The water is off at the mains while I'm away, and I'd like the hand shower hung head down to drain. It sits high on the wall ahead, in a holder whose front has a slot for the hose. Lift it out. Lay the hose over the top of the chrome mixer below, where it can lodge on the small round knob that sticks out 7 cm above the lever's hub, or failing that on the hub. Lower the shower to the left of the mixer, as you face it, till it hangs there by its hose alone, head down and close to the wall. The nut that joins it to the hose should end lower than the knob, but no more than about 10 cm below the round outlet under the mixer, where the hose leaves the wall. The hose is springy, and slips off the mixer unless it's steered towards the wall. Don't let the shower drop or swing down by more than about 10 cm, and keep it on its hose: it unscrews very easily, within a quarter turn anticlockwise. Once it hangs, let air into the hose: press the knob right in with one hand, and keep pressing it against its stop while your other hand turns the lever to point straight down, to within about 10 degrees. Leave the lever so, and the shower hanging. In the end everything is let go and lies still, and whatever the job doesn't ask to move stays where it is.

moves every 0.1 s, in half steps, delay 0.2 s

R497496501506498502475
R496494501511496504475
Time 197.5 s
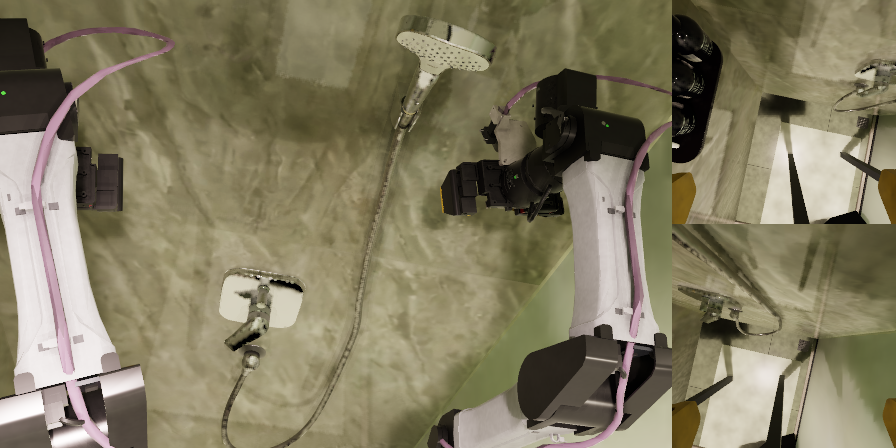C546 R580642404491589546598499521095 L446640376492588548598498520095

R489484501526488509486
R484468499542480513500
R476450502560474517500
R470438508571468520500
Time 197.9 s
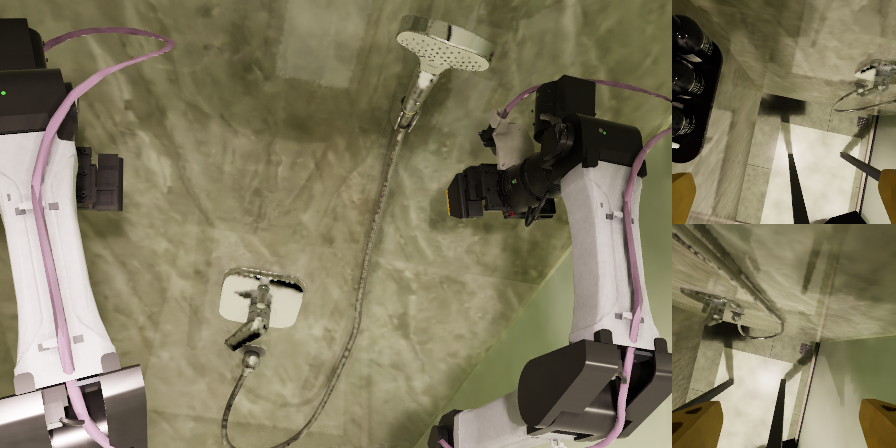C546 R579643404488585551597500524070 L446640376492588548598498520095

R463434515578462521500
R461430520579460521500
R457426521582458520500
R455420520584456521500
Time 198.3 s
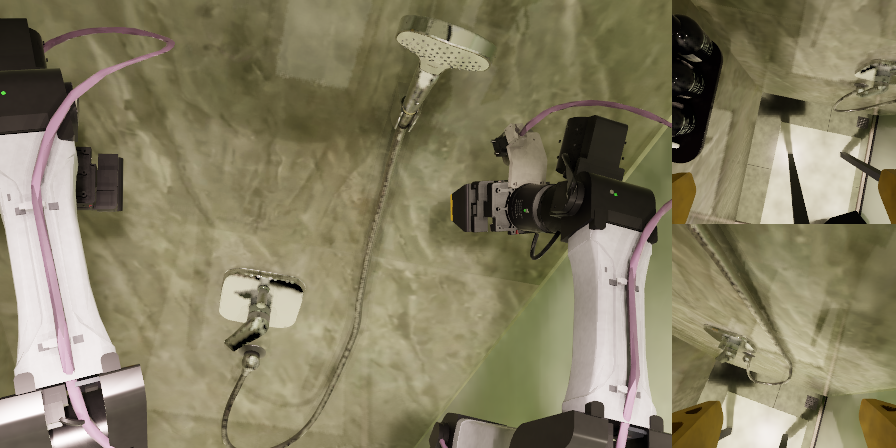C546 R577639403473564572594501534070 L446640376492588548598498520095

R454414516588456520500
R456410510588456520500
R455406508588458520500
R454402505589458518500
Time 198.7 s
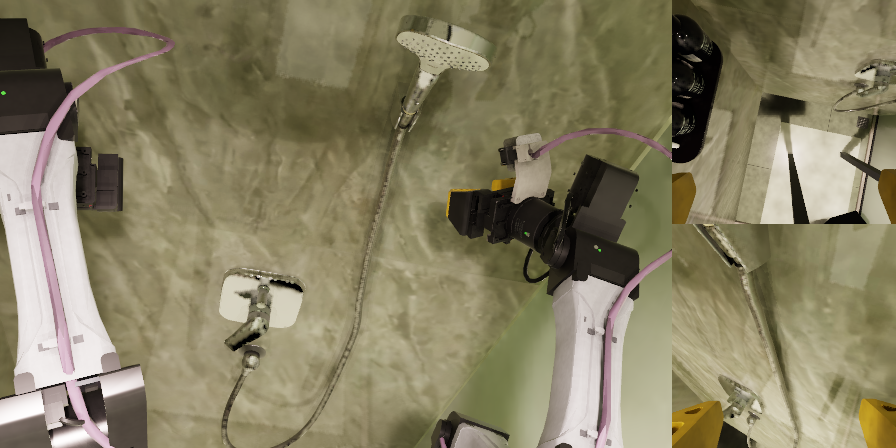C546 R573635406455532583587497548070 L446640376492588548598498520095

R451400506587460517500
R452398504587464517500
R451402506581468516500
R447408507578470514500
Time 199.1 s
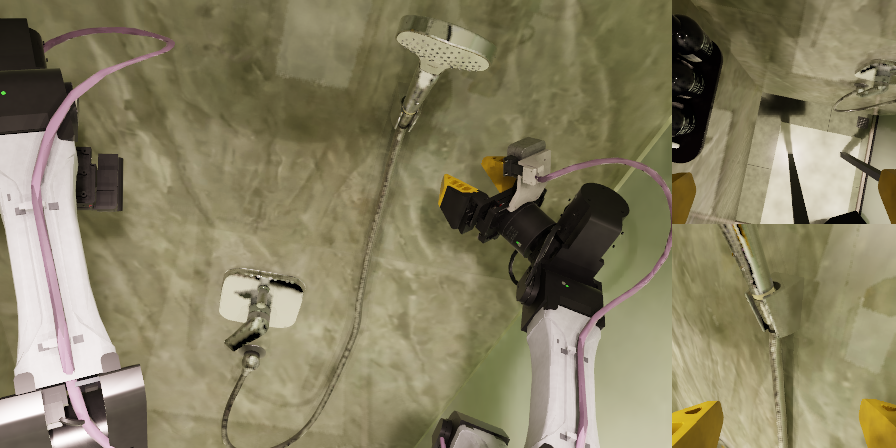C546 R568628410440496580580487559070 L446640376492588548598498520095

R453418501568476513500
R463424496559482512500
R477430486547490510500
R484440484539496509500
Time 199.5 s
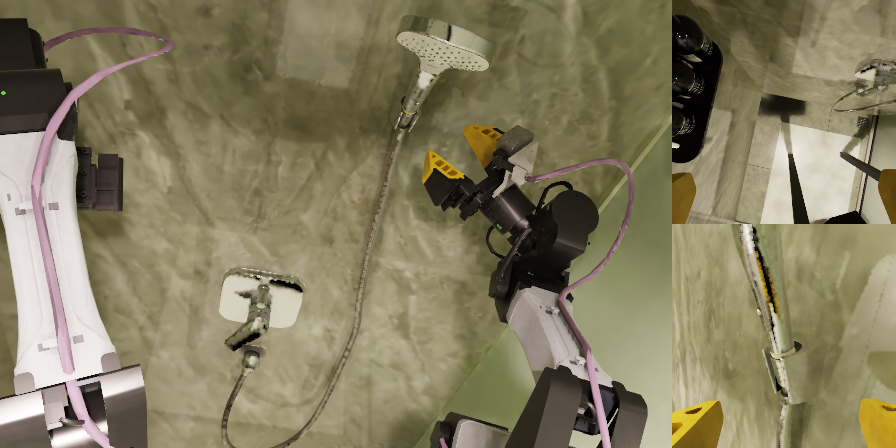C546 R560623415430473566571476566070 L446640376492588548598498520095

R494456485525500507500
R499468491517502506500
R501478496509502505500
R504486501502502505500
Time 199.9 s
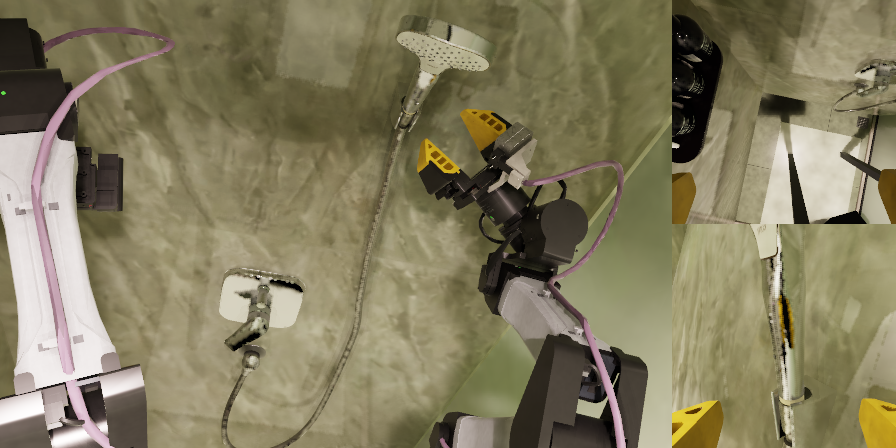C546 R558618413428463559570467564070 L446640376492588548598498520095

R503488503500502506500
R503490503500502506500
R503490503500502506500
R502490505500504506500
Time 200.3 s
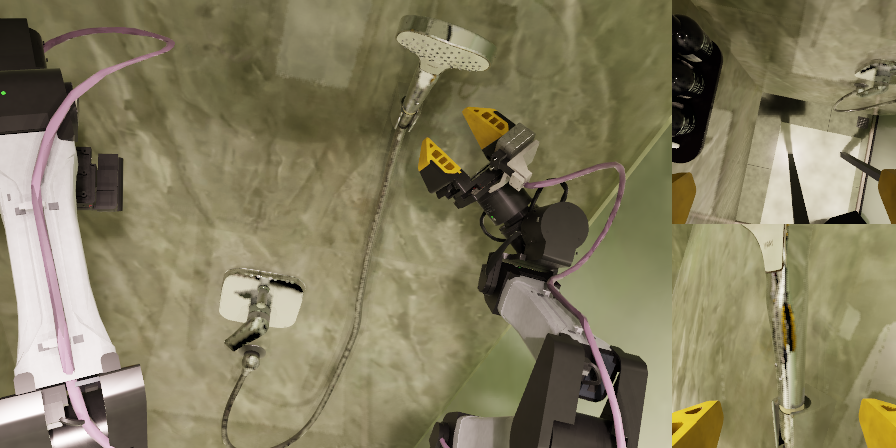C546 R558617413428462558569466563070 L446640376492588548598498520095

R502492505498504506500
R504492506498504506500
R504494506
R504494506
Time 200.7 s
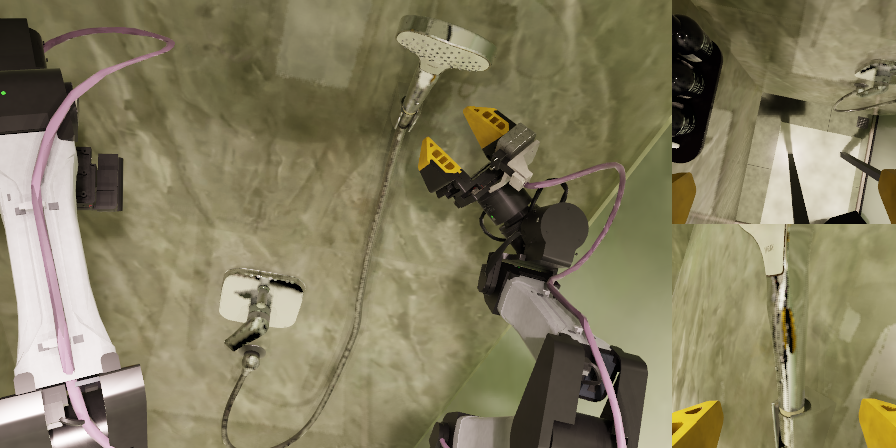C546 R558617413428461558570466563070 L446640376492588548598498520095

R504494506
R504494506
R504494506
R502494505
R501496503
R499496502
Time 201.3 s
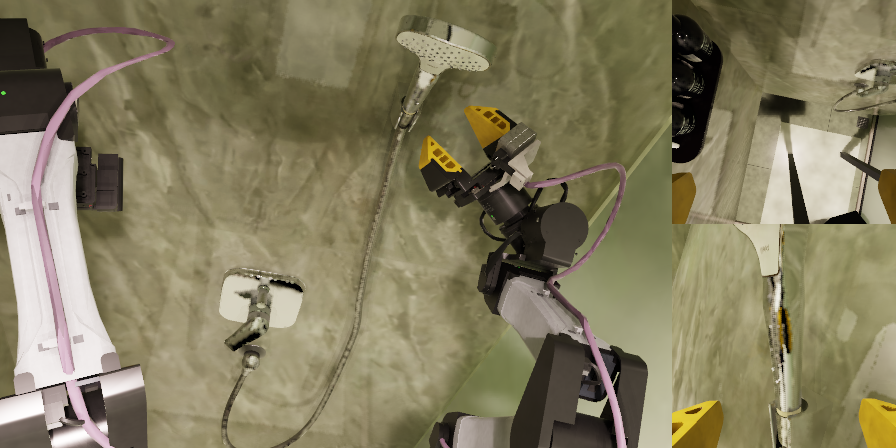C546 R558617413430461559571467562070 L446640376492588548598498520095

R500496500
R498496499
R499496497
R499494497
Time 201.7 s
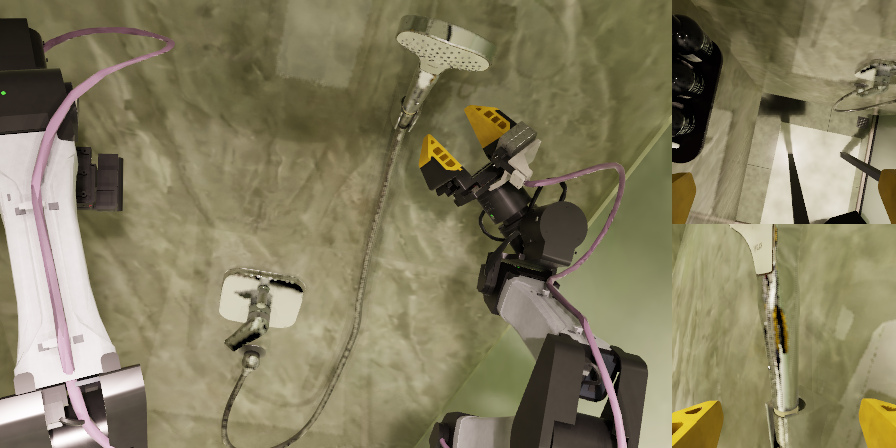C546 R559617414430461560572468562070 L446640376492588548598498520095

R499496497
R499494497
R499494497
R483494513
R469492527
R459490539
R465490545501504496500
R476490538503506497500
R481488531503508497475
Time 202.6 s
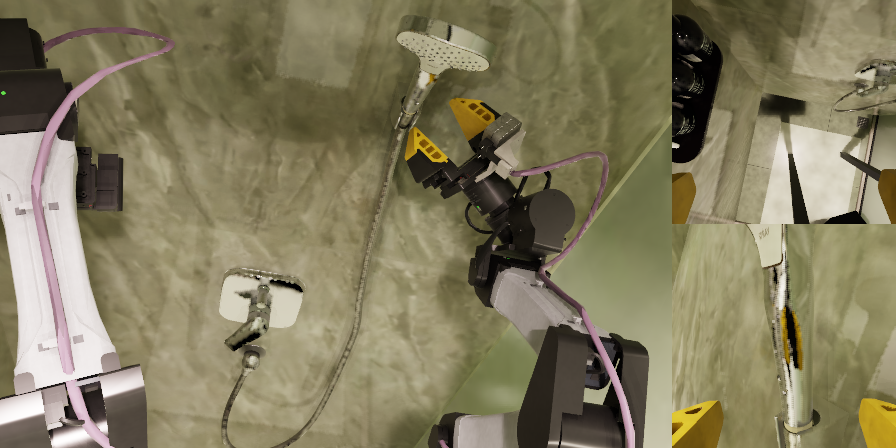C546 R552617418429461559570470565070 L446640376492588548598498520095

R485488526503506497475
R486488523503506497486
R486488521503504497500
R490490518
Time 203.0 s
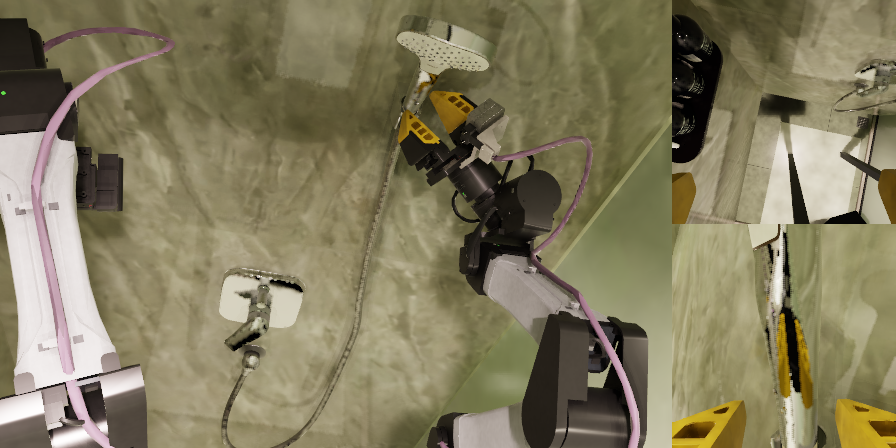C546 R549616422430462560571469564046 L446640376492588548598498520095

R488488515
R488486515
R487484514
R490484509
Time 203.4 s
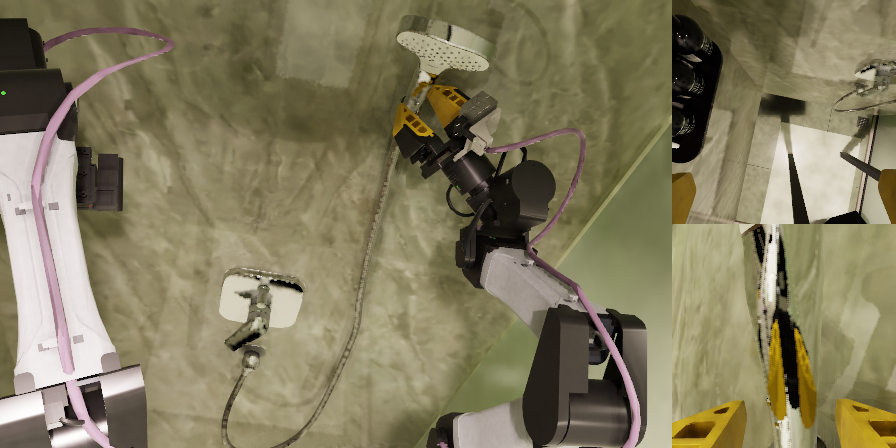C546 R547616424430463561571469563046 L446640376492588548598498520095

R495488507504502499460
R499490504504502499460
R499490502504500499474
R497490501504500499476
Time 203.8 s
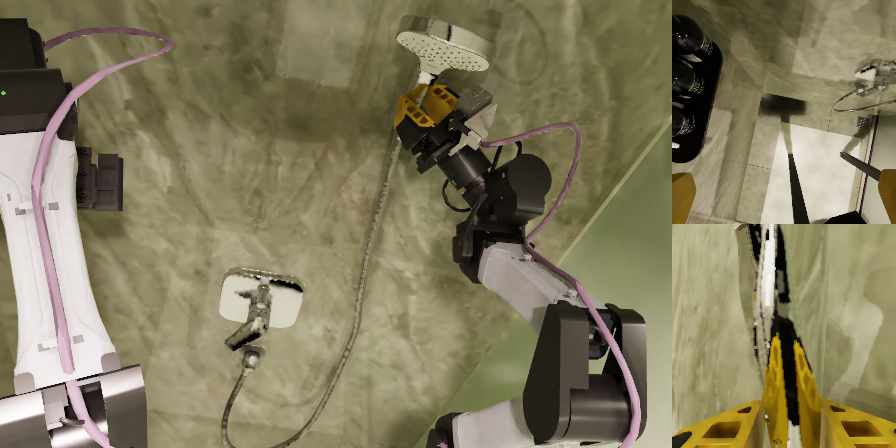C546 R546616425430463561572469563024 L446640376492588548598498520095

R497490501504500499476
R497490501505500498476
R497490501
R497490501
R497490501
R497490501
R497490501
R497490501
R497490501
R497490501
R504452482521508507490
R512414466538516513490
R519382445552526522490
R528352425564534530490
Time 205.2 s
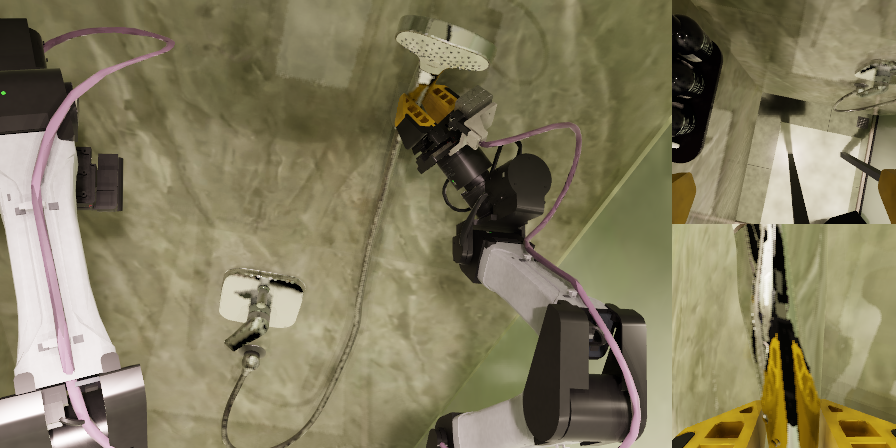C546 R546616425431463562572469562024 L446640376492588548598498520095

R534330408570536535490
R540308391575536539490
R534302395565530533490
R528298402554524527490
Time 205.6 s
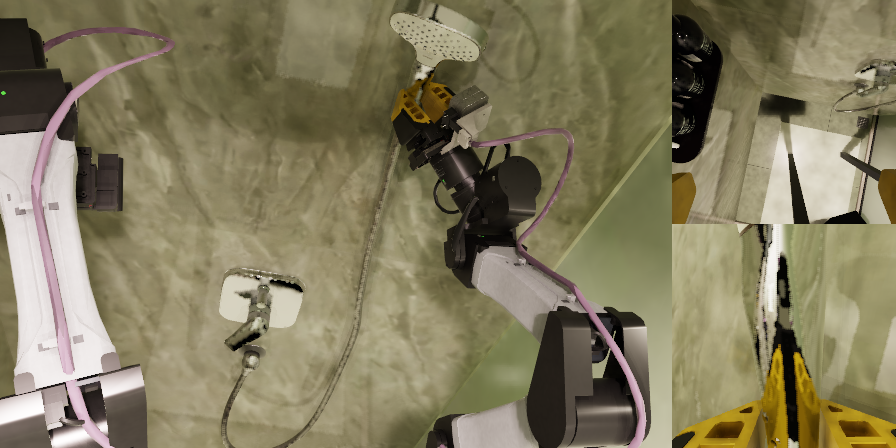C546 R546615426441459570581474553024 L446640376492588548598498520095

R524302394552518522490
R521314391548512519490
R522360393540510518490
R519406407529508514490
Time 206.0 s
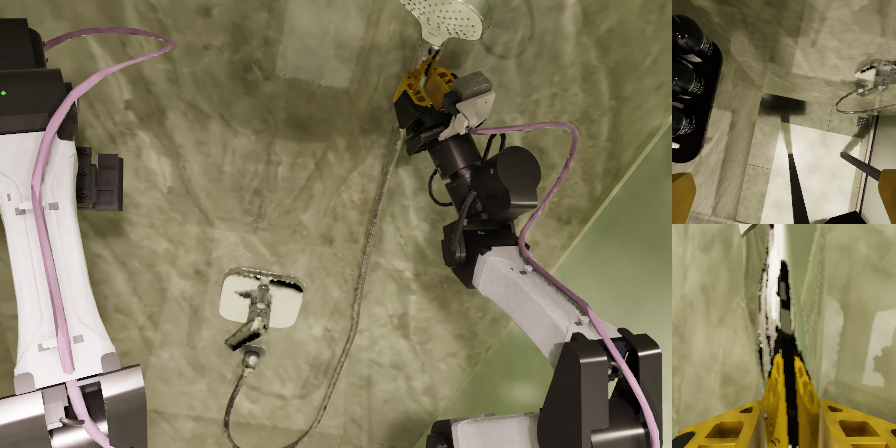C546 R545602421449452572586475544024 L446640376492588548598498520095

R512440422523510512490
R507460426523510512490
R491490440522510510490
R480512455522510510490
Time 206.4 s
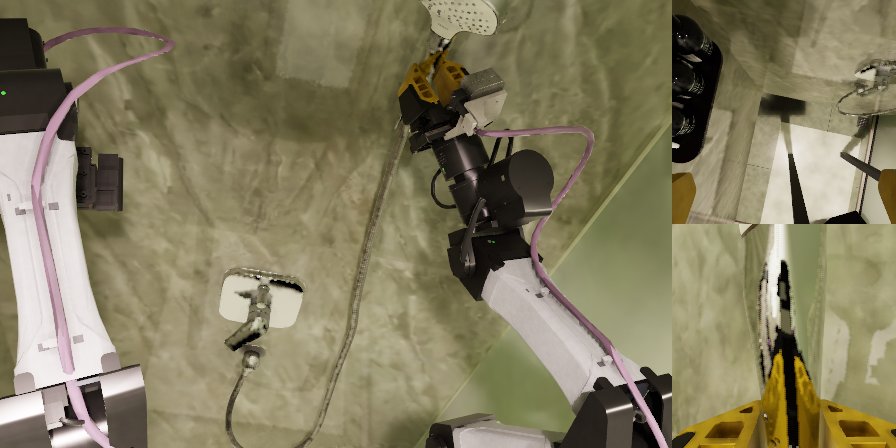C546 R543600414451452573587476543024 L446640376492588548598498520095

R466534476521510505490
R460542488523508506490
R456544498527506503490
R458540500528504503490
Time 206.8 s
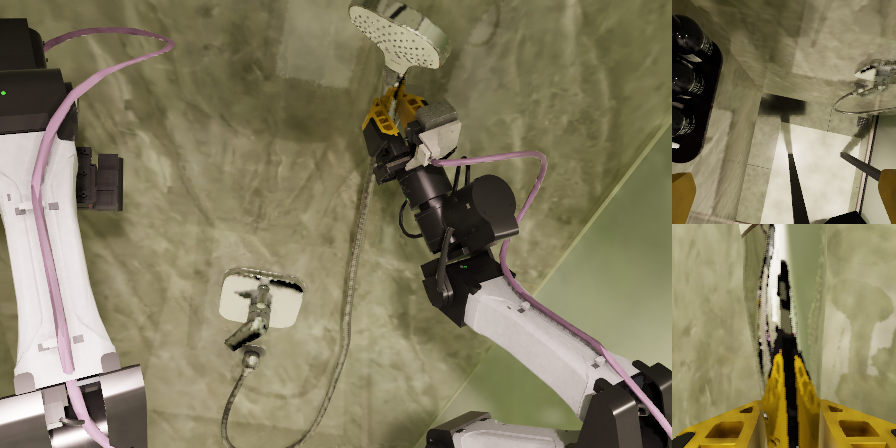C546 R533617414449461576586472543024 L446640376492588548598498520095

R458530498533500503490
R457522496535496504490
R455518495535492502490
R451520496535490502490
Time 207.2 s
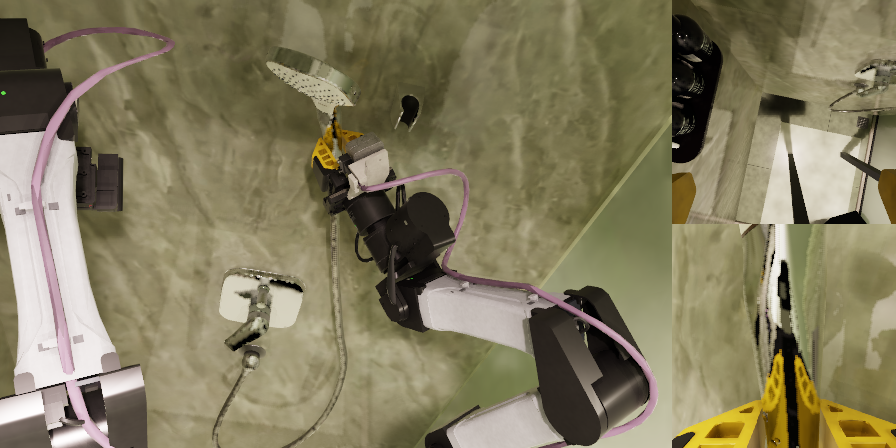C546 R521641421444474578581463546024 L446640376492588548598498520095

R444520497534490499490
R435522499532488494490
R426514500532488492490
R418502503534488493490
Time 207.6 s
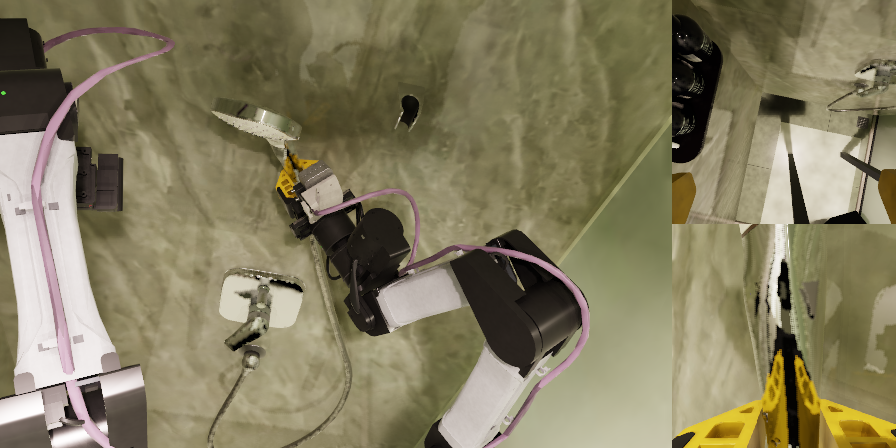C546 R512664425439486578573453549024 L446640376492588548598498520095

R415504507536490493490
R415514508534492493490
R416526509534494488490
R418532512533498484490
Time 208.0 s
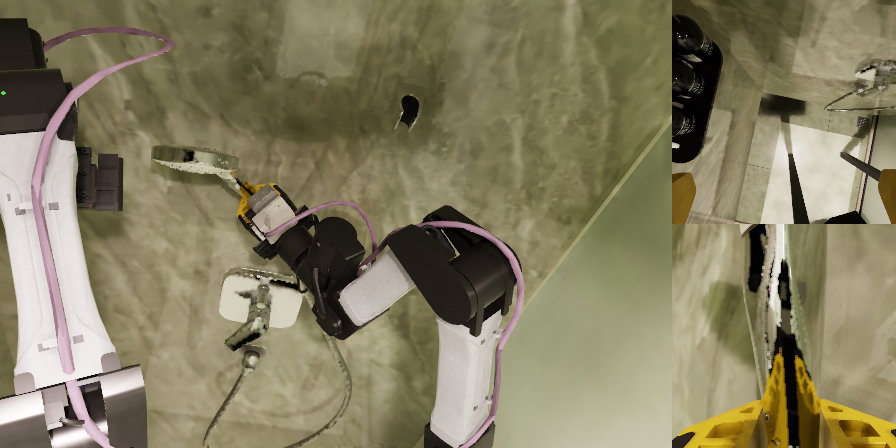C546 R498682428432497574560440553024 L446640376492588548598498520095

R416534509535500478490
R415538508537504473490
R418546505535504468490
R423556507532506462490
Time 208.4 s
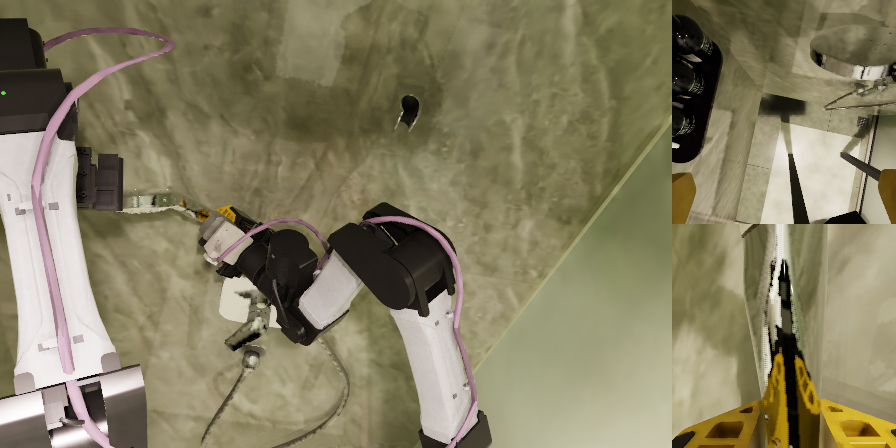C546 R485701429431507572545426550024 L446640376492588548598498520095

R438560508530504457490
R445562511526504456490
R456564510523500453490
R463574510517498451490
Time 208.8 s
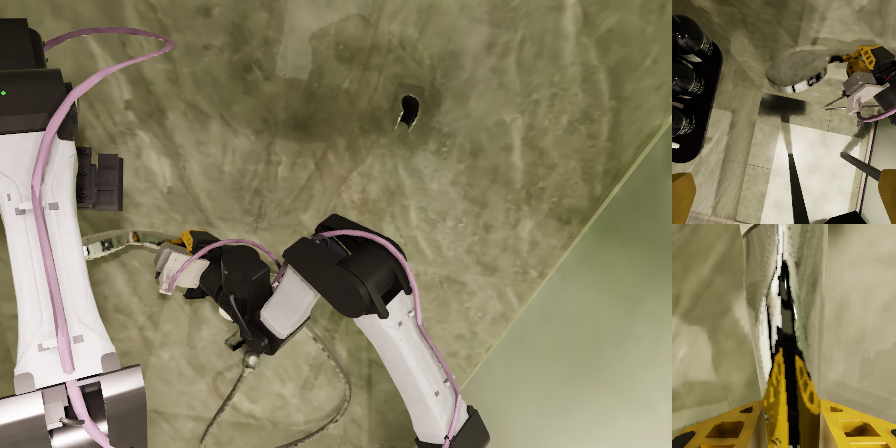C546 R475719429436520574522412543024 L446640376492588548598498520095

R468582506512496447490
R474592502508496446490
R483590500506496447490
R491588497503496448490
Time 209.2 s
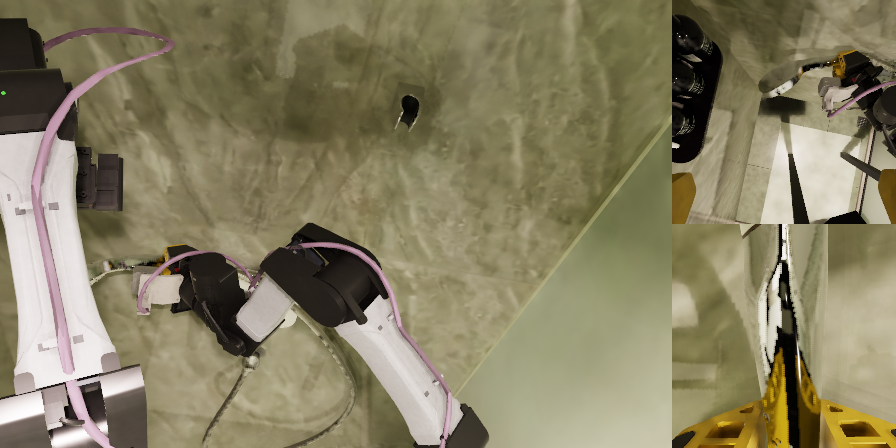C546 R470732430443534575494408538024 L446640376492588548598498520095

R497574497501496456490
R501564498500496462490
R502546501500496475490
R502534501500498483490
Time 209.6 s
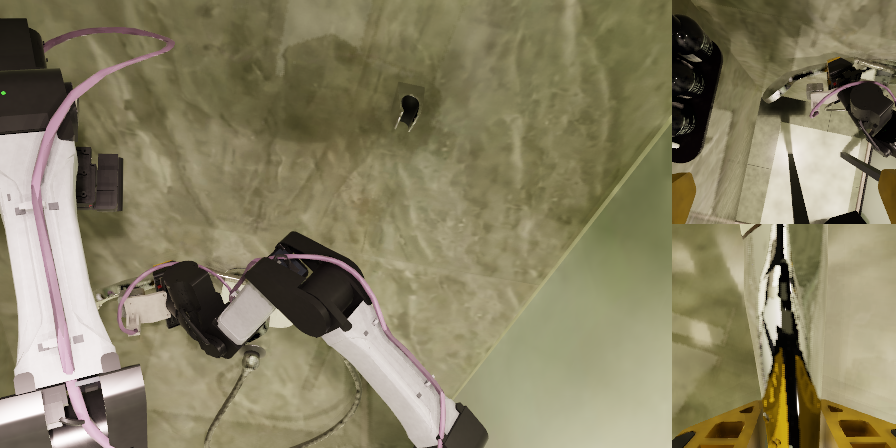C546 R469744429453547574469412536024 L446640376492588548598498520095

R500520500498498493490
R499510502
R497506501
R497504503
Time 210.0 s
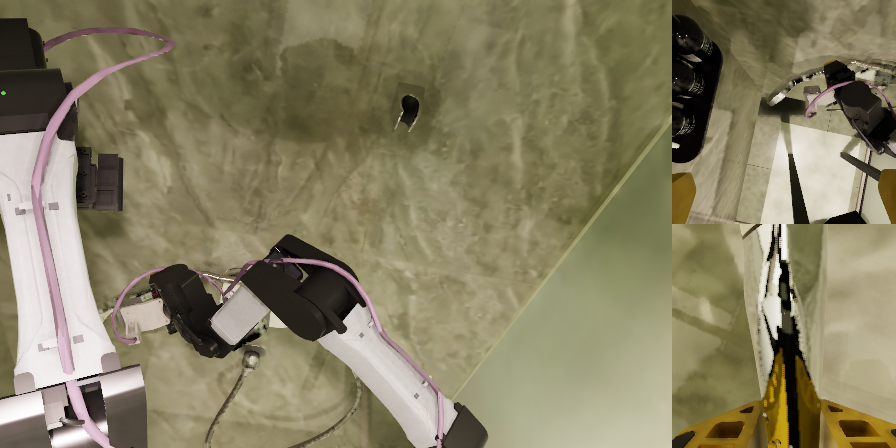C546 R469748429456552574460415536024 L446640376492588548598498520095

R497504503500500506490
R497504503500500506490
R497504503500500506490
R497502503500500506490
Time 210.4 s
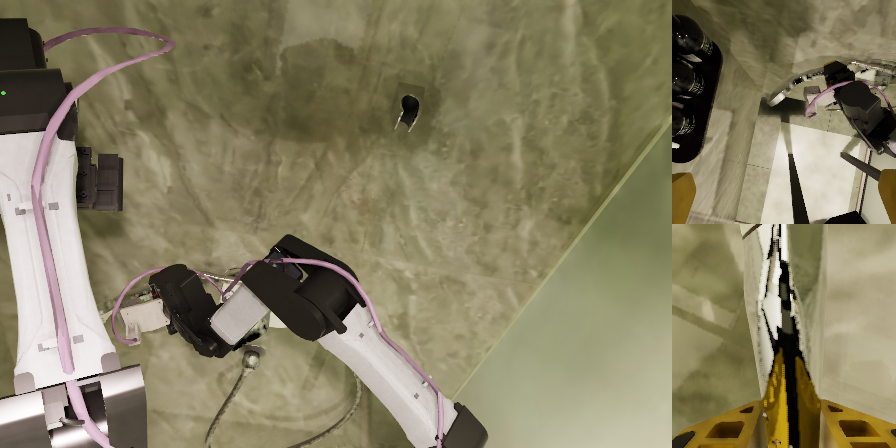C546 R469748428457552574459416536024 L446640376492588548598498520095

R497502503500500506490
R499502504499500508490
R497502503499500508490
R497502503499500508490
R497502503499500508490
R497502503499500508490
R497502503499500508490
R497502503499500508490
R497500503500500506490
R496498501500498506490
R496496501
R496496501
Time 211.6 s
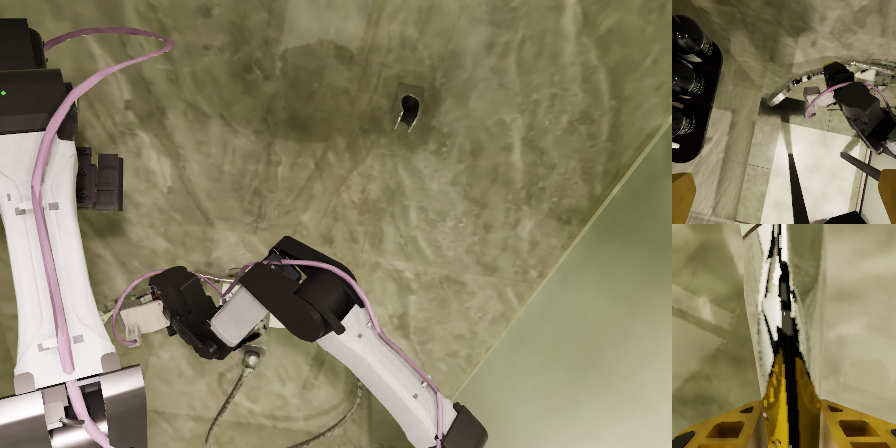C546 R469749428456551574460415535024 L446640376492588548598498520095

R496496501
R496496501
R496496501
R496496499
R496496499
R496496499
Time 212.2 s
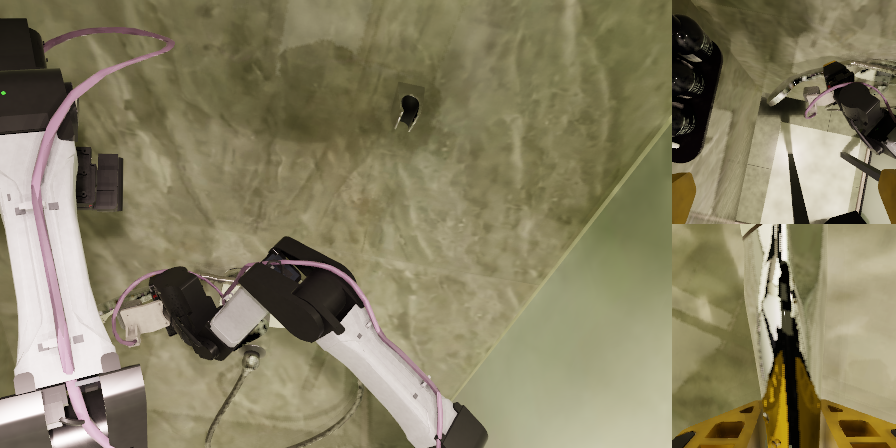C546 R469749429456551574461415535024 L446640376492588548598498520095

R496498499
R496496499
R500510500500498494490
R503524499501498484490
R506550500503500467490
R513572500502500450490
R520586498502500439490
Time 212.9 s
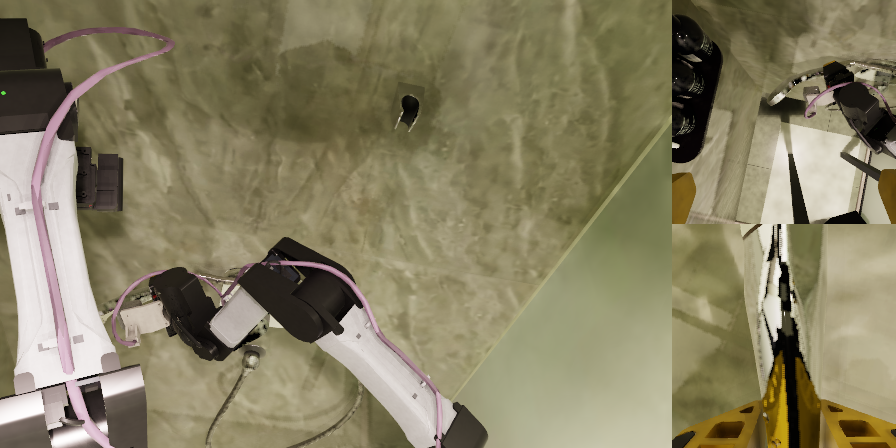C546 R469751429458552575459416535024 L446640376492588548598498520095

R526594492502498433490
R531600485501496429490
R534604482502496427490
R535604478503496425490
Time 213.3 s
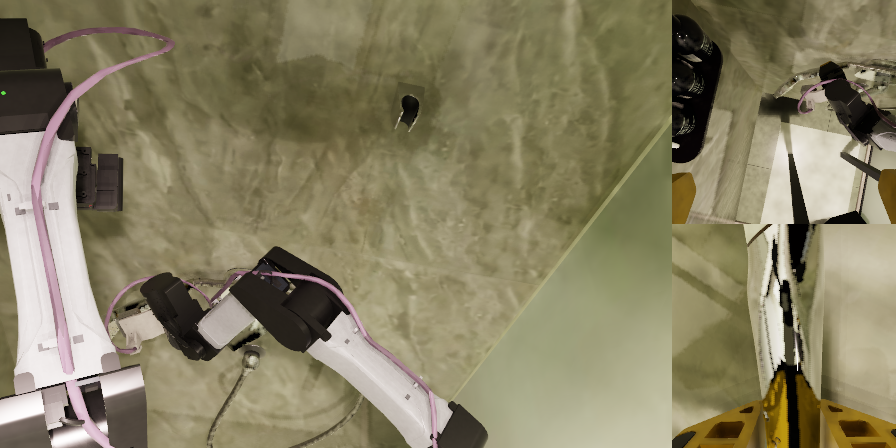C546 R471762432474557578441427534024 L446640376492588548598498520095

R538606477503494425490
R543606473503494423490
R550608473505492424490
R555604470505492425490
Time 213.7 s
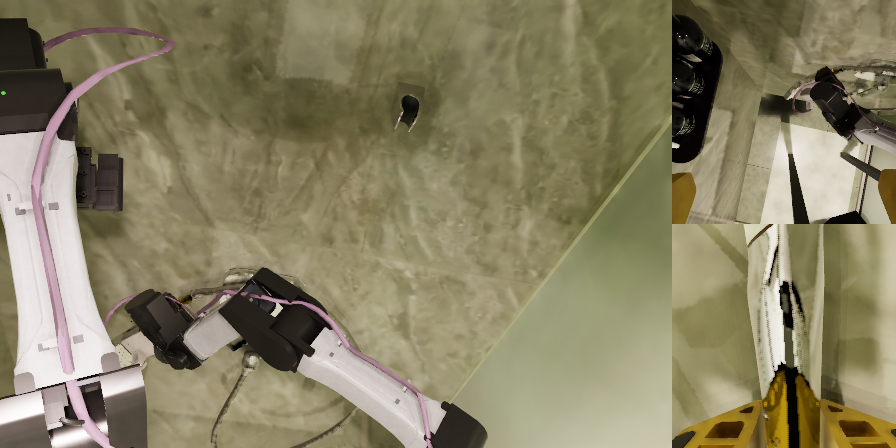C546 R474775433490558581424443531024 L446640376492588548598498520095

R557602469505492425490
R549590468501490435490
R536582464499486442490
R529568459492484451490
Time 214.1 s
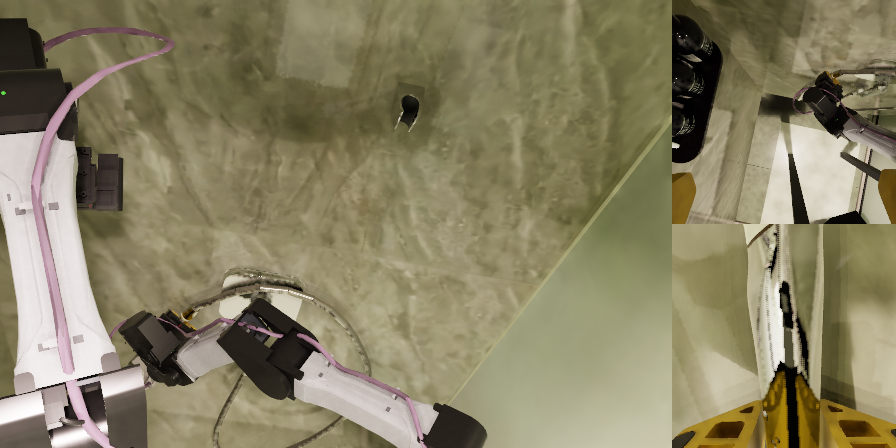C546 R479787434505551586413460529024 L446640376492588548598498520095

R523560457490484456490
R519548458487486464490
R516540461488488468490
R518538462488490473490
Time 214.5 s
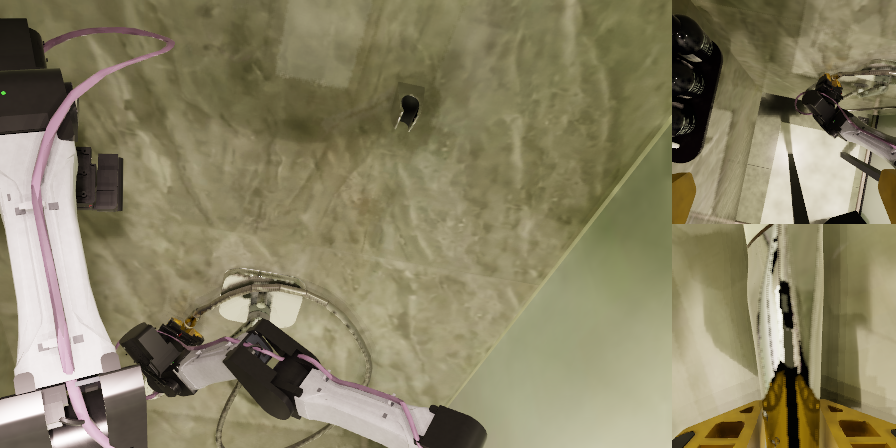C546 R481791434508548587409468526024 L446640376492588548598498520095

R517538464488490473490
R517538464488490473490
R519538464488492473490
R517538464488492475490
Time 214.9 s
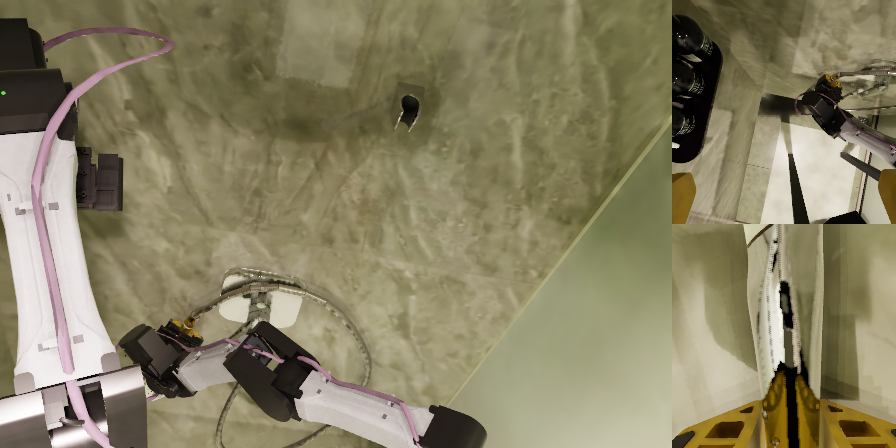C546 R481791434508548587408469525024 L446640376492588548598498520095

R519538464488492475490
R519538462488492473490
R519538462488492473490
R508518482494496487490
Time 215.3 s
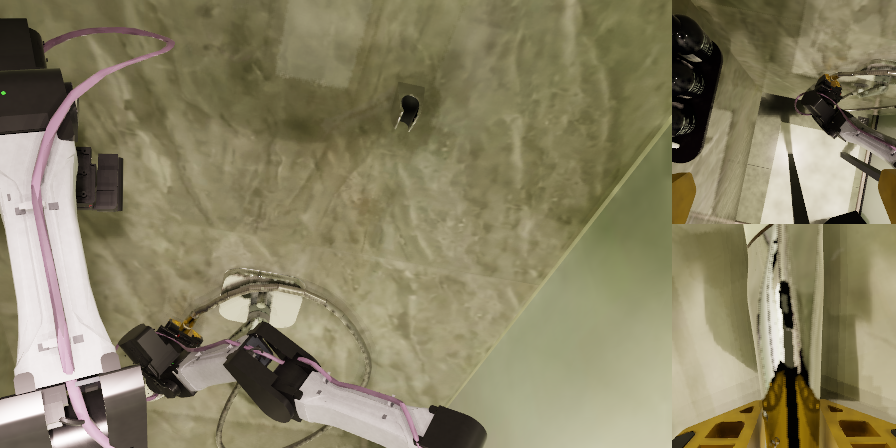C546 R481791434508548587408469525024 L446640376492588548598498520095

R497498501500500500490
R500500500500500500540
R503502499499498497540
R509508493497498490540
R515510493496500486514
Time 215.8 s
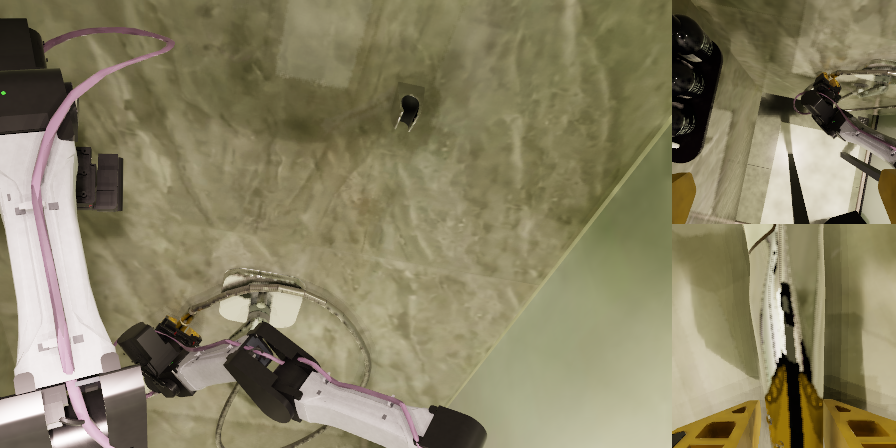C546 R478790434504548588410464524061 L446640376492588548598498520095

R516508491497500484508
R517506493497502484500
R518506491497502484500
R518506491498502482500
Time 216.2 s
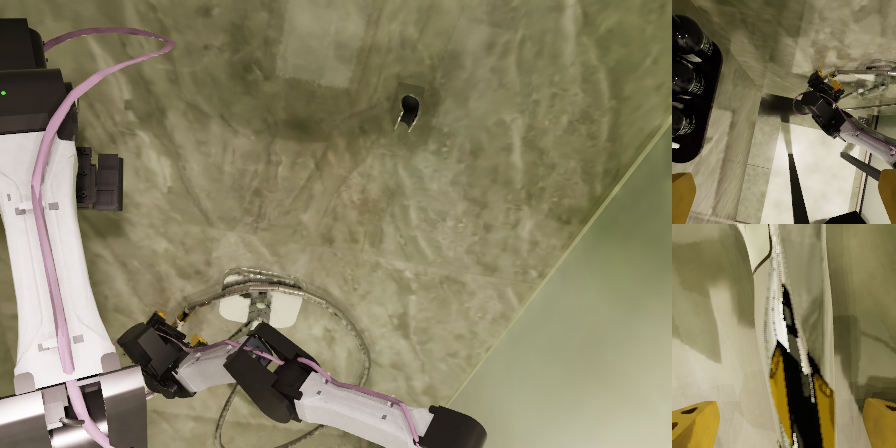C546 R478791434503548588410462523074 L446640376492588548598498520095

R518506491498500482500
R517496468498502482500 L501510503501504503460
R515486444498502482500 L504520506502510505460
R511468425498502482500 L509550511505524510460
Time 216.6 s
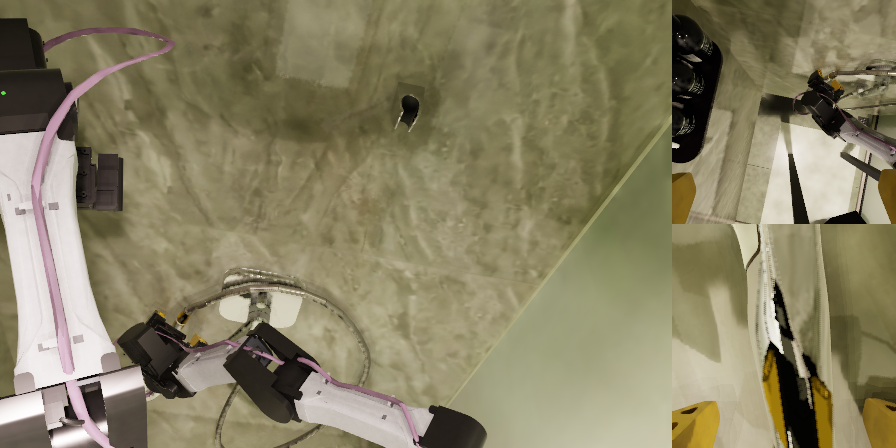C546 R479792433503548587411462524074 L446641377492588548598498520077

R486434425505502491500 L514568520511538517460
R488406430507510515500 L521586531517552523460
R503392437509518535500 L523592544524564527473
R532386443508530558500 L523596555530570529490
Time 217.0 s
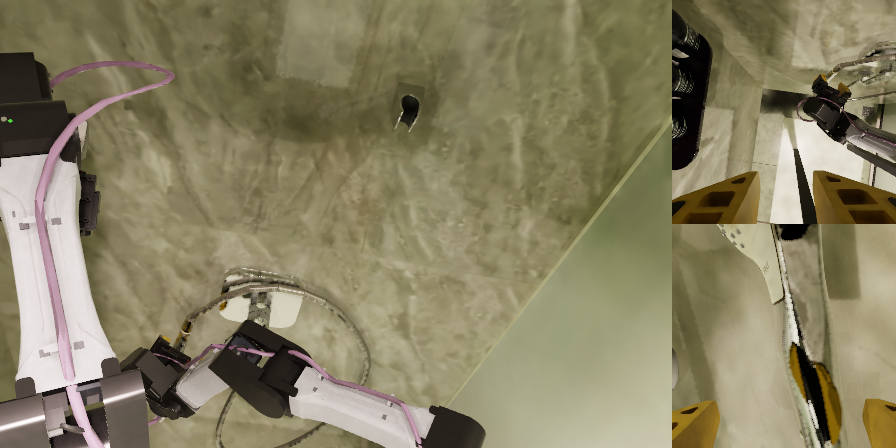C546 R482793419504553585409467525074 L448654376495589546600502508010

R543386449507538579500 L521594560532572530500
R549388458504544592460 L522592565534574531500
R544392464503546602460 L523588567536576531500
R537396479501546606460 L525588568538578532500
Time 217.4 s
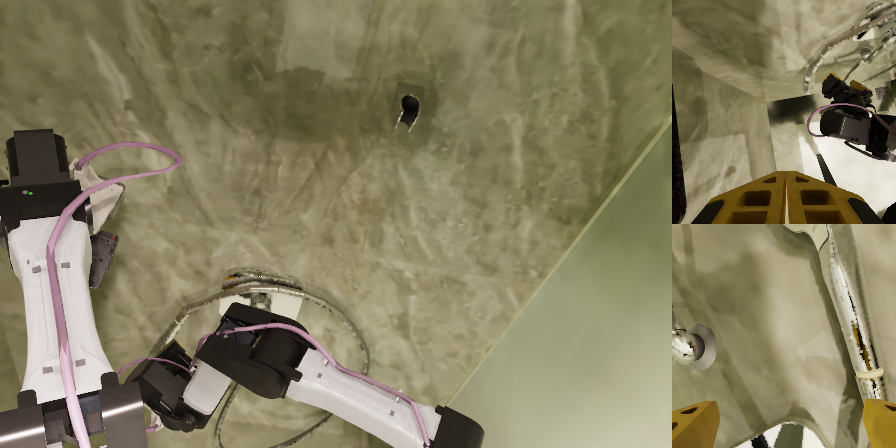C546 R491780409501554584428442538057 L452676380502586550596511476000

R534398488501548608465 L527590569538578532500
R537400498498548609473 L527596569536578531500
R540402501498550609494 L528598567536578531500
R545404511496550609500 L528596567536578531500
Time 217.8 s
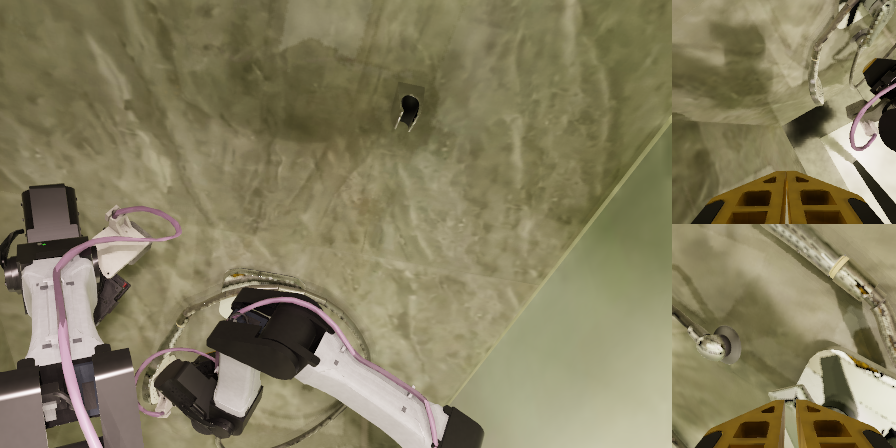C546 R499768404492554584475418551000 L455696385511582555580525446000

R544408513497550607500 L528594567538578532500
R541412516494550608500 L531592568538578530500
R538416519492550607500 L536592567540576531500
R533424528492548607500 L544590568541574529500
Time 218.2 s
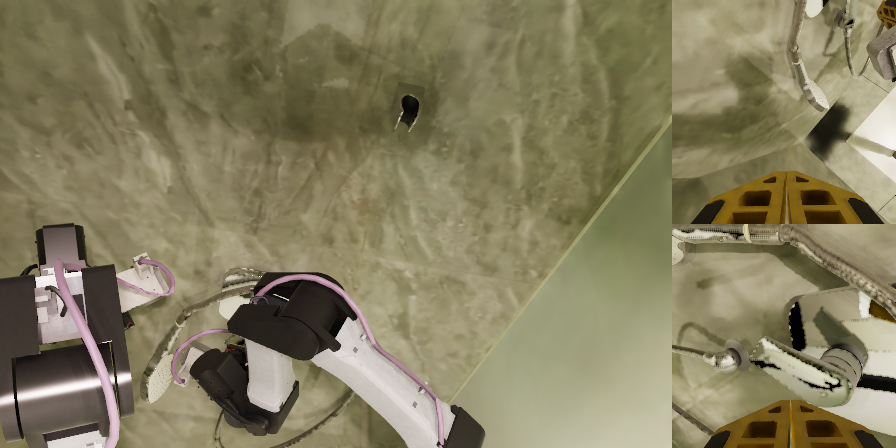C546 R508758405486552584532422553000 L459717391522581555554537424000

R530430536491548607500 L551590566541572527500
R527440537490544602500 L555588568542568525500
R526444534490542596500 L557586575542566525500
R519450530491534581500 L562580583545562524500
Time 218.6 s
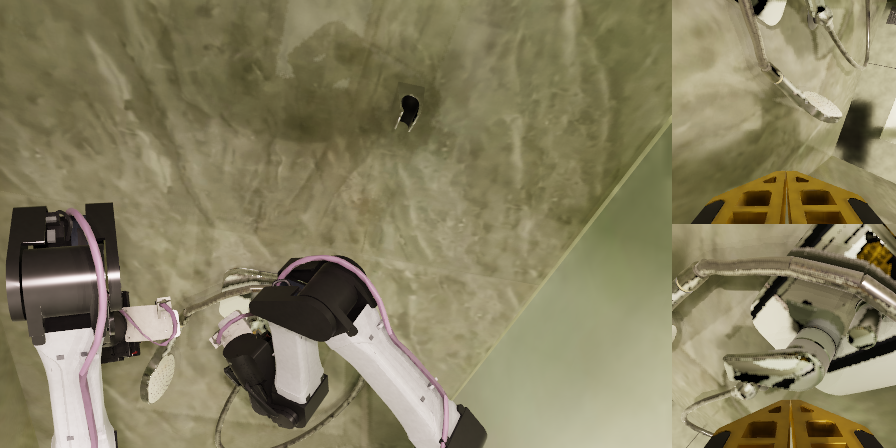C546 R514750409482549585578454543000 L466738396532579553521548415000

R512454525493530569500 L570580584545560522500
R509460518496522549500 L574578572542554519500
R507468511496516535500 L574576562537550515500
R507474505498510518500 L563562549530542510500
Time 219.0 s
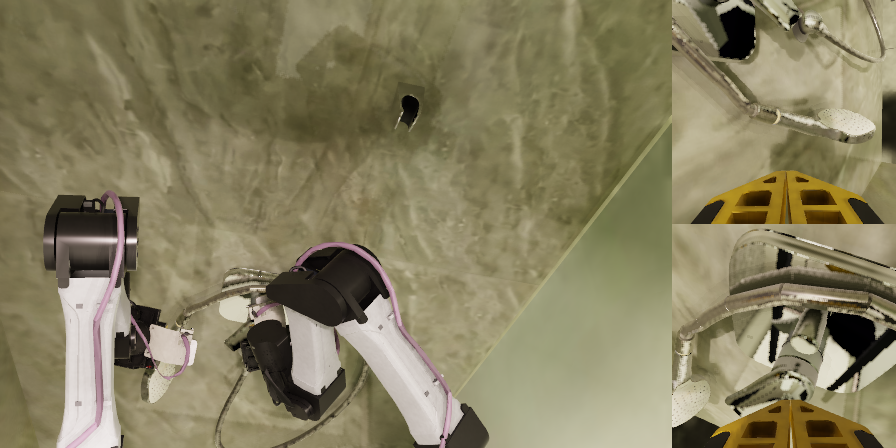C546 R517746414478545586595489530000 L476755406539575554490562422000

R508480503500506506500 L553552542526534509500
R509482503 L540534526519526507500
R509482503 L531526513512520502500
R512484502502504494500 L521516501506514500500
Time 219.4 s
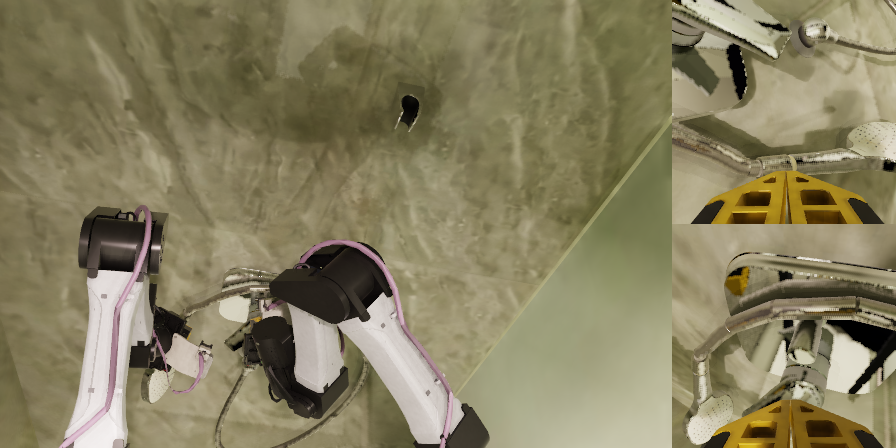C546 R516745414476544586596499527000 L484765414543570557472570434000

R512484502502504494500 L514510496503510499500
R512484502502504494500 L511508491499508497500
R512484502502504494500 L512510489498506495500
R512484502503502492500 L512510489498506495500
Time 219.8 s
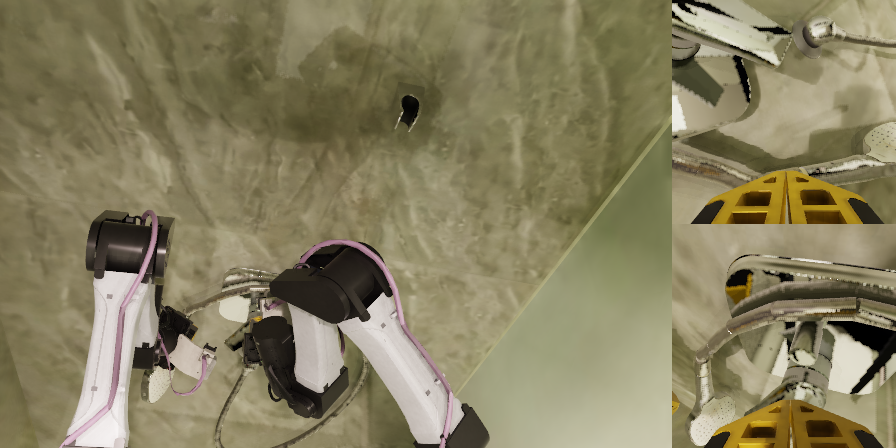C546 R516745414476544586596500527000 L485766415544569557468572438000

R512484502503502492500 L512510489498506495500
R512484502503502492500 L512510489498506495500
R512486502503504492500 L512510489498506495500
R512486502503504492500 L512510489498504495500
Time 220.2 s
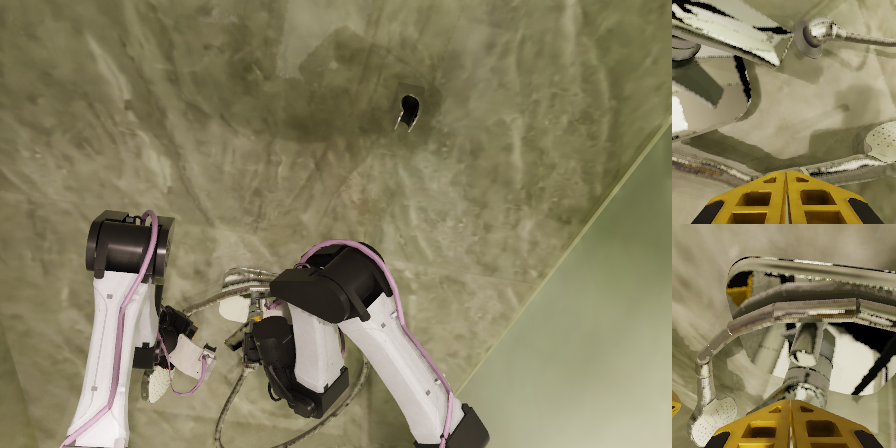C546 R516745414475544586596501527000 L485765416544569557468572438000

R512486502501504492500 L513510488498504495500
R512486502501504492500 L510508489497504497500
R513486500501504490500 L510506491497504497500
R513488500501502490500 L510506491497504497500
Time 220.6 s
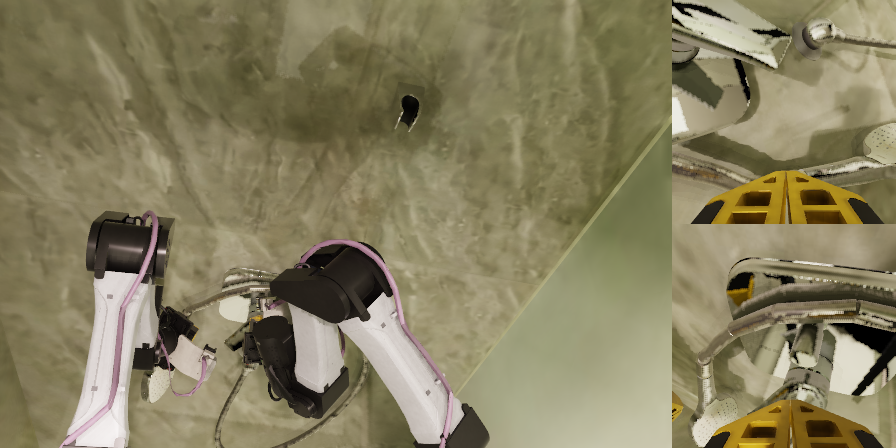C546 R516744414475544586596501527000 L485766415544569557468572438000

R513488500501502490500 L510506491497504497500
R513488500501502490500 L508506490497504497500
R513488500501504490500 L508506490497504497500
R515488501501504490500 L507506492
R512490502501504490500 L507506492
R515496501501504490500 L505506491
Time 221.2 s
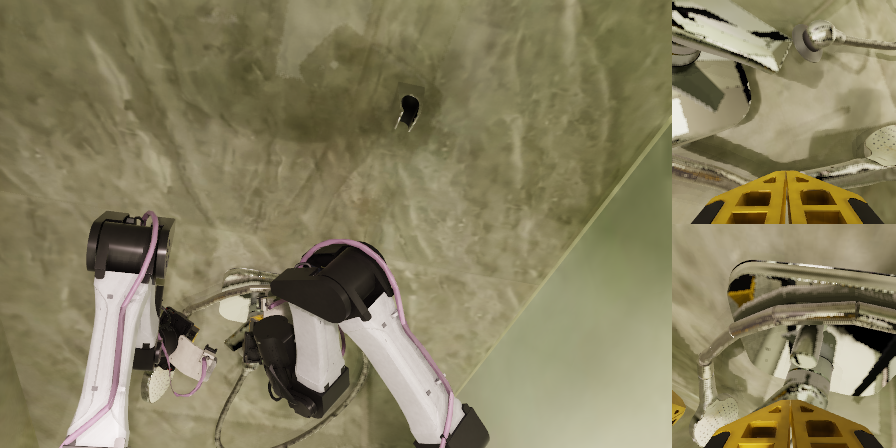C546 R516743414475543587596502527000 L486766415545569557468572439000

R515496499501504490500 L505506491
R515496501501504490500 L505506491
R515496501501504490500 L505508491
R515496501501504490500 L505506491
R515496501501504490500 L505506493
R515496501501504490500 L505506493
R513496500501504490500 L505508493
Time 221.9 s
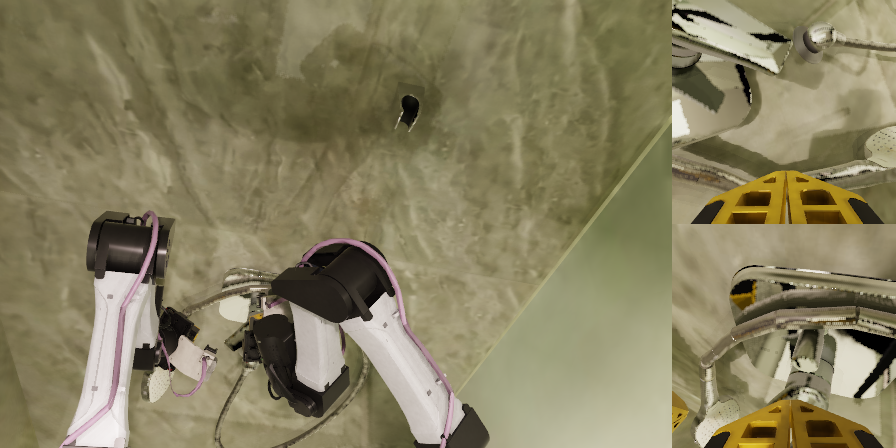C546 R516743414475543587596502527000 L486766415546568557468572439000

R510496501500502494500 L505508493
R506500500 L503506492
R504502499 L503506492
R503502499 L503506492
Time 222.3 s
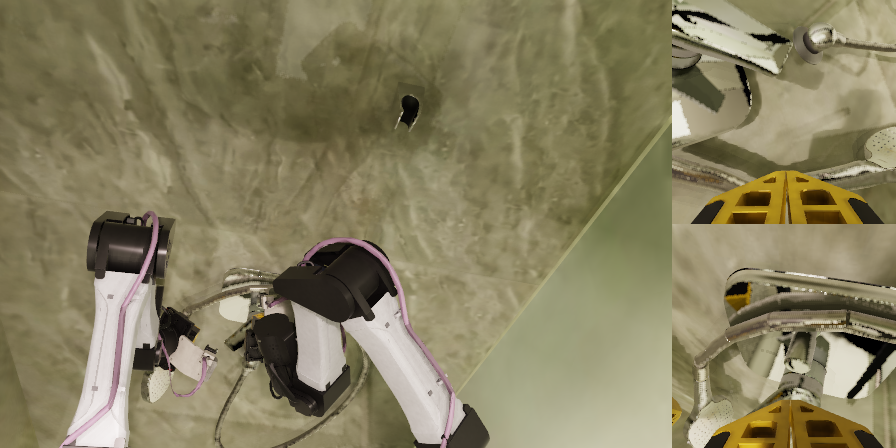C546 R517743414477543587597499526000 L486766415546568557468572439000

L503506492
L503506492
R500510513 L511512498
R497518527 L520516503
R493524538 L526520509
R491536537 L524518515
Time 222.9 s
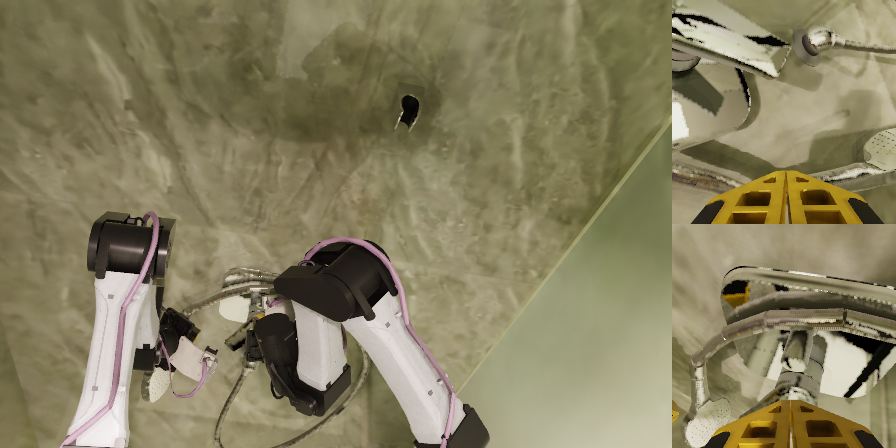C546 R517742416478543588597499525000 L488767415547569556467572439000

R496546524496496494500 L519518517
R501550515493494491500 L515518518498492499500
R501544509492494493500 L513518517497492501500
R499536508494494494500 L512516515497492501500
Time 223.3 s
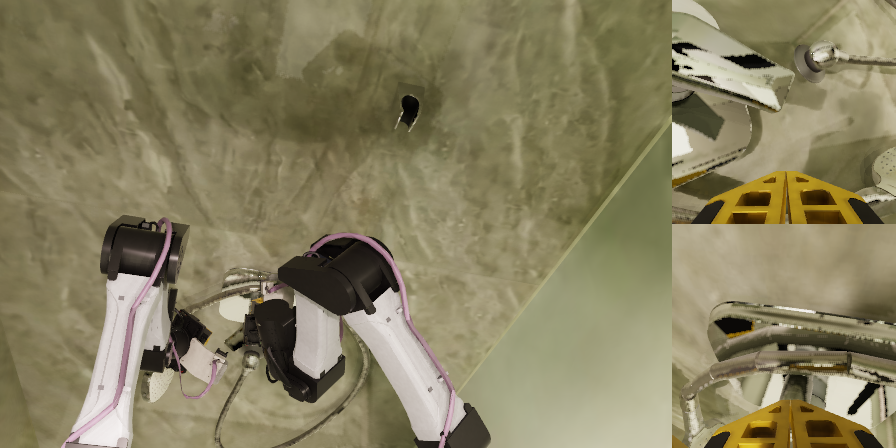C546 R516743423479541589597499523000 L493769417549568554466573440000

R499536508493494495500 L507512515499490502500
R500536506493496495500 L500508513499490502500
R499536504493494495500 L498508512499490502500
R499536504491494495500 L499508515499492502500
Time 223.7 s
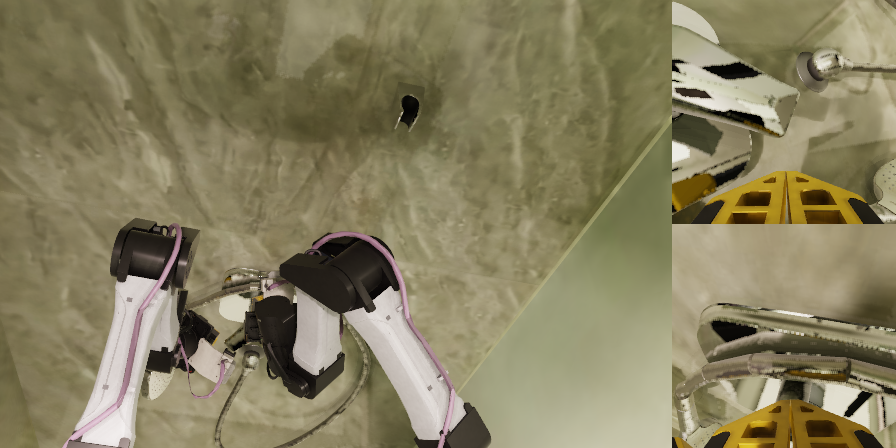C546 R516743425479540589597499523000 L496772418549568554467572439000

R498536506491494495500 L502508518499492502500
R499536508492496497500 L505508517499492502500
R499536508492496497500 L501508509499492502500
R500536506492496497500 L494508504497492501500
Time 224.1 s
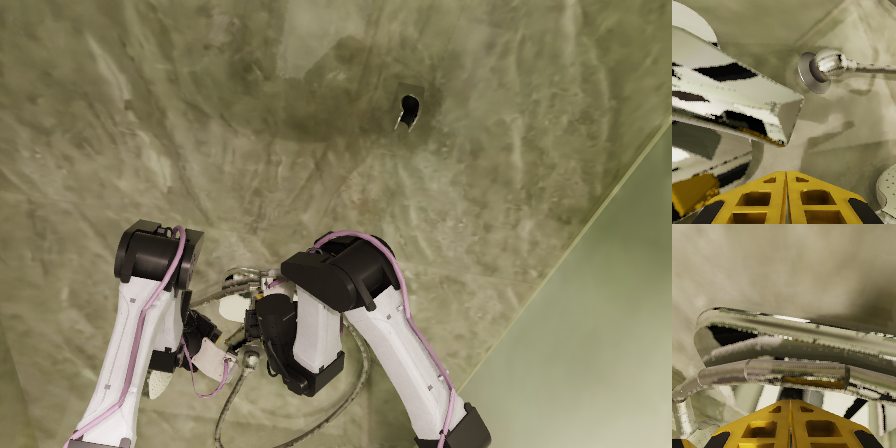C546 R516743426479540589597498524000 L497772420549568555467573440000

R499536508492496497500 L490506503497492501500
R499536508492496497500 L490504505499492502500
R499536508492496497500 L490502505499492502500
R500536506492496497500 L489502507499492502500
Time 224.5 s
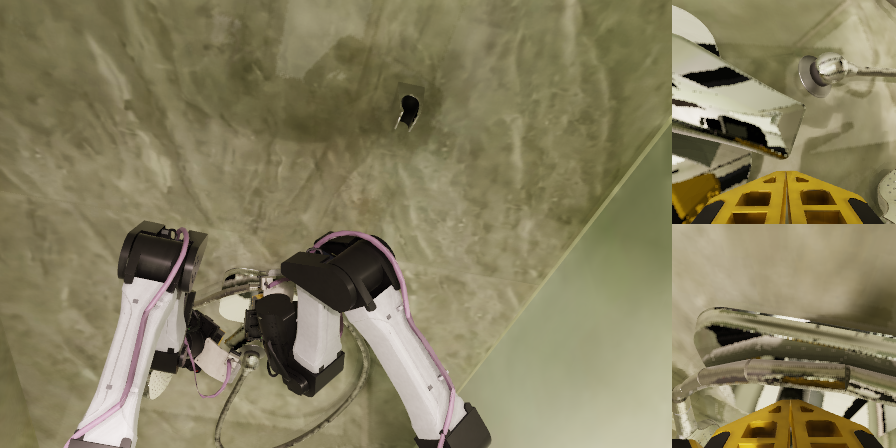C546 R516743426479540589597498524000 L498773419549568554467572439000

R500536506492496497500 L489502507499492502500
R499536508492496497500 L490502505499492502500
R499536508492496497500 L490502505499492502500
R500536506492496497500 L490502505499492502500
R500536506492496497500 L490502505499492502500
R499536508492496497500 L490502505499492502500
R500536506492496497500 L492502506499494502500
R500536506492496499500 L494500504
R499536508492496499500 L497500503
R499536508492496499500
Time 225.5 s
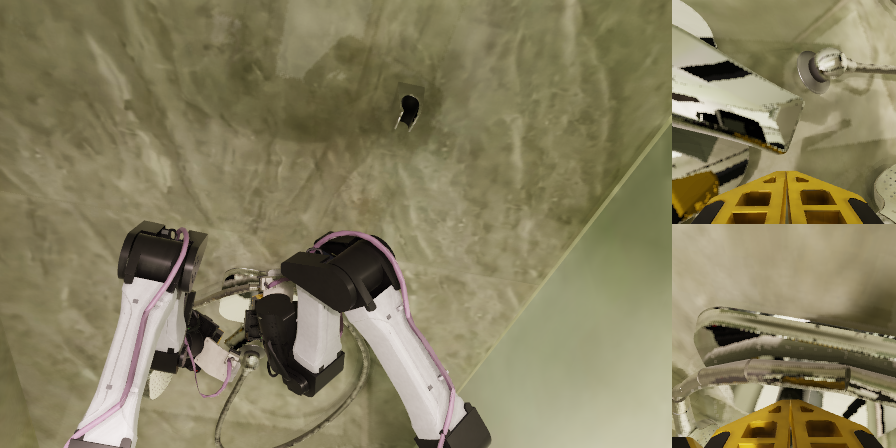C546 R516743426479540589597497524000 L497773420547569555468572438000

R499536508492496499500
R500536506492496499500
R499536508492496499500 L508510503
R500536506492496499500 L516518503
R500536506492496499500 L524526504
R499536508492496499500 L530528504
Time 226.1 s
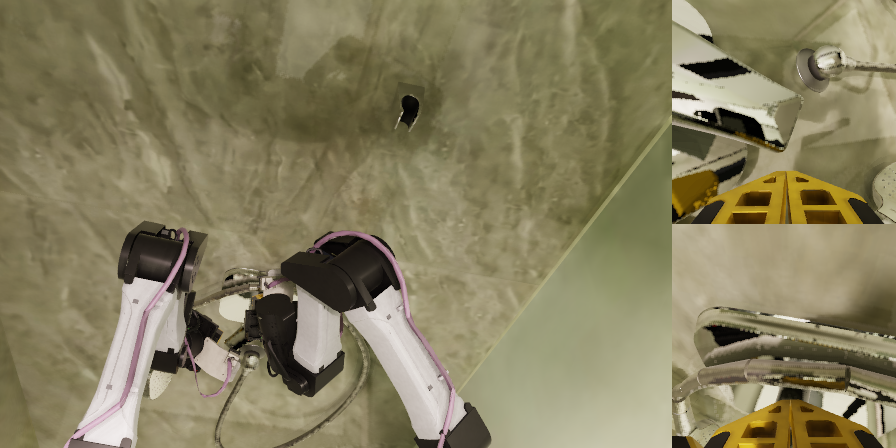C546 R516743426479540589597497524000 L497775420546569555468571437000

R499536508492496499500 L532524507
R500536506492496499500 L534520505
R500536506492496499500 L527510503
R500536506492496499500 L527506503
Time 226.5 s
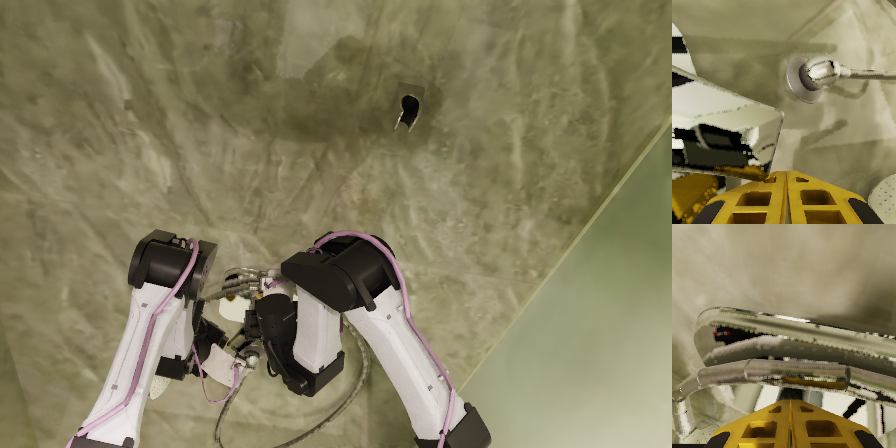C546 R516743426479540589597497524000 L501780420545570555468570437000

R499536508492496499500 L527504501
R500536506492496499500 L529506502
R499536508492496499500 L525502502
R499536508492496499500 L525502502
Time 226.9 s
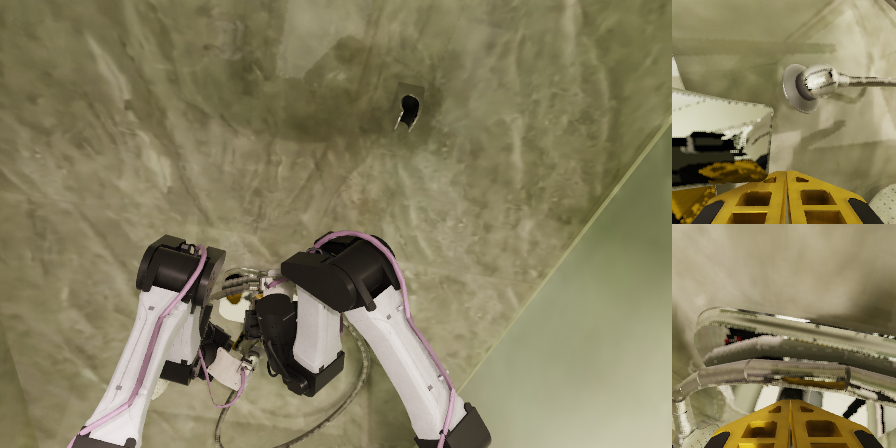C546 R516743426479540589597497524000 L504782420545570555468570436000

R500536506492496499500 L523502502
R500536506492496499500 L525502502
R499536508492496499500 L527502501
R500536506492496499500 L523500502
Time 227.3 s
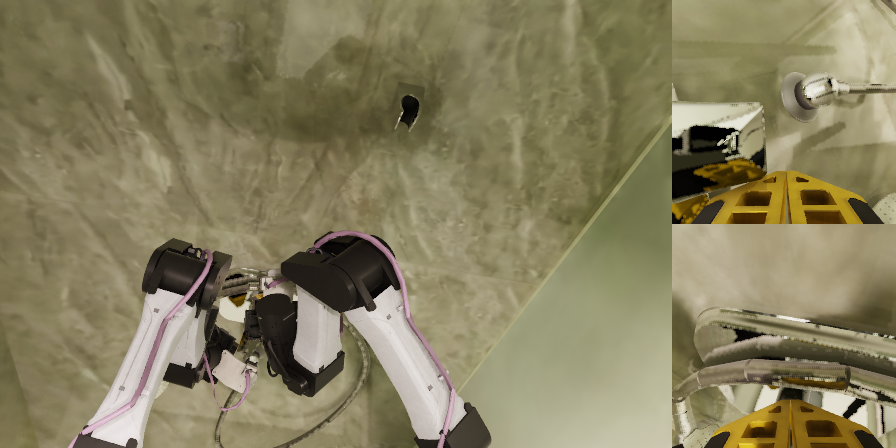C546 R516743426479540589597497524000 L506783420545570555468570436000

R499536508492496499500 L518498502
R500536506492496499500 L512496502
R500536506492496499500 L509494505
R499536508492496499500 L509494505
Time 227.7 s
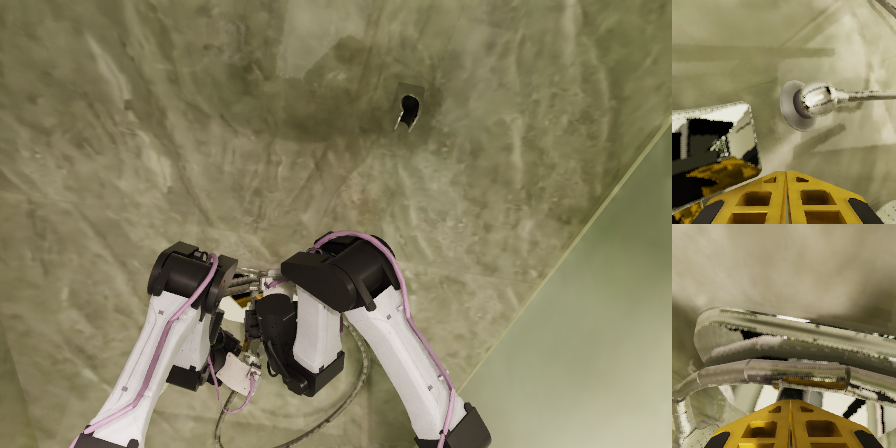C546 R516743426479540589597497524000 L508784419545570555468570436000

R500536506492496499500 L509494505
R500536506492496499500 L509494505
R499536508492496499500 L509494505
R500536506492496499500 L509494505
R500536506492496499500 L507494505
R500536506492496499500 L507494505
R499536508492496499500 L505494504
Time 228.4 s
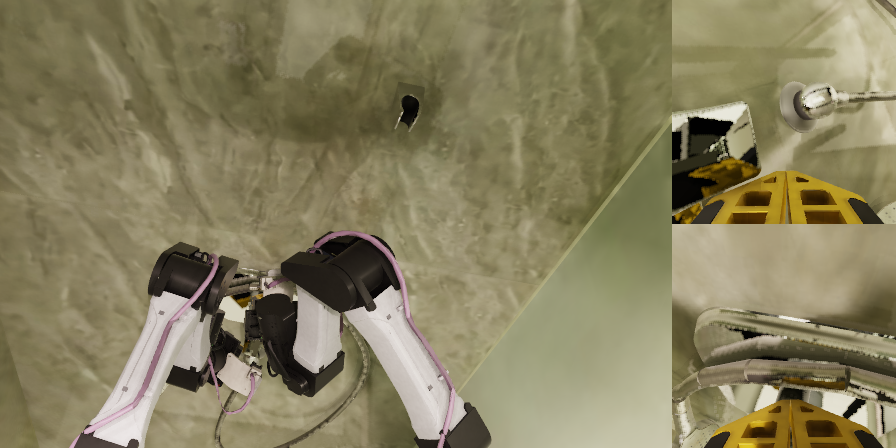C546 R516743426479540589597497524000 L508784419545570555468570437000

R500536506492496499500 L504494506
R500536506492496499500 L502494505
R500536506492496499500 L502494505
R500536506492496499500 L503494503
R499536508492496499500 L503494503
R500536506492496499500 L503494503
R500536506492496499500 L503494503
R500536506492496499500 L503494503
R499536508492496499500 L503496503
R500536506492496499500 L501496503
R500536506492496499500 L501496503
R500536506492496499500 L501496503
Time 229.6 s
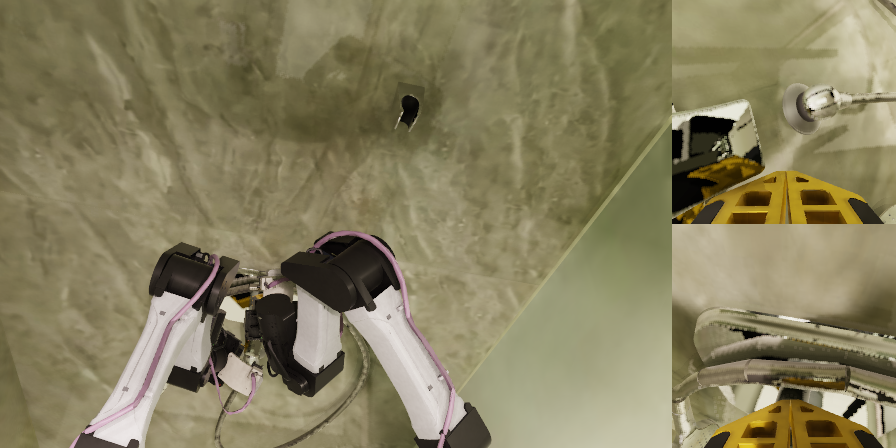C546 R516743426479540589597497524000 L509784420546569555468571437000

R499536508492496499500
R500536506492496499500
R499530497492496499500 L490498499
R500524487492496499500 L478498497
R502518469492496499500 L465492486498500499500
R506510453491496497500 L456486474496498501500
R516498436486496497500 L447480465492496504500
R517478432487496500500 L449466470495496502500
R525460433485496501500 L452444479497494501500
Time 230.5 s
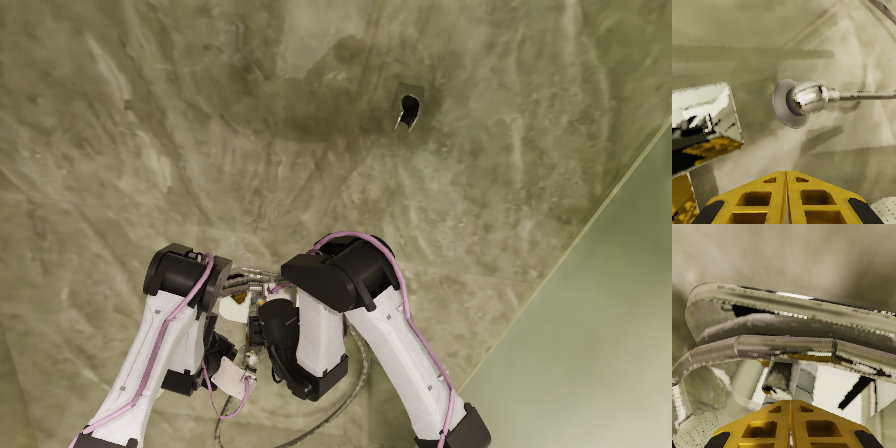C546 R519746420480546587597495525000 L503785414545572553469568433000

R537460435481498500500 L451430483499492502500
R543468437477498498500 L453432482497492503500
R539478437475496498500 L456440481497494503500
R527494448477494498500 L467456484497496503500
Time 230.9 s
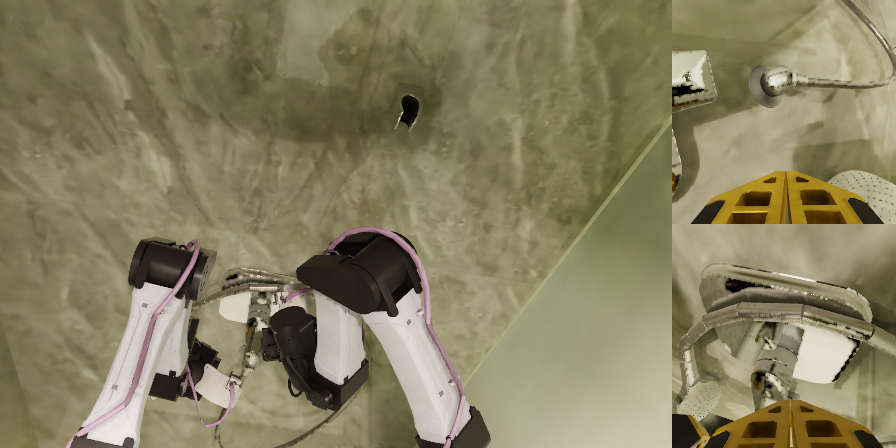C546 R526737410480552583596496526000 L496779407542575551472565429000

R517506457480494497500 L475470487
R506514470485494499500 L485480495
R501518479488496498500 L488484498
R496514486491496501500 L490484503
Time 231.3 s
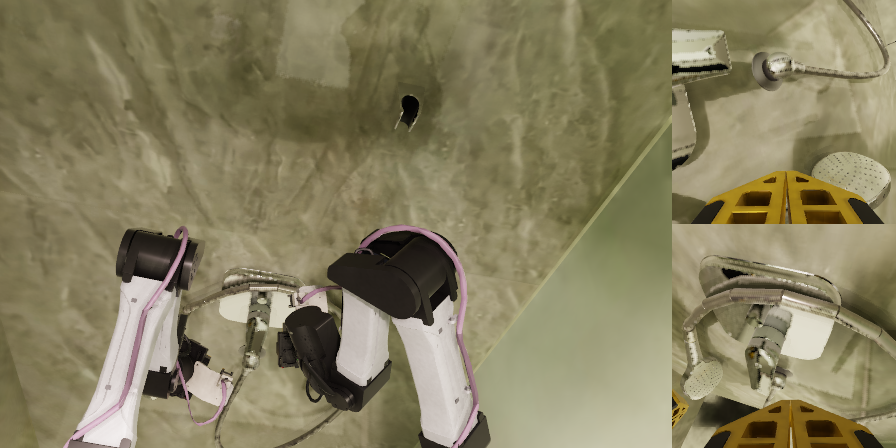C546 R530733405480557579596496527000 L493775405541576551474563427000

R493510489493498502500 L492484506
R493508491495498502500 L491482507
R493506491 L492484506
R492506493 L492484506
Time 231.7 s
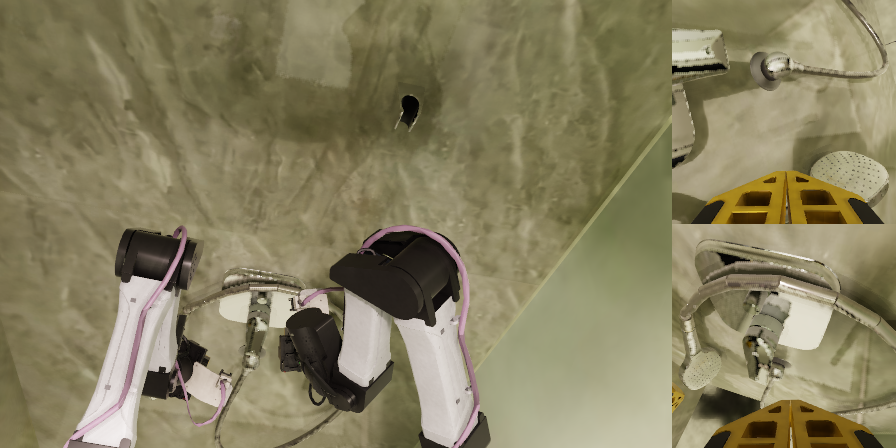C546 R531735404480559578596496528000 L493775405541576551474564427000

R492506493 L492484506
R492506493 L492484506
R492506493 L492484504
R492506493 L492484506
R492506493 L494486506
R492506493 L494492500
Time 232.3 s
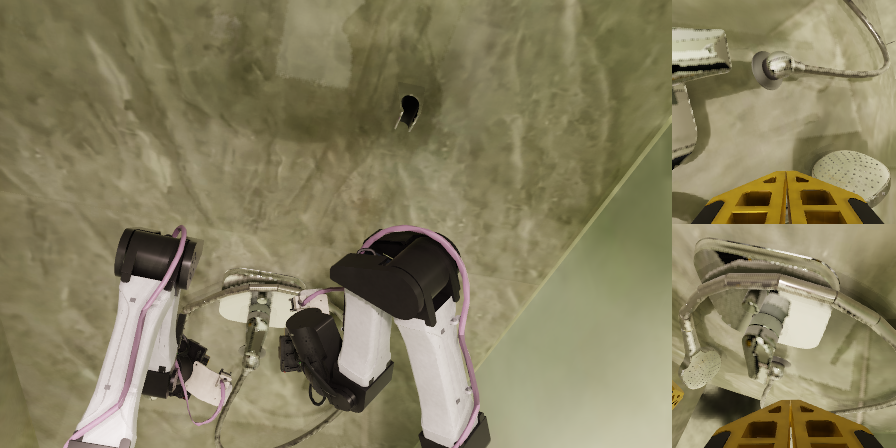C546 R531735404480559578596496527000 L492774406541575552474564428000

R492506493 L495494496
R494504494 L495494496
R495504496 L494494498
L494494498
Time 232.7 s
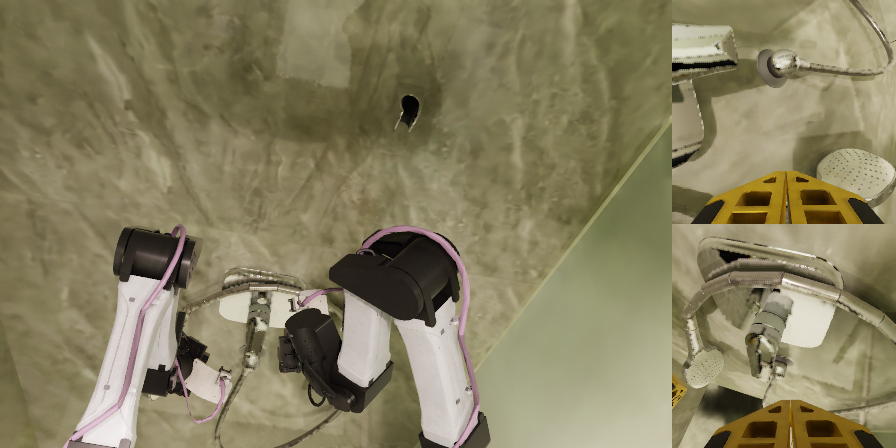C546 R530735403479560577596497528000 L492773406541575552473565428000

L494494498
L494494498
L494494498
L496494499
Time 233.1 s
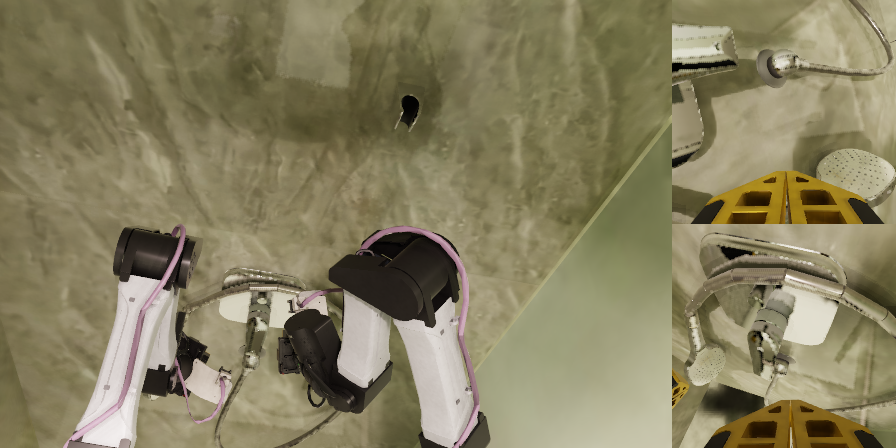C546 R530735403479560577596498528000 L492773406541575552473564428000

L498496499
hold
hold
hold
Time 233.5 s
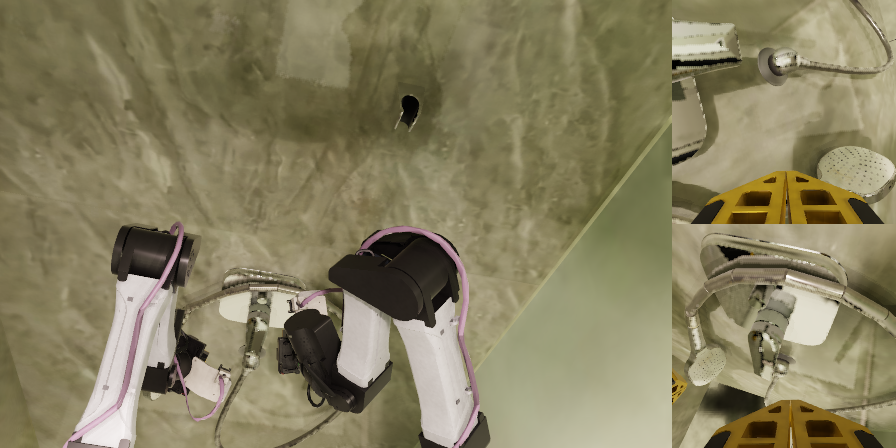C546 R530735403479560577596498528000 L492773406540575552473564428000

hold
hold
hold
hold
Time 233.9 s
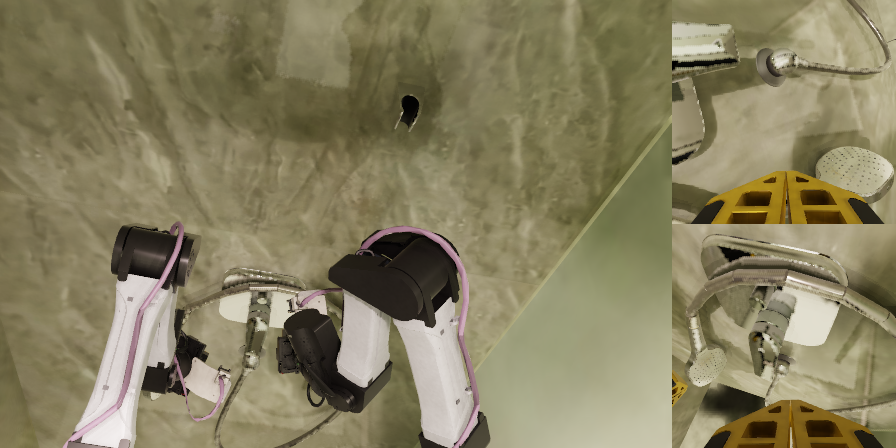C546 R530735403479560577596498528000 L492773406541576552473564428000

hold
hold
hold
hold
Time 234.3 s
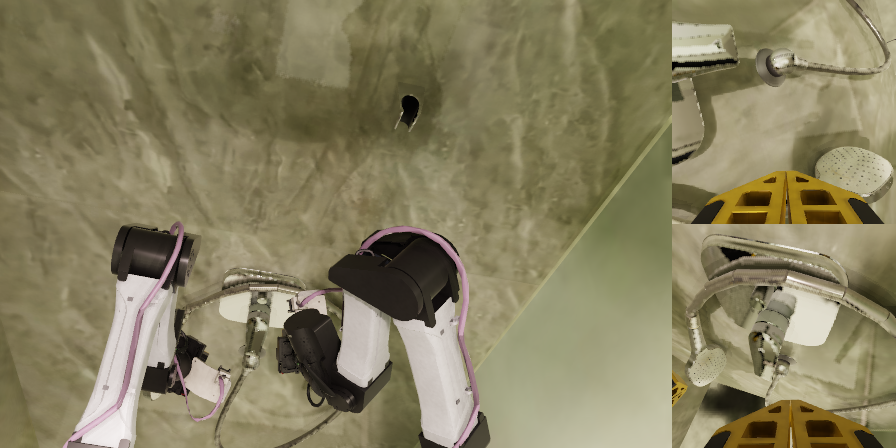C546 R530735403479560577596498528000 L492773406541576552473564428000

hold
hold
hold
hold
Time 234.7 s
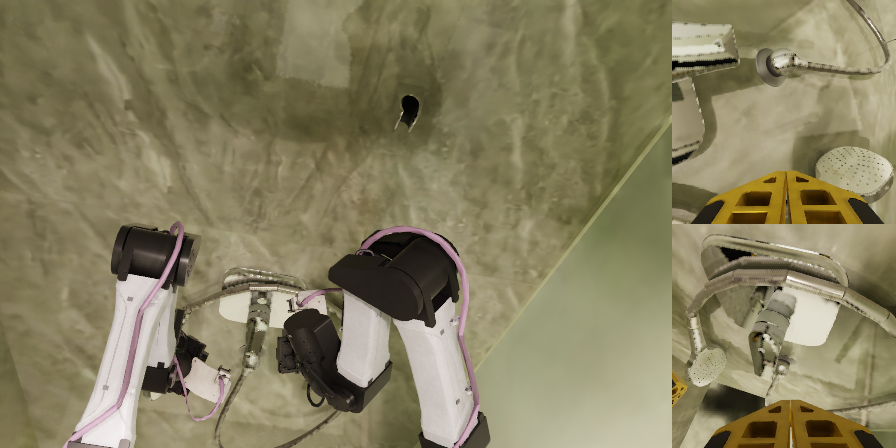C546 R530735403479560577596498528000 L492773406541576552473564428000

done
